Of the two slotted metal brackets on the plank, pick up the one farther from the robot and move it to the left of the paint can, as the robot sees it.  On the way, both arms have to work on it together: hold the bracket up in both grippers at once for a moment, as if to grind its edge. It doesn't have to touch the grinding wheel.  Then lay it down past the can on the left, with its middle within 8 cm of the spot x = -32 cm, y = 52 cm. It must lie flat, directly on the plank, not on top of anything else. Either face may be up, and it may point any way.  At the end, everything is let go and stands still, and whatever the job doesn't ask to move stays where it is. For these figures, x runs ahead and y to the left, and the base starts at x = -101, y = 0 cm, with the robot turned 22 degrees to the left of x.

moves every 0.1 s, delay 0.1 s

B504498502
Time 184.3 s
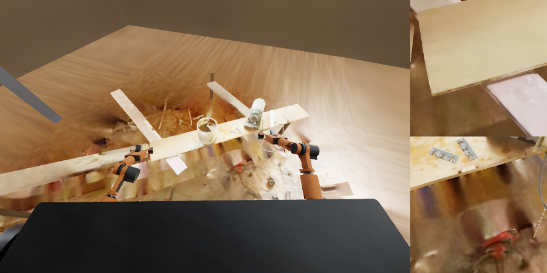C554 R600689393500566575600500500073e605647254 L401704374497568574600500503073e400650235 E500554

L503503497 B509495504
L503504497 B513492505
L502503498 B516490506
L501502498 B517489506
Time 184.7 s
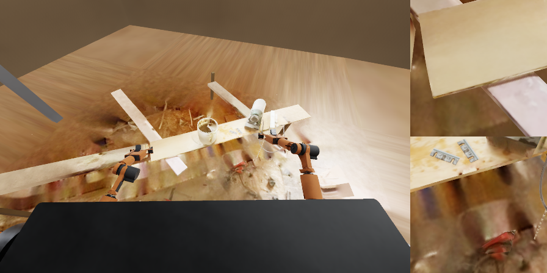C554 R600688391500566575600500500073e604646252 L400703374498567574600501502073e398648235 E500554

L501501498 B517489506
B517489506
L501502499 B517488506
L501502499 B517488506
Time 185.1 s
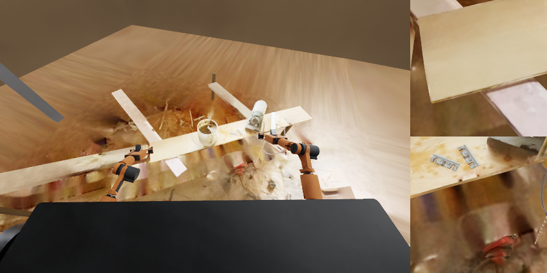C553 R597688394500566575600500500073e601646256 L398702377498567574600501503073e396648238 E500554

L501502499 B517488506
B517489506
B517489506
B517489506
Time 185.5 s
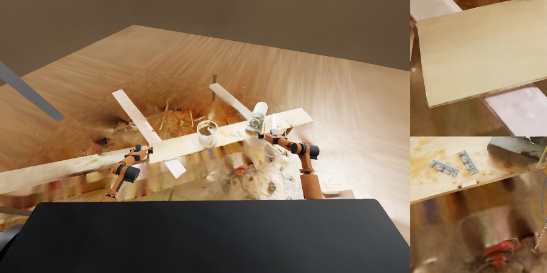C554 R599689394500566575600500500073e604646255 L399703375497567574600501503073e398649236 E500554

L501501499 B517489506
B517489506
B517488506
B517488506
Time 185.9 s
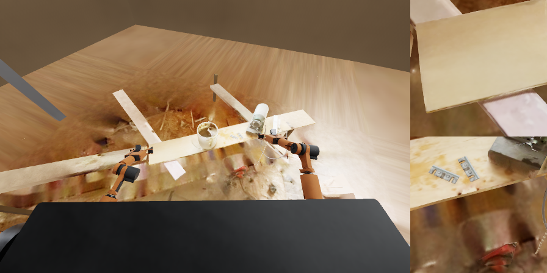C554 R598688395499566575600500502073e605645257 L399702374496567574600501504073e400648235 E500554

B517488506
B517489506
B517489506
B517489506
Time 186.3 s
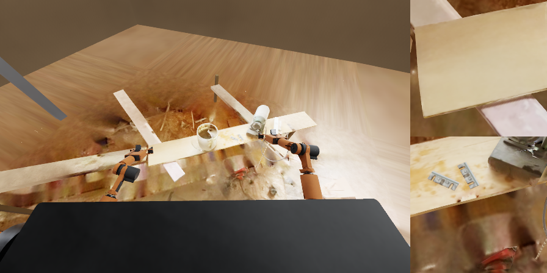C553 R603690393499566575600500501073e609648254 L404705372497567574600501504073e404651233 E500554

B517489506
B517489506
B517488506
B517488506
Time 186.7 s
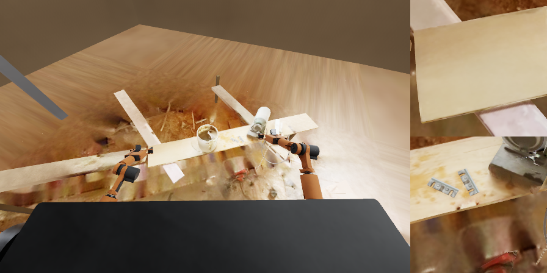C554 R604689395500566575600500500073e608646256 L405703377498567574600500502073e403649238 E500554

B517488506
B517488506
B517489506
B517489506
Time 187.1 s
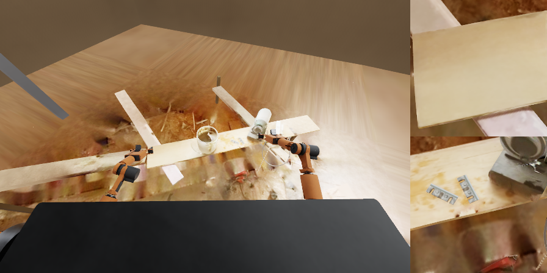C554 R600687395499566575600500501073e606645257 L401701375497567574600501504073e400647236 E500554

B517489506
B517489506
B517488506
B517488506
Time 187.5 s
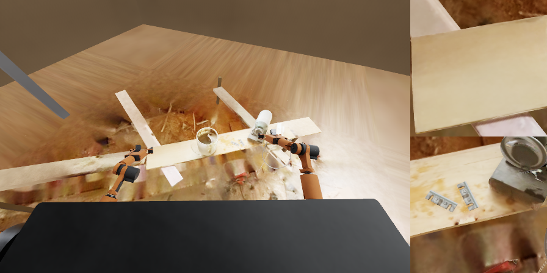C553 R600687397500566575600500500073e605645258 L401701378497567574600500503073e400647239 E500554

B517488506
B517489506
B517489506
B517489507
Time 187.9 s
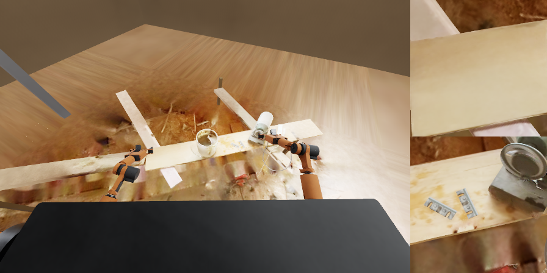C554 R604687391501566575600500499073e607645253 L404701374498567574600500502073e402647235 E500554

B517489506
B517488506
B517488506
B517488506
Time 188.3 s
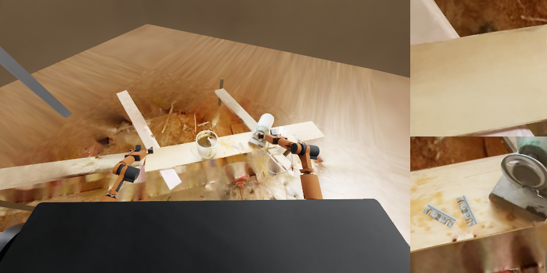C554 R598689392500566575600500500073e603647253 L399703373498567574600500503073e398649234 E500554

B517489506
B517489506
B517489506
B517488506
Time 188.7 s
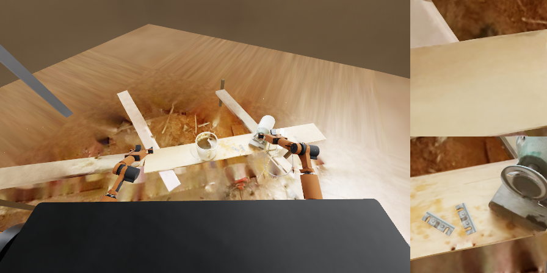C554 R598688395500566575600500500073e602645256 L398702377498567574600500503073e397648238 E500554

B517488506
B517488506
B517488506
B517489506
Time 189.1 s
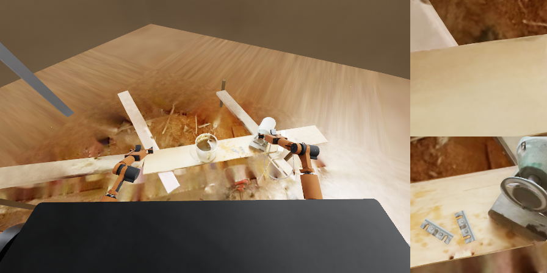C554 R602688393500566575600500501073e608646255 L403702374497567574600500504073e403648235 E500554

B517489506
B517489506
B517489506
B517488506
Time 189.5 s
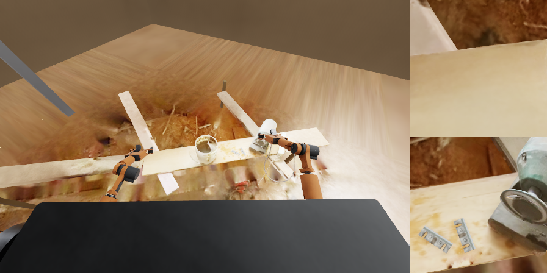C554 R602687392501566575600500499073e605645253 L402701376498567574600500502073e399647237 E500554

B517488506
B517488506
B517488506
B517488506
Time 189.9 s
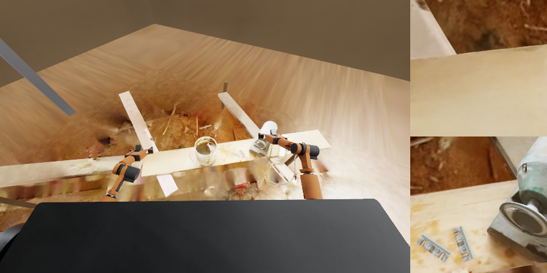C554 R597693397499566575600500501073e603650258 L398707376497567574600500504073e398653237 E500554

B517489506
B517489506
B517489506
B517488506
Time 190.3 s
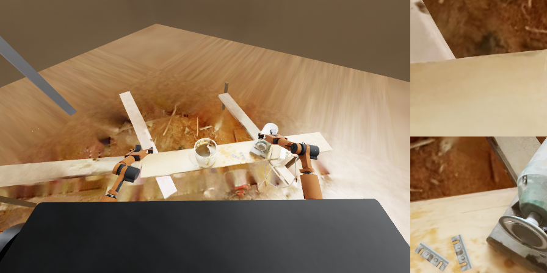C554 R595692394500566575600500500073e600650256 L396707376497567574600500503073e395653237 E500554

B517488506
B517488506
B517488506
B517489506
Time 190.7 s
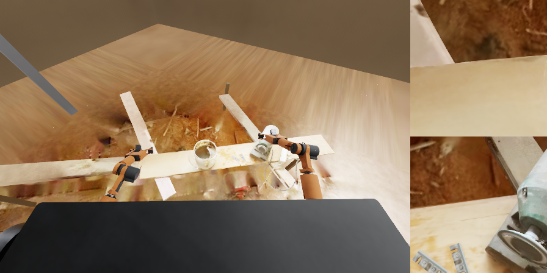C554 R600690393500566575600500500073e605648254 L401705374497567574600500503073e400650235 E500554

B517489506
B517489506
B517488506
B517488506
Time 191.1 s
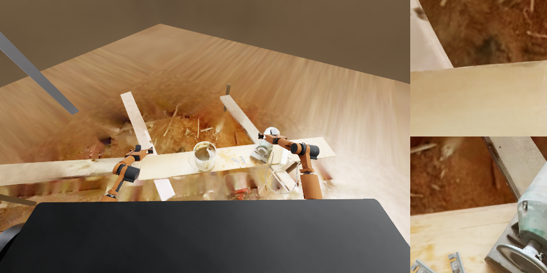C554 R604689390499566575600500501073e610646252 L405703371497567574600500504073e405649232 E500554

B517488506
B517488506
B517488506
B517489506
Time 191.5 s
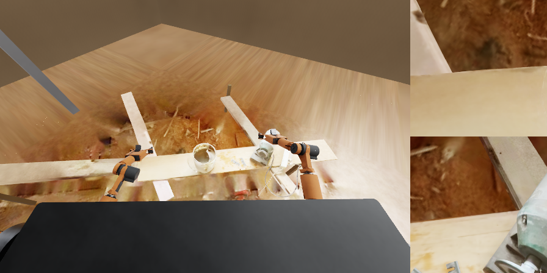C554 R603689395500566575600500500073e608646256 L404703376497567574600500503073e403649237 E500554

B517489506
B517489506
B517488506
B517488506
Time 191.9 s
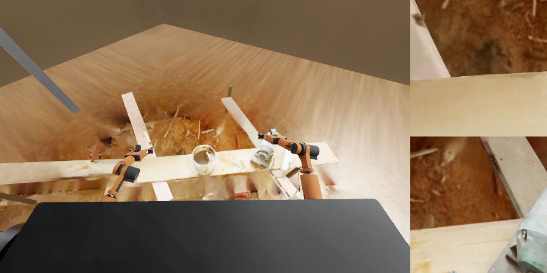C554 R602690395500566575600500501073e608648256 L403705375497567574600500503073e402650236 E500554

B517488506
B517488506
B517488506
B517489506
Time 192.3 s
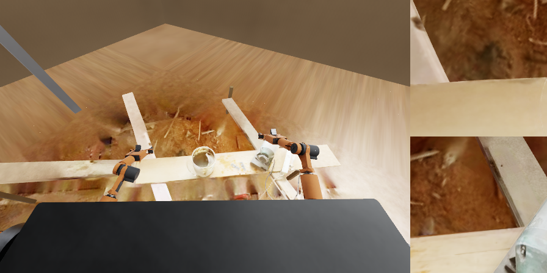C555 R602692390501566575600500499073e605649251 L402706373498567574600500502073e400652234 E500554

B517489506
B517489506
B517488507
B517488506
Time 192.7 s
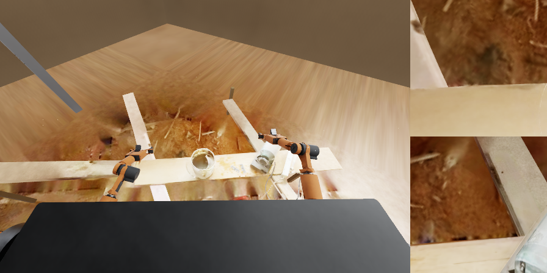C553 R598688398499566575600500501073e604646259 L399703377497567574600500504073e399649238 E500554

B517488506
B516488506
B516488506
B516488506
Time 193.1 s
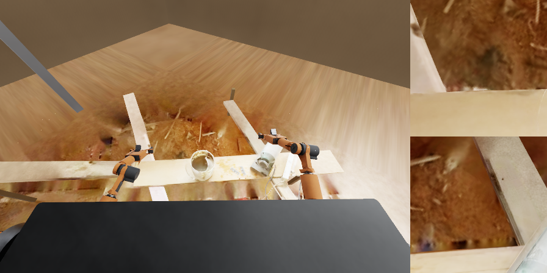C554 R602690391500566575600500500073e607648253 L403705373497567574600500503073e402651234 E500554

B517489506
B517489506
B517489506
B517488506
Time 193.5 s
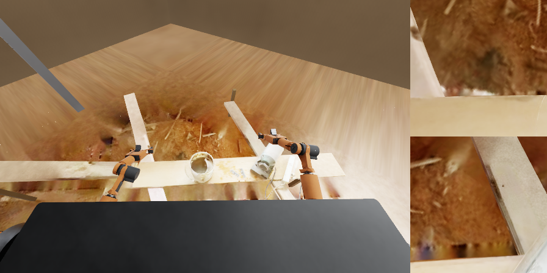C554 R597689394500566575600500500073e602647256 L397703376497567574600500503073e396649237 E500554

B517488506
B517488506
B517488506
B517488506
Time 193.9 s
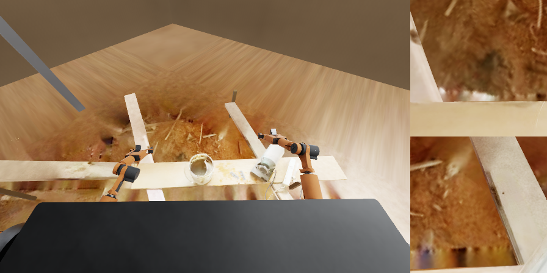C554 R603688394499566575600500501073e609645256 L404702374497567574600500504073e404648235 E500554

B517488506
B517488506
B517488506
B517489506
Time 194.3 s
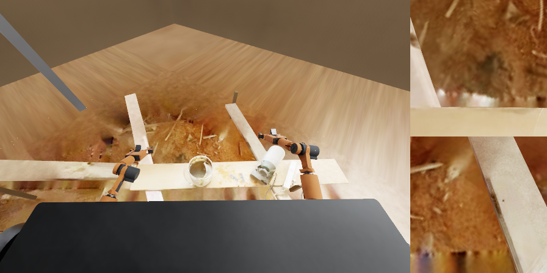C554 R597688399499566575600500501073e603646260 L398702378497567574600500504073e398648239 E500554

B516489506
B516489506
B516488506
B517488506
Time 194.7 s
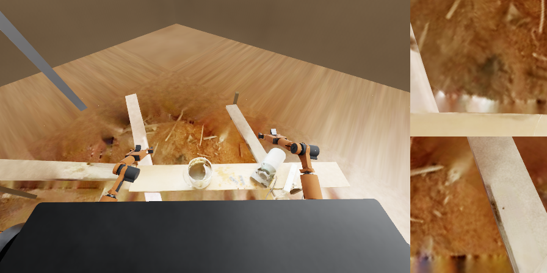C554 R602687395500566575600500501073e607644256 L403701376497567574600500503073e402647237 E500554

B517488506
B517488506
B517488506
B517488506
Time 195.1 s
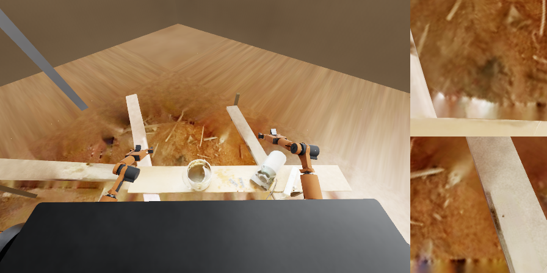C554 R600686392500566575600500500073e604644253 L401700374498567574600500502073e399646235 E500554

B517488506
B517489507
B512491505
B508494503
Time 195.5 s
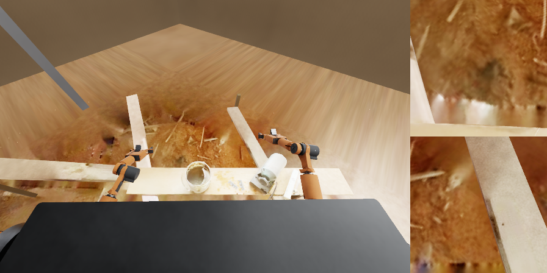C554 R597691395499566575600500501073e604649256 L398706374497567574600500504073e399651235 E500554

B504496501
hold
hold
hold
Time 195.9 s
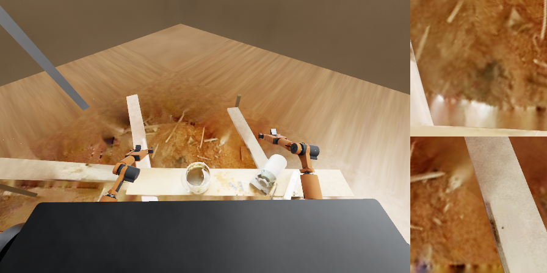C554 R600687390500566575600500500073e604644251 L401701371497567574600500503073e399647232 E500554

hold
R498504497 L506500498
R497507494499500500500 L512500496500502500500
R497507494 L511501496
R497506494498499500500 L510501496
R496507494 L512501496499502500500
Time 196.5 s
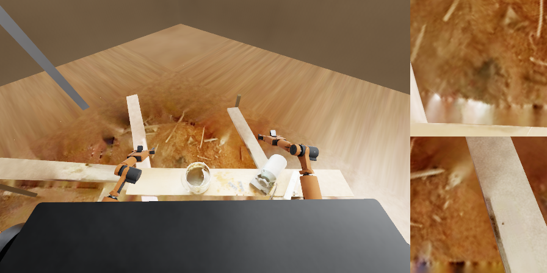C554 R599689388500567574600500500073e604645250 L404701370498568574600500502073e401647231 E500554

R496508494498500500500 L513501495
R496508493 L513500495500502500500
R497507494498500500500 L512501496
R497508494498500500494 L512501496500501500494
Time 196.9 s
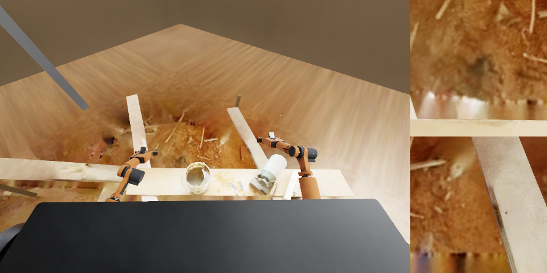C554 R598692385500569572600500501073e603645248 L410702368501568573600500499073e403647230 E500554

R496507494499499500494 L513500496499502500494
R496508493498499500495 L513501496499502500495
R496508493 L513501496
R497507494498500500500 L511500496500502500500
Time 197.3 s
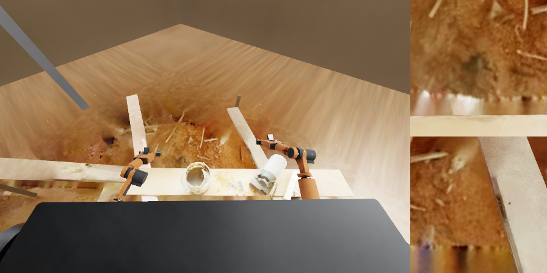C554 R596695382499571571600500502067e603645247 L415702366502569573600500497067e405647229 E500554

R497508494 L512500496e498500498
R497508494498500500500 L513501496500502500500
R496508493 L513501495
R496508493498499500500 L512501495499502500500
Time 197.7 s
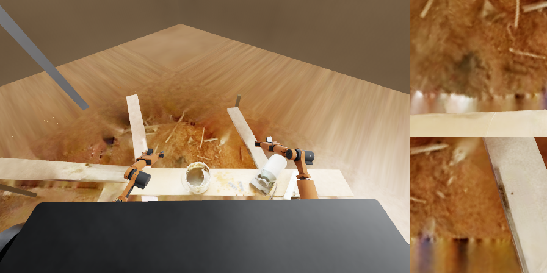C554 R595698380499573569600500502067e602645246 L421702365504569572600500494067e406647228 E500554

R496507494 L512501496
R497507495 L511501496500501500500
R497508494498500500500 L512501496500502500500
R496508493 L513501496e497500500
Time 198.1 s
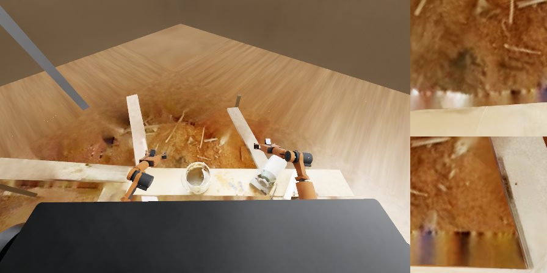C554 R593701377498574567600500503067e602646244 L426703363506570572600500492067e408648227 E500554

R496508494498500500500 L513501496499502500500
R497508495 L511500496
R497507495498499500494 L511500496500502501494
R497508493498499500494 L513501496500502501494
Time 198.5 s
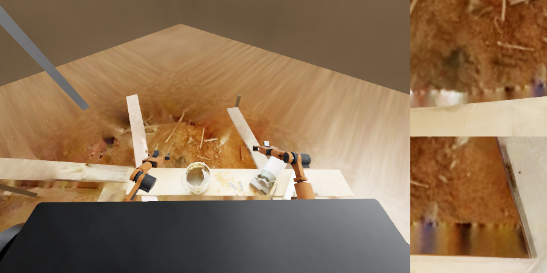C554 R592704375498576565600500503066e601646244 L432703361508570571599500489067e408648226 E500554

R497508493498500500495 L513501496500502500495
R496509494 L513501495e496500500
R496508495498500500500 L512501496499502500500e495501501
R497508494 L512501496
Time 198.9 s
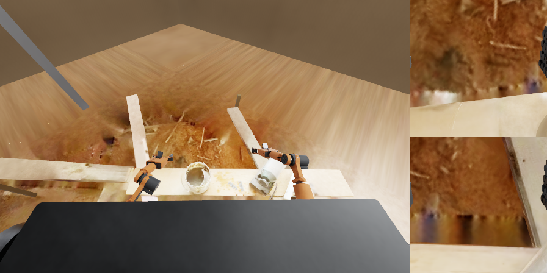C554 R590708372498578563600500504061e600646243 L438703359510570571599500486061e409648226 E500554

R497507494498499500500 L512502495500502500500
R497508494 L513501496e497500500
R497509495498500500500 L513501496499502500500
R497508495 L511501496
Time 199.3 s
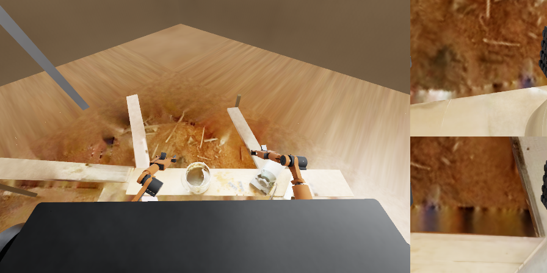C554 R589711369498580560600500504061e600646242 L443703357512571570599500483061e409648225 E500554

R497507495498499500495 L511501496500502500500
R497508495498499500495 L512501496
R497508494498500500500 L513502495500502500500
R497508494 L514501496499503500500e496501503
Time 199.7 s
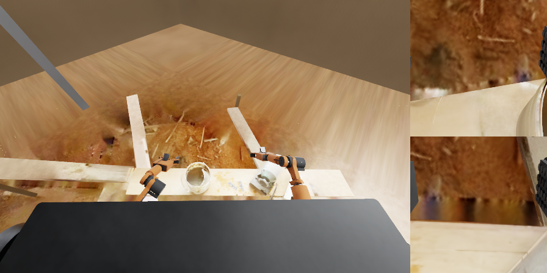C554 R588715367497581558600500505056e599646242 L448704356514571569598500481061e410648225 E500554

R497508495498500499500 L511501496e495501505
R497508495 L511501496500502501493
R497508495498499500500 L512501496500502501493
R497509494 L513502496500502500495
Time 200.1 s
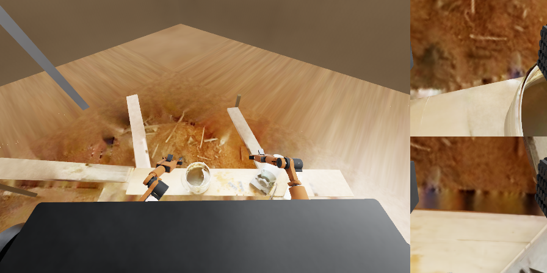C554 R586718364498583556600499505056e598646241 L454704354516571568597500477057e410648226 E500554

R497509494498500500500 L513502496500502500500e497501503
R497507496 L511501496499502500500e496501504
R497507496498499500495 L511501496
R497509495497499500495 L513501496500502500500
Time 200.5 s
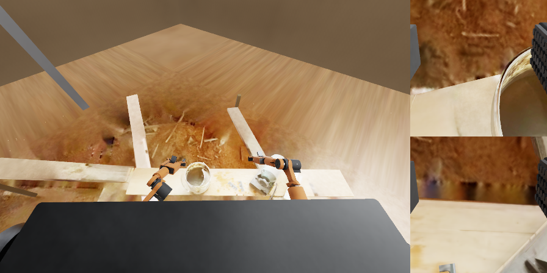C554 R585722362497585553600500506056e597646241 L459705352518572567597500474054e410648227 E500554

R497509495 L514502496500503500500e498501503
R497509495498500500500 L512502496e496501505
R497508495 L511501496499502501500
R497507495498499500500 L512501496499503501495
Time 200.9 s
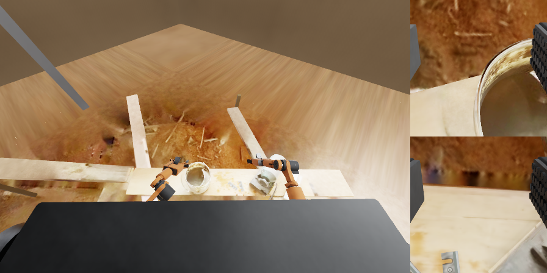C554 R584726359497587550600500506051e597646241 L465706350520572566596500472054e410648228 E500554

R497508495497499500500 L512501496500502500495
R498510495 L512502496500502500500
R497509496498500500500 L513502496500503500500
R497508495 L512502496
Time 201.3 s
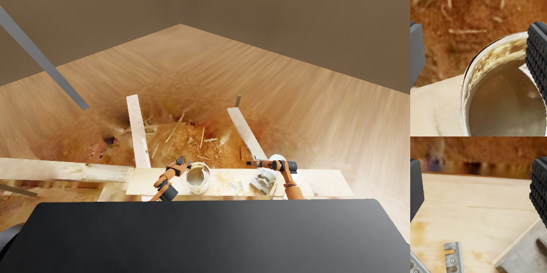C554 R583730357497588547600500507051e596646242 L470706349521573565595500468049e411648229 E500554

R497508495498499500500 L512502496499502500500e497501506
R498509495497499499500 L513501496e495501509
R498510495 L512501497500503501500
R497509496498500500500 L512502496500503501500
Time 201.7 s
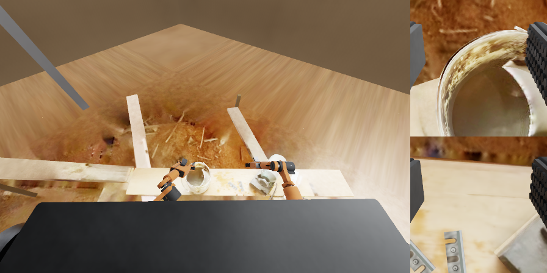C554 R581734355497590544600500508051e595646243 L476707347524573564594500465049e412648230 E500554

R497508496 L511502496
R498508496498499500500 L512502496500502500500
R498509496497499500500 L513502496499503500500e497500507
R497509496 L513502496499503500500e496500509
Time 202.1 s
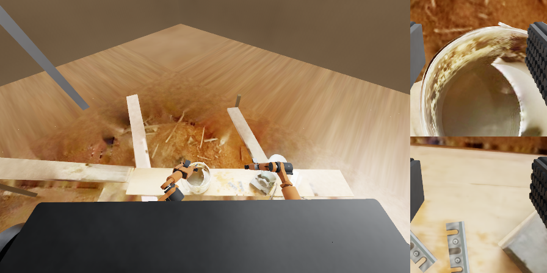C554 R581738353497591541600500508051e595646244 L481708345525574562592500462049e413648231 E500554

R497510496498500500500 L512502496
R498509496497499500500 L511502497500502500500
R499508497497499499500 L512501497500503500500
R498509497 L512502496
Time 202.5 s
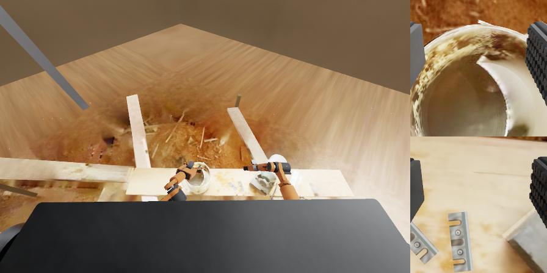C554 R579741351497593537600500509051e594646245 L486709343527574561591500459049e413648234 E500554

R497510496498500500500 L513502496500502500500e499500508
R498510496497500500500 L513502496499503501500e498500510
R498508497 L511502497499503501500
R498508497498499500500 L511502496500503500500
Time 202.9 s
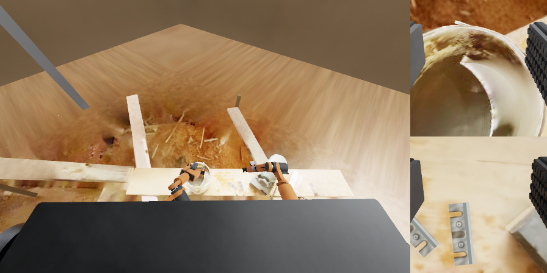C554 R578746349497594534600500510051e593646248 L492710342529575559589500455049e414648236 E500554

R498510497497499500500 L512502496
R498509498497500500500 L513503496500502500500
R498509497498499499500 L513503495499503500500
R498509498498499499500 L511503496499503501500
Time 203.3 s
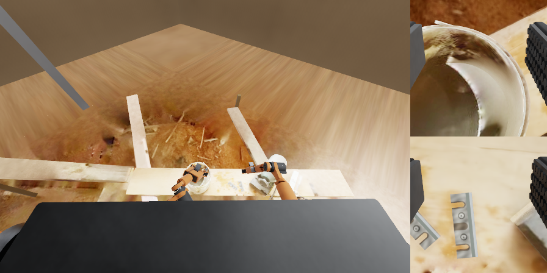C554 R578750348497595530599500510051e592645250 L497711340531575558588500452049e416648237 E500554

R498509498497500500500 L512502497500503501500
R499509498 L513502496500503500500
R499509498498499500500 L513503496499503500500
R498510497497499500500 L513503496
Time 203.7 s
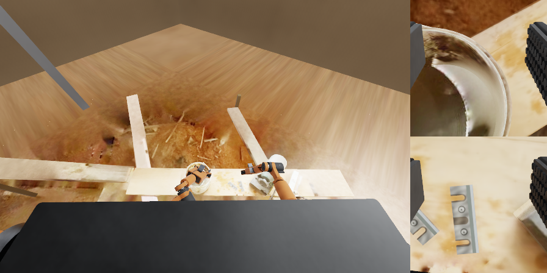C554 R577754346497596527599500511051e592645253 L502712338533576556586501448049e418648238 E500554

R498509498497500500500 L511502497500502500500
R499509499498499499500 L511503496500503500500
R499509499498499499500 L512504495499503500500
R498510498497500500500 L513503496499503501500
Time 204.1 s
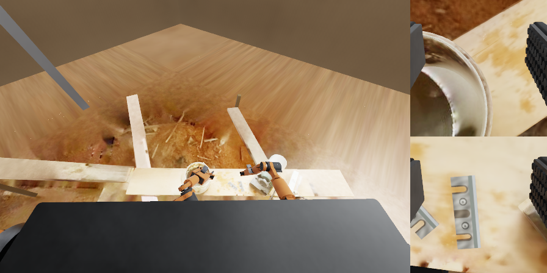C554 R576758345497597523599500512051e591644257 L507714336535577554584500445049e420647240 E500554

R499510499497500500500 L513503497500503501500
R499508499498499500500 L512503497500503500500
R499508499498499500500 L511503496500503500500
R499509499497500499500 L511503496500503500500
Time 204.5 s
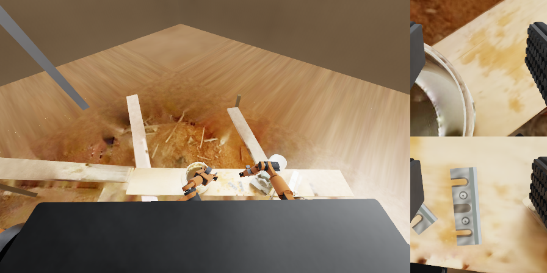C554 R576763344498598519599500513051e590642262 L513715335537577552581500441049e423647242 E500554

R499508501 L510503497499503500500
R499507501498499500500 L509503497499503501500
R500507499 L509503498
R499506500499500500500 L508502498500502500500
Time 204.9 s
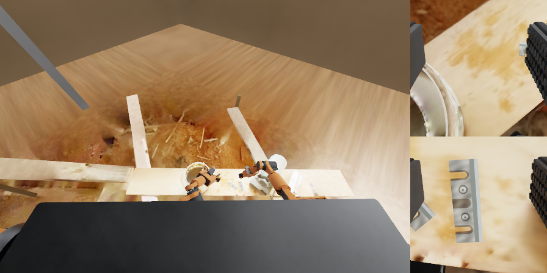C554 R576766344498599515599500514051e589640268 L517717333539578549578500438049e424646244 E500554

R499505500 L506501498
R500504500498499500500 L505502498e505499498
R500504501 L505502498500502500500
R500504501 L505502498
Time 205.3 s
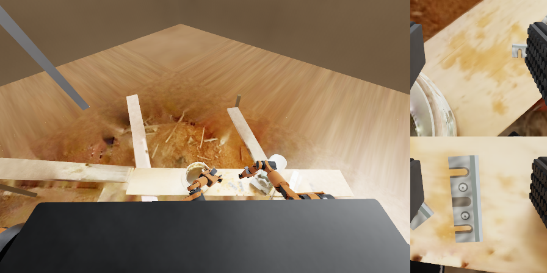C554 R576768343498599513599500514051e588638272 L520717332540578548577500436049e426646244 E500554

R499504500499500500500 L505502499
R500503500 L504502499500501501500
R500503501499500499500 L504501499
R500503501 L504501499500501500500
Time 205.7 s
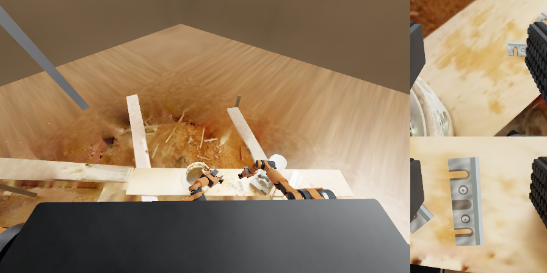C554 R576770343498599511599500515051e588636276 L522718332540578547576500435049e427646245 E500554

R499503501499500500500 L505501499500502500500
R500503500 L504502499
R500502502499499500500 L504502499
R500503501 L504501499499501500500
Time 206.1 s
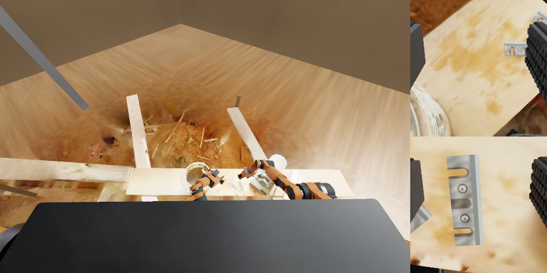C554 R576772343499600510599500515051e587633281 L524719331541578547575501433049e428645246 E500554

R500502502 L504501499
R499503501499500500500 L504502499500502500500e504503498
R499503501e496493514 L503501499
R500501502e497494510 L502501499
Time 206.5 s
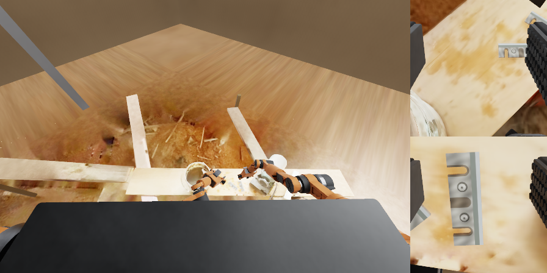C554 R575772343499600508599500515051e586629287 L526718331542578545572501431049e429645246 E500554

hold
hold
hold
hold
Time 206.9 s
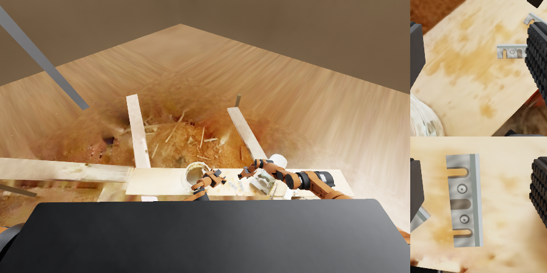C554 R575772343499600508599500515051e586628290 L526718330543578545572501431049e430645246 E500554

hold
R497513495498499500500
R494525490497498500500
R496518494 L499503500
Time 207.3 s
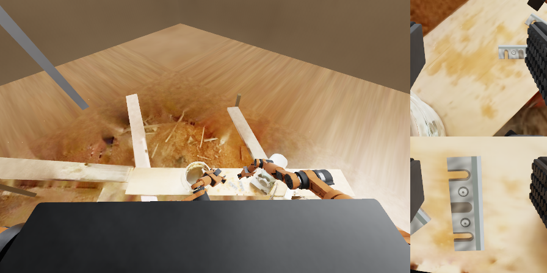C554 R573779342499600508599500517051e584634289 L524721330542578546573500432049e428651244 E500554

R497517496498499499500 L500503500
R497520496497499499500
R497520497497499500500
R498512498
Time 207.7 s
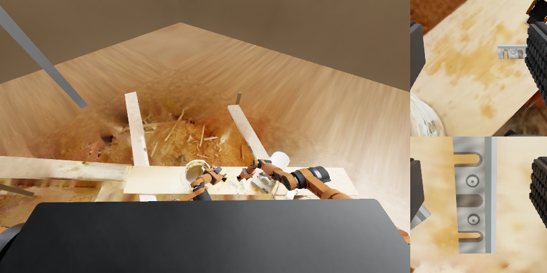C554 R574774342499600504598500518051e583629293 L527709334543578545573500431049e430646249 E500554

R499509499499499500500
R499510499
R500511500499499499500
R500509500
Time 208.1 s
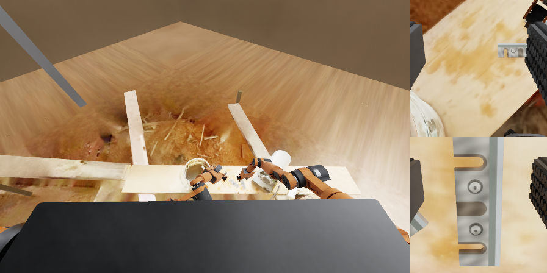C554 R570775345500600502598500520051e580630297 L523706336542579546573500432049e428648251 E500554

R499507500
R500506499499500500500
R500506500
R500506501
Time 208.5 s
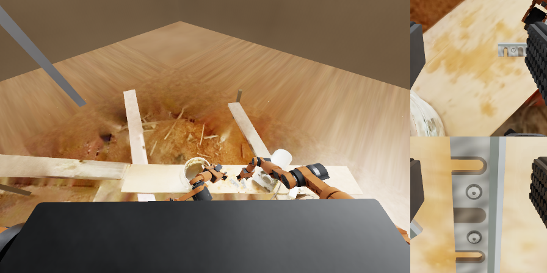C554 R572773343500600501598500521051e582628295 L525702334542579545573500432049e430647249 E500554

R499505500499499500500
R500503499499499500494
R500502500500500500494
R500500500500500500489
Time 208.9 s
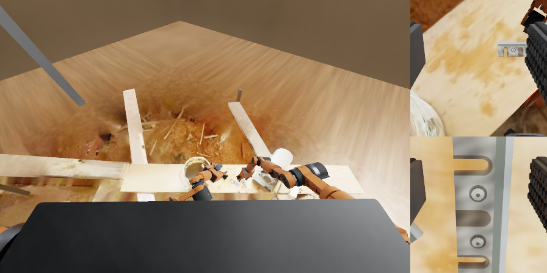C554 R574773341500600499598500521048e584629294 L527700333542579546573500432049e432647248 E500554

R500500500500500500489
R500500501500500500489
R500500500500500500489
R500501499500500500489
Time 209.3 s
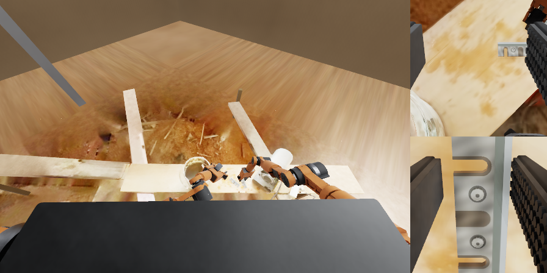C554 R574773341500600499598500521032e583628295 L527700333542579546573500432049e432647248 E500554

R499501501500500500489
R500501500500500500489
R500500500500500500494
R500500500500500500494
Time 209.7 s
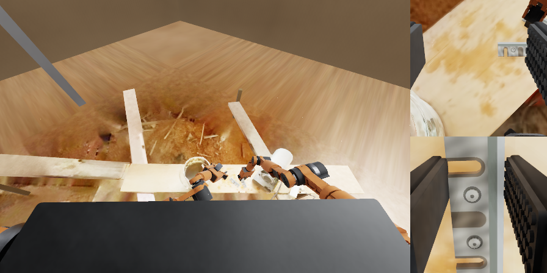C554 R574772342500600500598500521027e583628295 L527700333542579545573500432049e432647248 E500554

R500500500500500500494
R501500500500500500504
hold
hold
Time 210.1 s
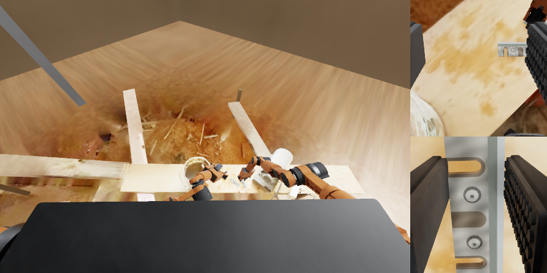C554 R574773341500600499598500521027e583628295 L527700333542579545573500432049e432647248 E500554

Re501504496
Re501504496
hold
hold
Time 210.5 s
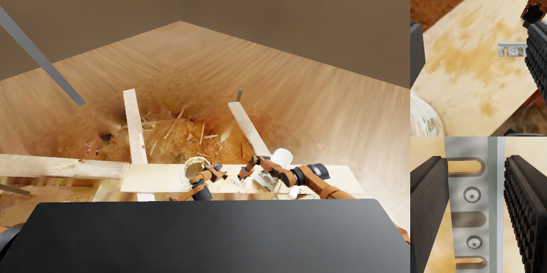C554 R573772342500600500598500522027e584627296 L527700333542579545573500432049e432647248 E500554

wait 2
R499491500
R498481500
R489466505501506501500
R489460506501512500500
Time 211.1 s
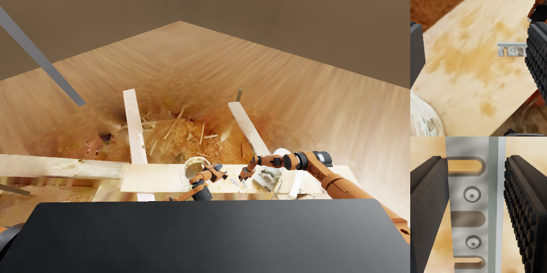C554 R574767340500600499598500519027e584615307 L527700333542579545573500432049e432647248 E500554

R485458505500514500500
R481460504501516500500
R478461503501516500500
R475460504501515500500
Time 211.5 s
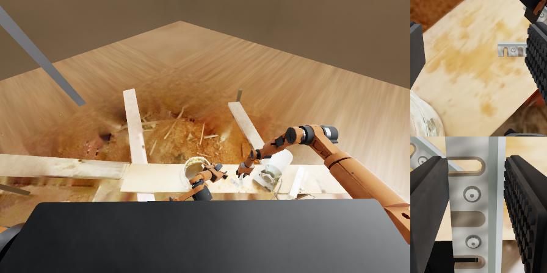C554 R566751340500600499600500496027e583595320 L527700333542579546573500432049e432647248 E500554

R474456505501517499500e549489503
R472450511503520499500e544490501
R470448515504522499500e534491501
R468451515504520499500e520493500
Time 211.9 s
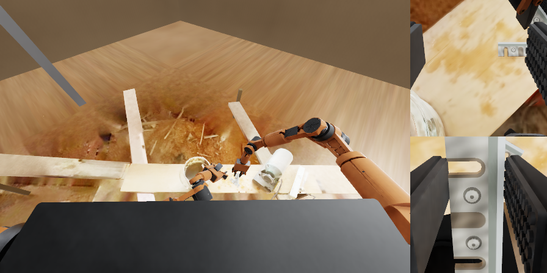C554 R555736338500600498596500472027e596590322 L527700333542579545573500432049e432647248 E500554

R471463506502516500500
R472469501500516500500
R474472500500515500500
R474474499500516500500
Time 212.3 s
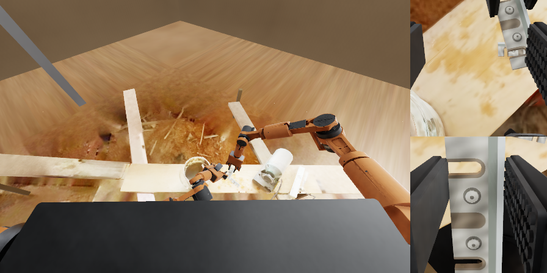C554 R544720341500600500584500446027e600588322 L527700333542579545573500432049e432647248 E500554

R481480500500513500500
R486486500500509500500e500506497
R493494500500504500500e501507497
hold
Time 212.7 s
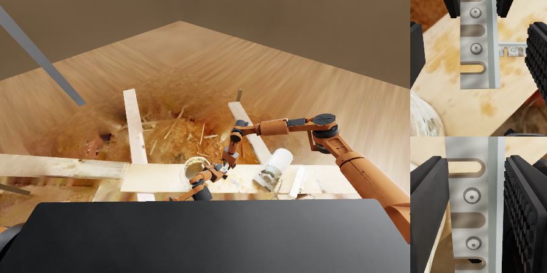C554 R536712341500600501574500433027e598588322 L527700333542579546573500432049e432647248 E500554

hold
hold
L501504500
L501509501
L501509501
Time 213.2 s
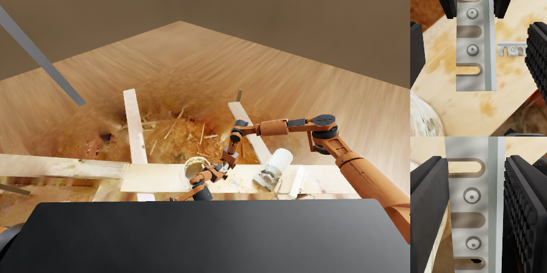C554 R535712341500600501574500433027e598588322 L528701332542579545573500432049e432647248 E500554

L501508501
L501507501
L501507501
L501505501
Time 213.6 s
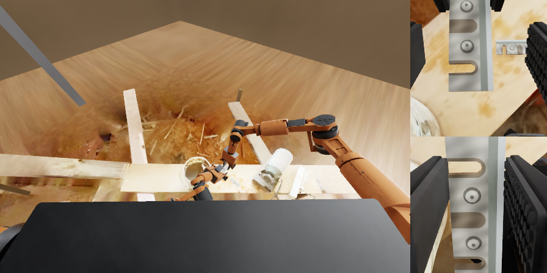C554 R535712341500600501574500433027e598588322 L529705332542579545573500431049e433647248 E500554

L501505501e504500496
L501505501e504500496
L501505500
L501504500
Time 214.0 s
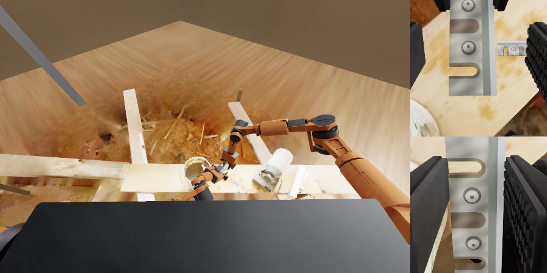C554 R535712341500600501574500433027e598588322 L529706333542579545573500432049e433647247 E500554

L501504500
L501505501
L501505501
L500505500
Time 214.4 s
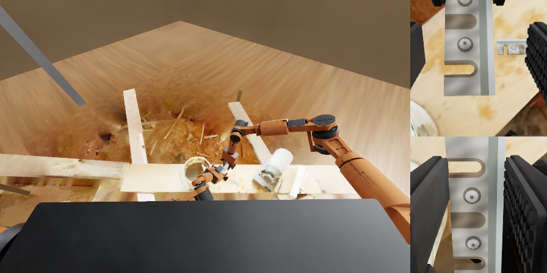C554 R535712341500600501574500433027e598588322 L529708333542579545573500431049e434647247 E500554

L500505500
L501505501
L501504501
L501503501
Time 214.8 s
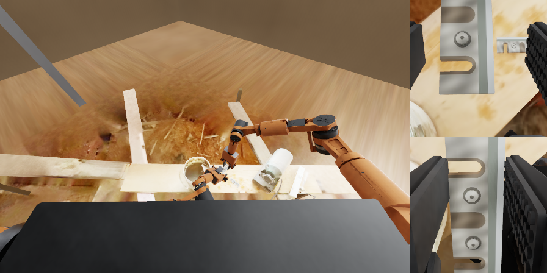C554 R535712341500600501574500433027e598588322 L530711333542579545573500431049e434647247 E500554

L500502500500499500494
L500500500500499500494
L500500501500500500489
L500500500500500500489
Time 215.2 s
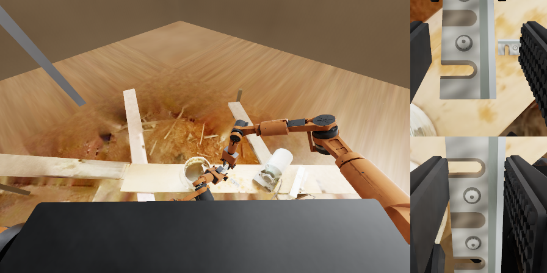C554 R535712341500600501574500433027e598588322 L530711334542578546573501432042e434647247 E500554

L500500500500500500489
L500501500500500500489
L500501500500500500489
L500500500500500500489
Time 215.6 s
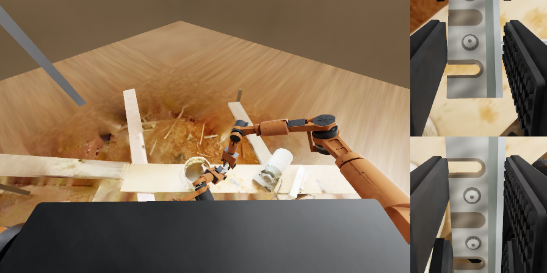C554 R536712341500600500574500433027e598588322 L530711334542578546573501432027e434647247 E500554

L500500500500500500489
L500500500500500500494
L500501500500500500494
L500501500500500500494
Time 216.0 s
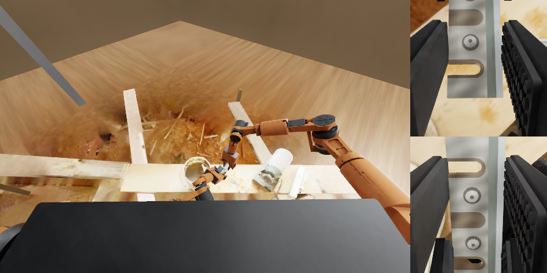C554 R536712341500600500574500433027e598588322 L530711334542578546573501432026e434647247 E500554

L500500500500500500504
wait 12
R500500500500500500523
R500500500500500500523
R500500500500500500517
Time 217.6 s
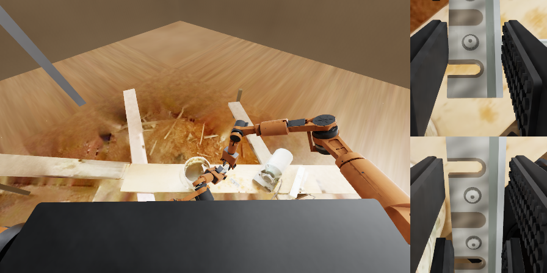C554 R536712341500600500574500433039e598588322 L530711334542578546573501432026e434647247 E500554

hold
hold
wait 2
R502498502 L494500500
R504497503 L488499501
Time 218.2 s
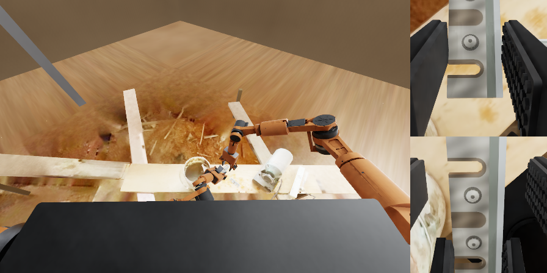C554 R536712341500600500574500433048e599588322 L529711334542578546573500432027e434647247 E500554

R505496504e510510495 L486499501
R504496504e510515493 L489500501
R503497503 L489500501
R504497503 L487499501
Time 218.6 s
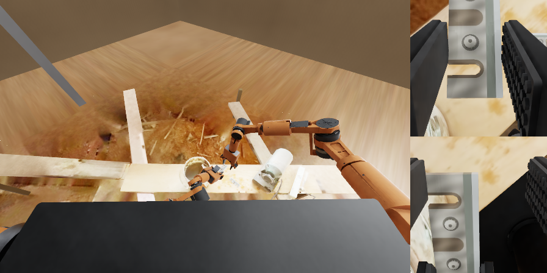C554 R537710342500600500574500432048e602591321 L524710334542578546573501432027e430648247 E500554

R505496505e508510494 L486500501
R505496505e509514492 L486500501500499500500
R504496503 L486499501
R504496504 L486500501
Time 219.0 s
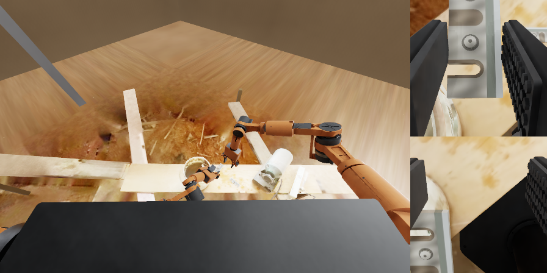C554 R539708344500600500574500432048e605594319 L519709335542578546574500433027e425649246 E500554

R505496505e506510494 L486500501
R503497503e505515492 L491500500
R502498502 L491500501500499500500e498501493
R503498502 L488500501e497502492
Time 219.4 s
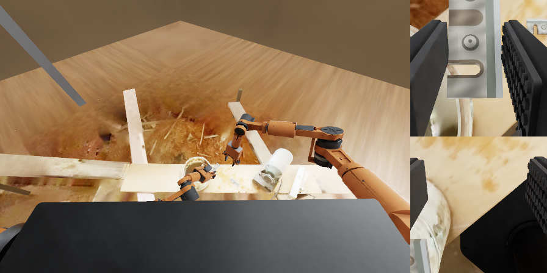C554 R540706346500600500574500432048e607597317 L513709335541579546574501433027e421650245 E500554

R504497504 L487500500
R504497503e503512493 L486499501500499500500
R503497503e503515491 L486499501
R502497503 L486500501500499500500
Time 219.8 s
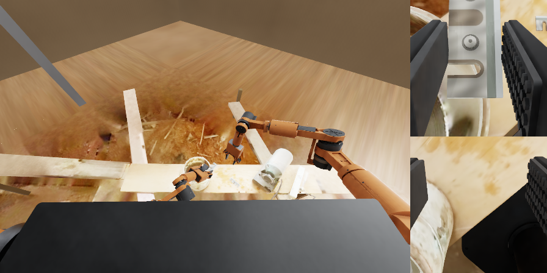C554 R541704348500600501574501432048e608599316 L508708335541578547575500434027e418650243 E500554

R503497503 L486500501
R503498503 L491500501
R502499502e500511494 L491501501500499500500
Re500514492 L488500501e497501493
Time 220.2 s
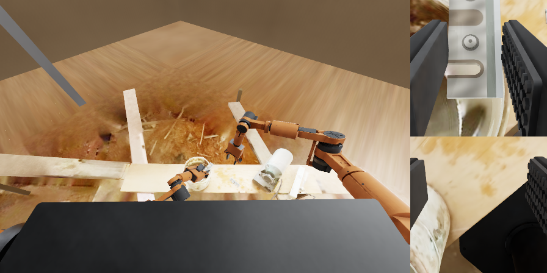C554 R543703349500600501574501432048e609601315 L503709336540578547576500435027e415651242 E500554

R500500501 L486500501e495501493
R501500500 L486500501500498500500
R501499501 L486500501
R501499501 L486500500
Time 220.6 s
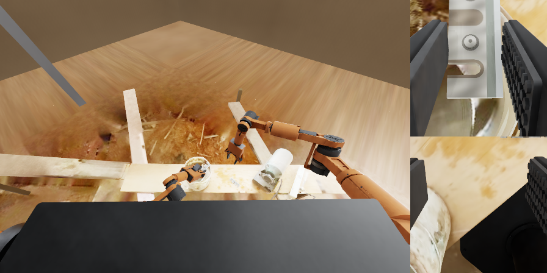C554 R543704349500600500573500432048e609604313 L497708336540578548577500436027e412651239 E500554

R501499501e499510494 L486500501
Re499512493 L491501501
L491501501500499500500
L488500501
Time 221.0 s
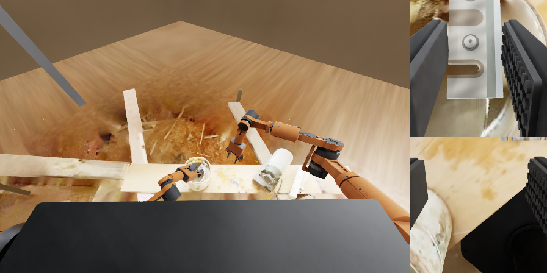C554 R544703350500600501573500432048e609606312 L492708336539578548577501437027e408651239 E500554

L486500501500499500500
L486501501
Re498508495 L486501501500499500500
Re498510494 L486501501e494500495
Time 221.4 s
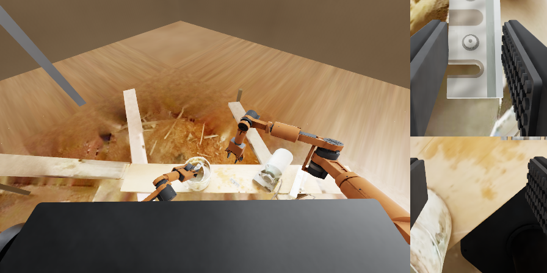C554 R544703350500600501573500432048e609606311 L486708337538578549578500438027e404651237 E500554

L486500501500499500500
L492500500
L492501501500499500500
L488502501
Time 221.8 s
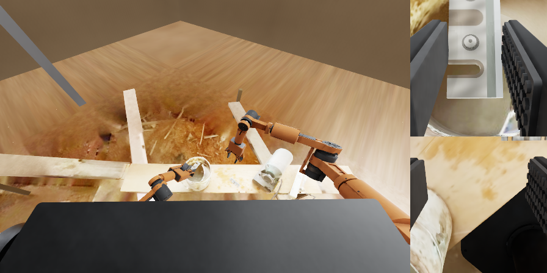C554 R544703350500600501573500432048e609608310 L481708337538578549579500439027e402651236 E500554

L486502501500499501500
Re498507495 L486501501
Re498508495 L486501501500498500500
L486502501
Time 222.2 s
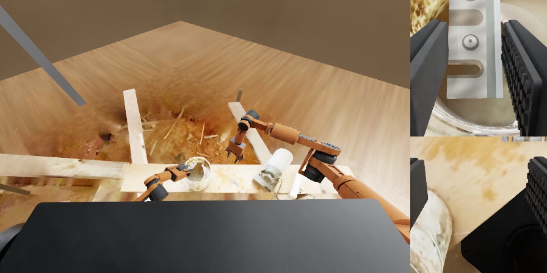C554 R544703350500600501573500432048e608609309 L476709338537579550580501440027e398650235 E500554

L486502501e486498501
L491501501e489498502
L491502500500499500500
L488502501
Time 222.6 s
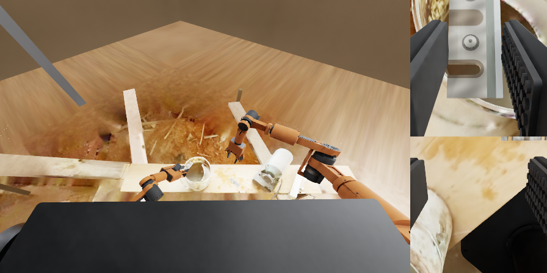C554 R544703350500600501573500432048e608610309 L470709338536579550581501441027e393649234 E500554

Re498506496 L486502501500499500500
Re498507495 L487502501
L487503501500498500500
L486503501
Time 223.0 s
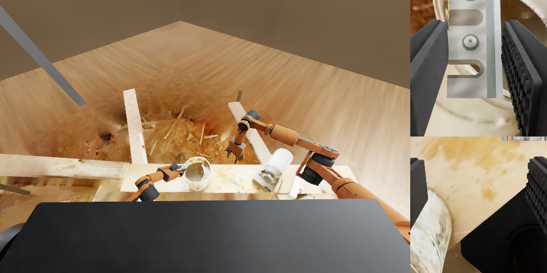C554 R544703350500600501573500432048e608612308 L465710338535578551582501442027e390649233 E500554

L486503501e487497501
L491502501
L491503501500499500500
L489504501
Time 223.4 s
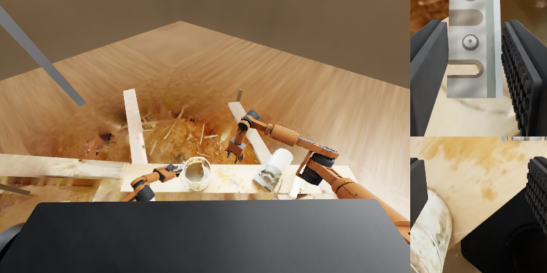C554 R544703350500600501573500432048e607612308 L460711338534579551583501444027e386648233 E500554

L487505501500498500500
L487505501
Re498506496 L487505501500499500500
Re498506496 L487505501
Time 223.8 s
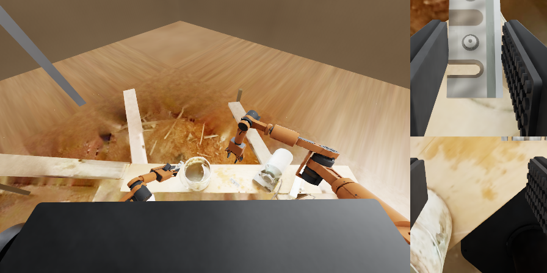C554 R544703350500600501573500432048e607612307 L455713339534578553584501445027e383647231 E500554

L487505501500498500500
L491503500
L492505500e492498501
L490508501500499500500e490497502
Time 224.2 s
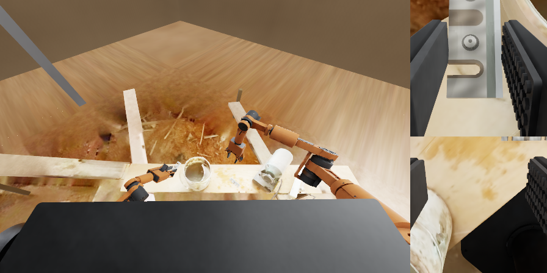C554 R544703350500600501573500432048e607613307 L450715339533578553585500447027e380646230 E500554

L488508500
L488507501500499500500
L488508501500498500500
L488508500
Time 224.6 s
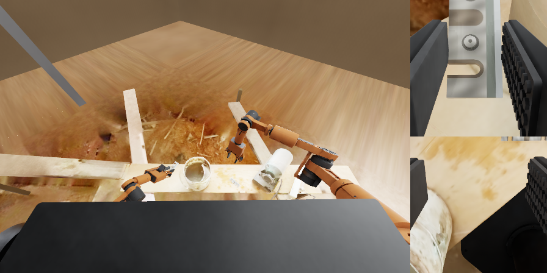C554 R544703350500600501573500432048e607613307 L445717340532578554586501449027e377645230 E500554

L488508501500499500500
L493505501
Re498505496 L494506501500499500500
Re498505496 L492509501500498500500
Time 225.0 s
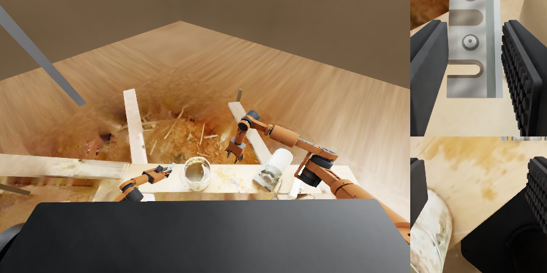C554 R544703350500600501573500432048e607613306 L441720340531578554587501450027e375644229 E500554

L491511500
L491511500500499500500
L491510501500498500500
L491510501
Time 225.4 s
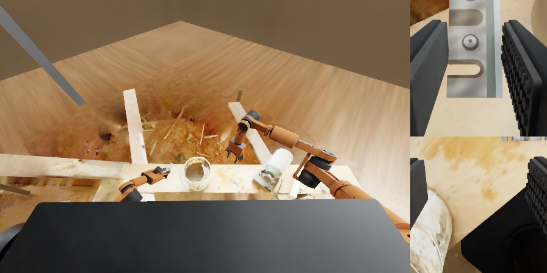C554 R544703350500600501573500432048e606614306 L437725340529578555588501452027e375644229 E500554

L491511501500499500500
L494507500
L496507500500499500500
L495511501
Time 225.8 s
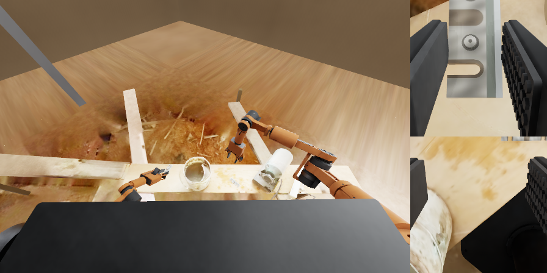C554 R544703350500600501573500432048e606614306 L434729341528578555588501453027e375644228 E500554

L494512501500498500500
L494512501
L494513500
L494512501500499500500
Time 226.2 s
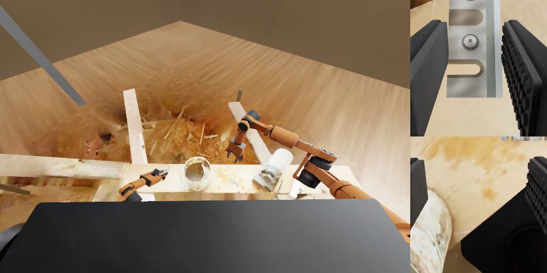C554 R544703350500600501573500432048e606614306 L431734340527578556589501455027e376644228 E500554

L494512501
L496508500500499500500
Re498505497 L497508500
Re498505497 L497512501500499500500
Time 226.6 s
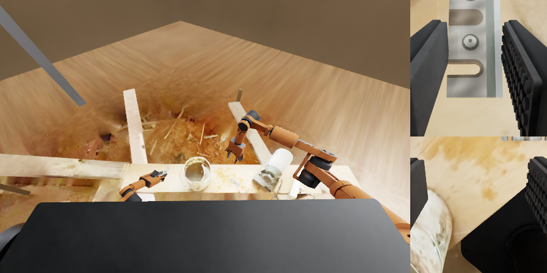C554 R544703350500600501573500432048e606614306 L429739340526579556590501457027e377645228 E500554

L497513501
L497513501
L497513501500499500500
L496513500
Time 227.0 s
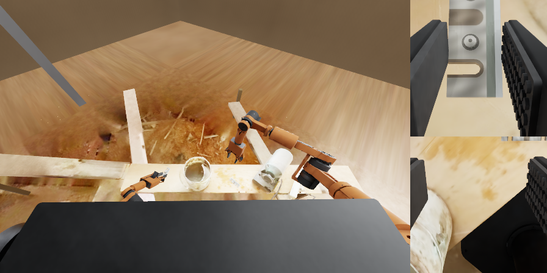C554 R544703350500600501573500432048e606615305 L428744341526579556591500458027e379645229 E500554

L497513500500499500500
L498508501
L499508501
L498512500
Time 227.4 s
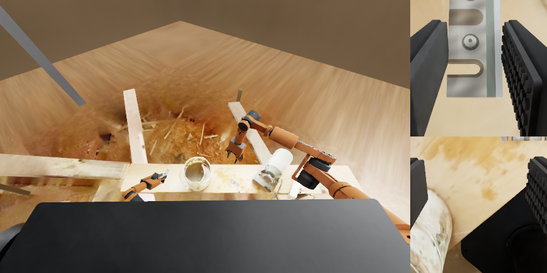C554 R544703350500600501573500432048e606615305 L426749341525579556591500459027e382646230 E500554

L498513500
L499514501
L499514501
L498513500
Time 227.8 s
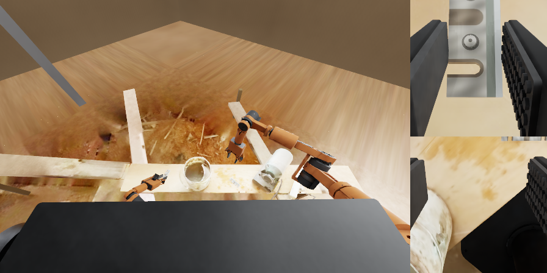C554 R544703350500600501573500432048e606615305 L426755341525579556591500459027e384647232 E500554

L498512501
L499508501
L500508500
L500510500
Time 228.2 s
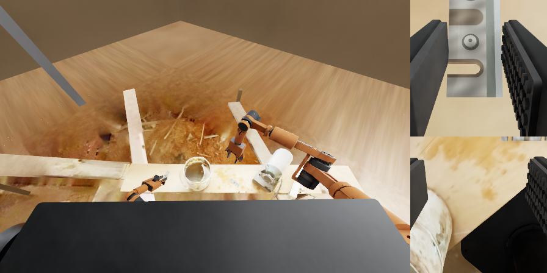C554 R544703350500600501573500432048e606615305 L425759341525579556591500459027e386647234 E500554

L500509501
L500508501
L500507501
L500507500
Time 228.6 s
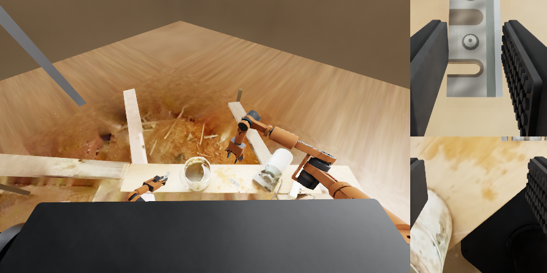C554 R544703350500600501573500432048e606615305 L425763341525579556591500459027e388648236 E500554

L500506500
L500506500
L500505500
L500504500
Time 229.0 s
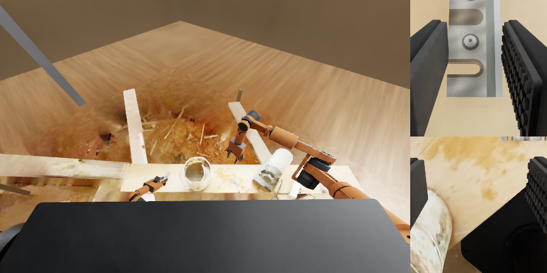C554 R544703350500600501573500432048e606615305 L424766341525579556591500459027e390648237 E500554

L500505501
L500505501
L500504500
L500504500
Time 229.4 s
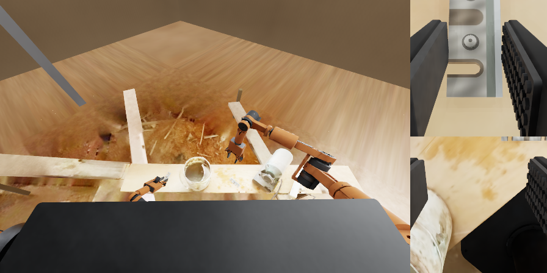C554 R544703350500600501573500432048e606616305 L424768341525579556591500459027e391648239 E500554

Re498504497 L500505500
Re498504497 L500504501
L500502501
L500503500
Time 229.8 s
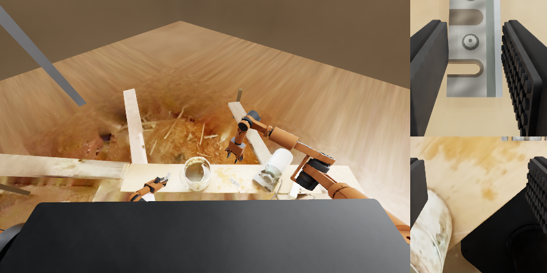C554 R544703350500600501573500432048e605616304 L424769341525579556591500459027e393649240 E500554

L501504500
L501503500
hold
hold
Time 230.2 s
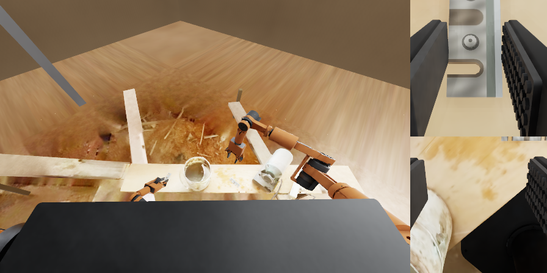C554 R544703350500600501573500432048e605616304 L424771341525579557591500459027e393649241 E500554

hold
hold
L500500500500500500524
L500500500500500500524
L499501500500500500518
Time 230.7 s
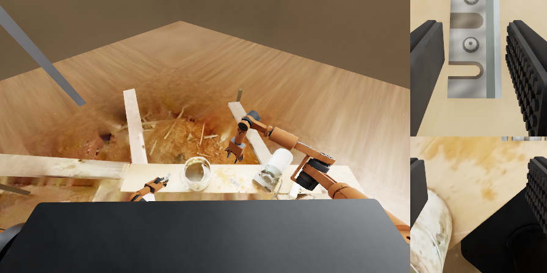C554 R544703350500600501573500432048e605616304 L424771341525579557591500459038e394649241 E500554

hold
hold
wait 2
L500494500
L500488500
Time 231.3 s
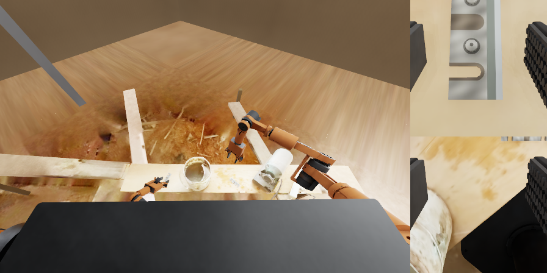C554 R544703350500600501573500432048e605616304 L424770342525578557591501459048e393649241 E500554

L498487500
L500489499
L500489499
L499488499
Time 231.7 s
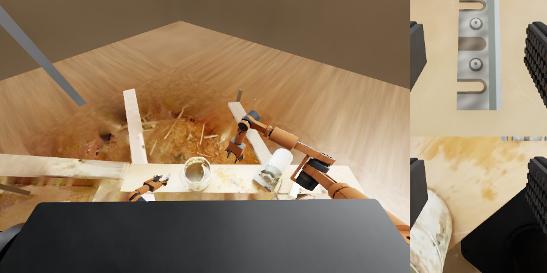C554 R544703350500600501573500432048e605616304 L424764342525578557591501459048e389648237 E500554

L499487500
L500487499
L500486500
L500487500
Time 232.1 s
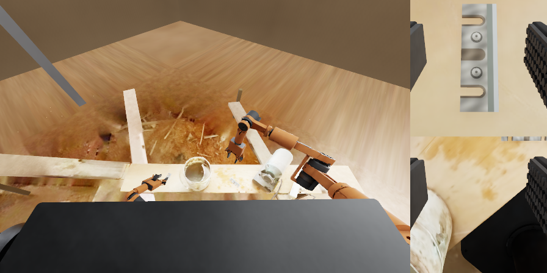C554 R544703350500600501573500432048e605616304 L424758342525578557591501459048e386647234 E500554

L499488499
L500491499
L500491499
L500488499
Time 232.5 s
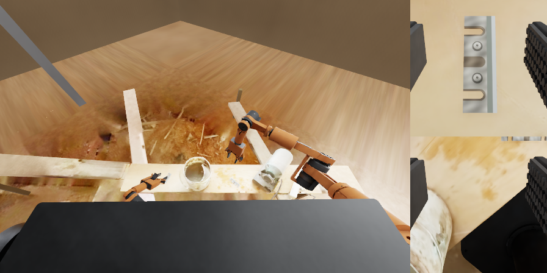C554 R544703350500600501573500432048e605616304 L424753342525578557591501459048e383647232 E500554

L499487500
L499488500
L500493499
hold
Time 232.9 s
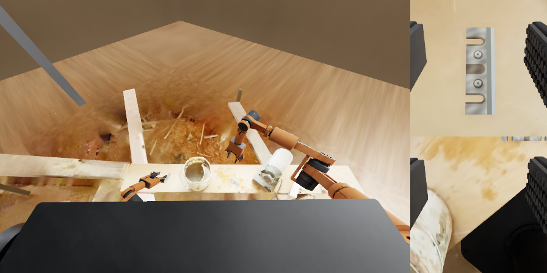C554 R544703350500600501573500432048e605616304 L424748342525578557591501459048e380646230 E500554

hold
hold
hold
hold
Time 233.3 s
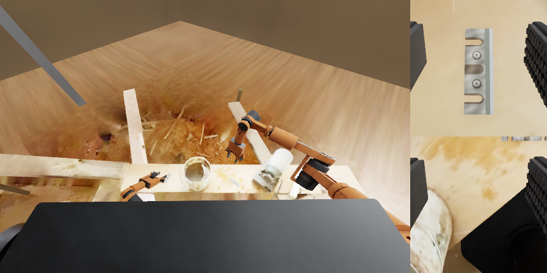C554 R544703350500600501573500432048e605616304 L424747342525578557591501459048e380646230 E500554

hold
hold
hold
hold
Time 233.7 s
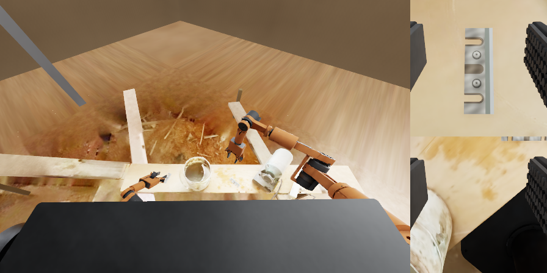C554 R544703350500600501573500432048e605616304 L424747342525578557591501459048e380646230 E500554

hold
hold
hold
hold
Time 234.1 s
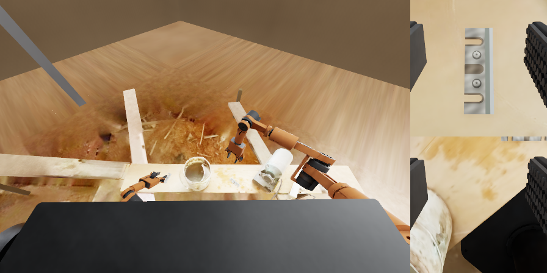C554 R544703350500600501573500432048e605616304 L424747342525578557591501459048e380646230 E500554

done
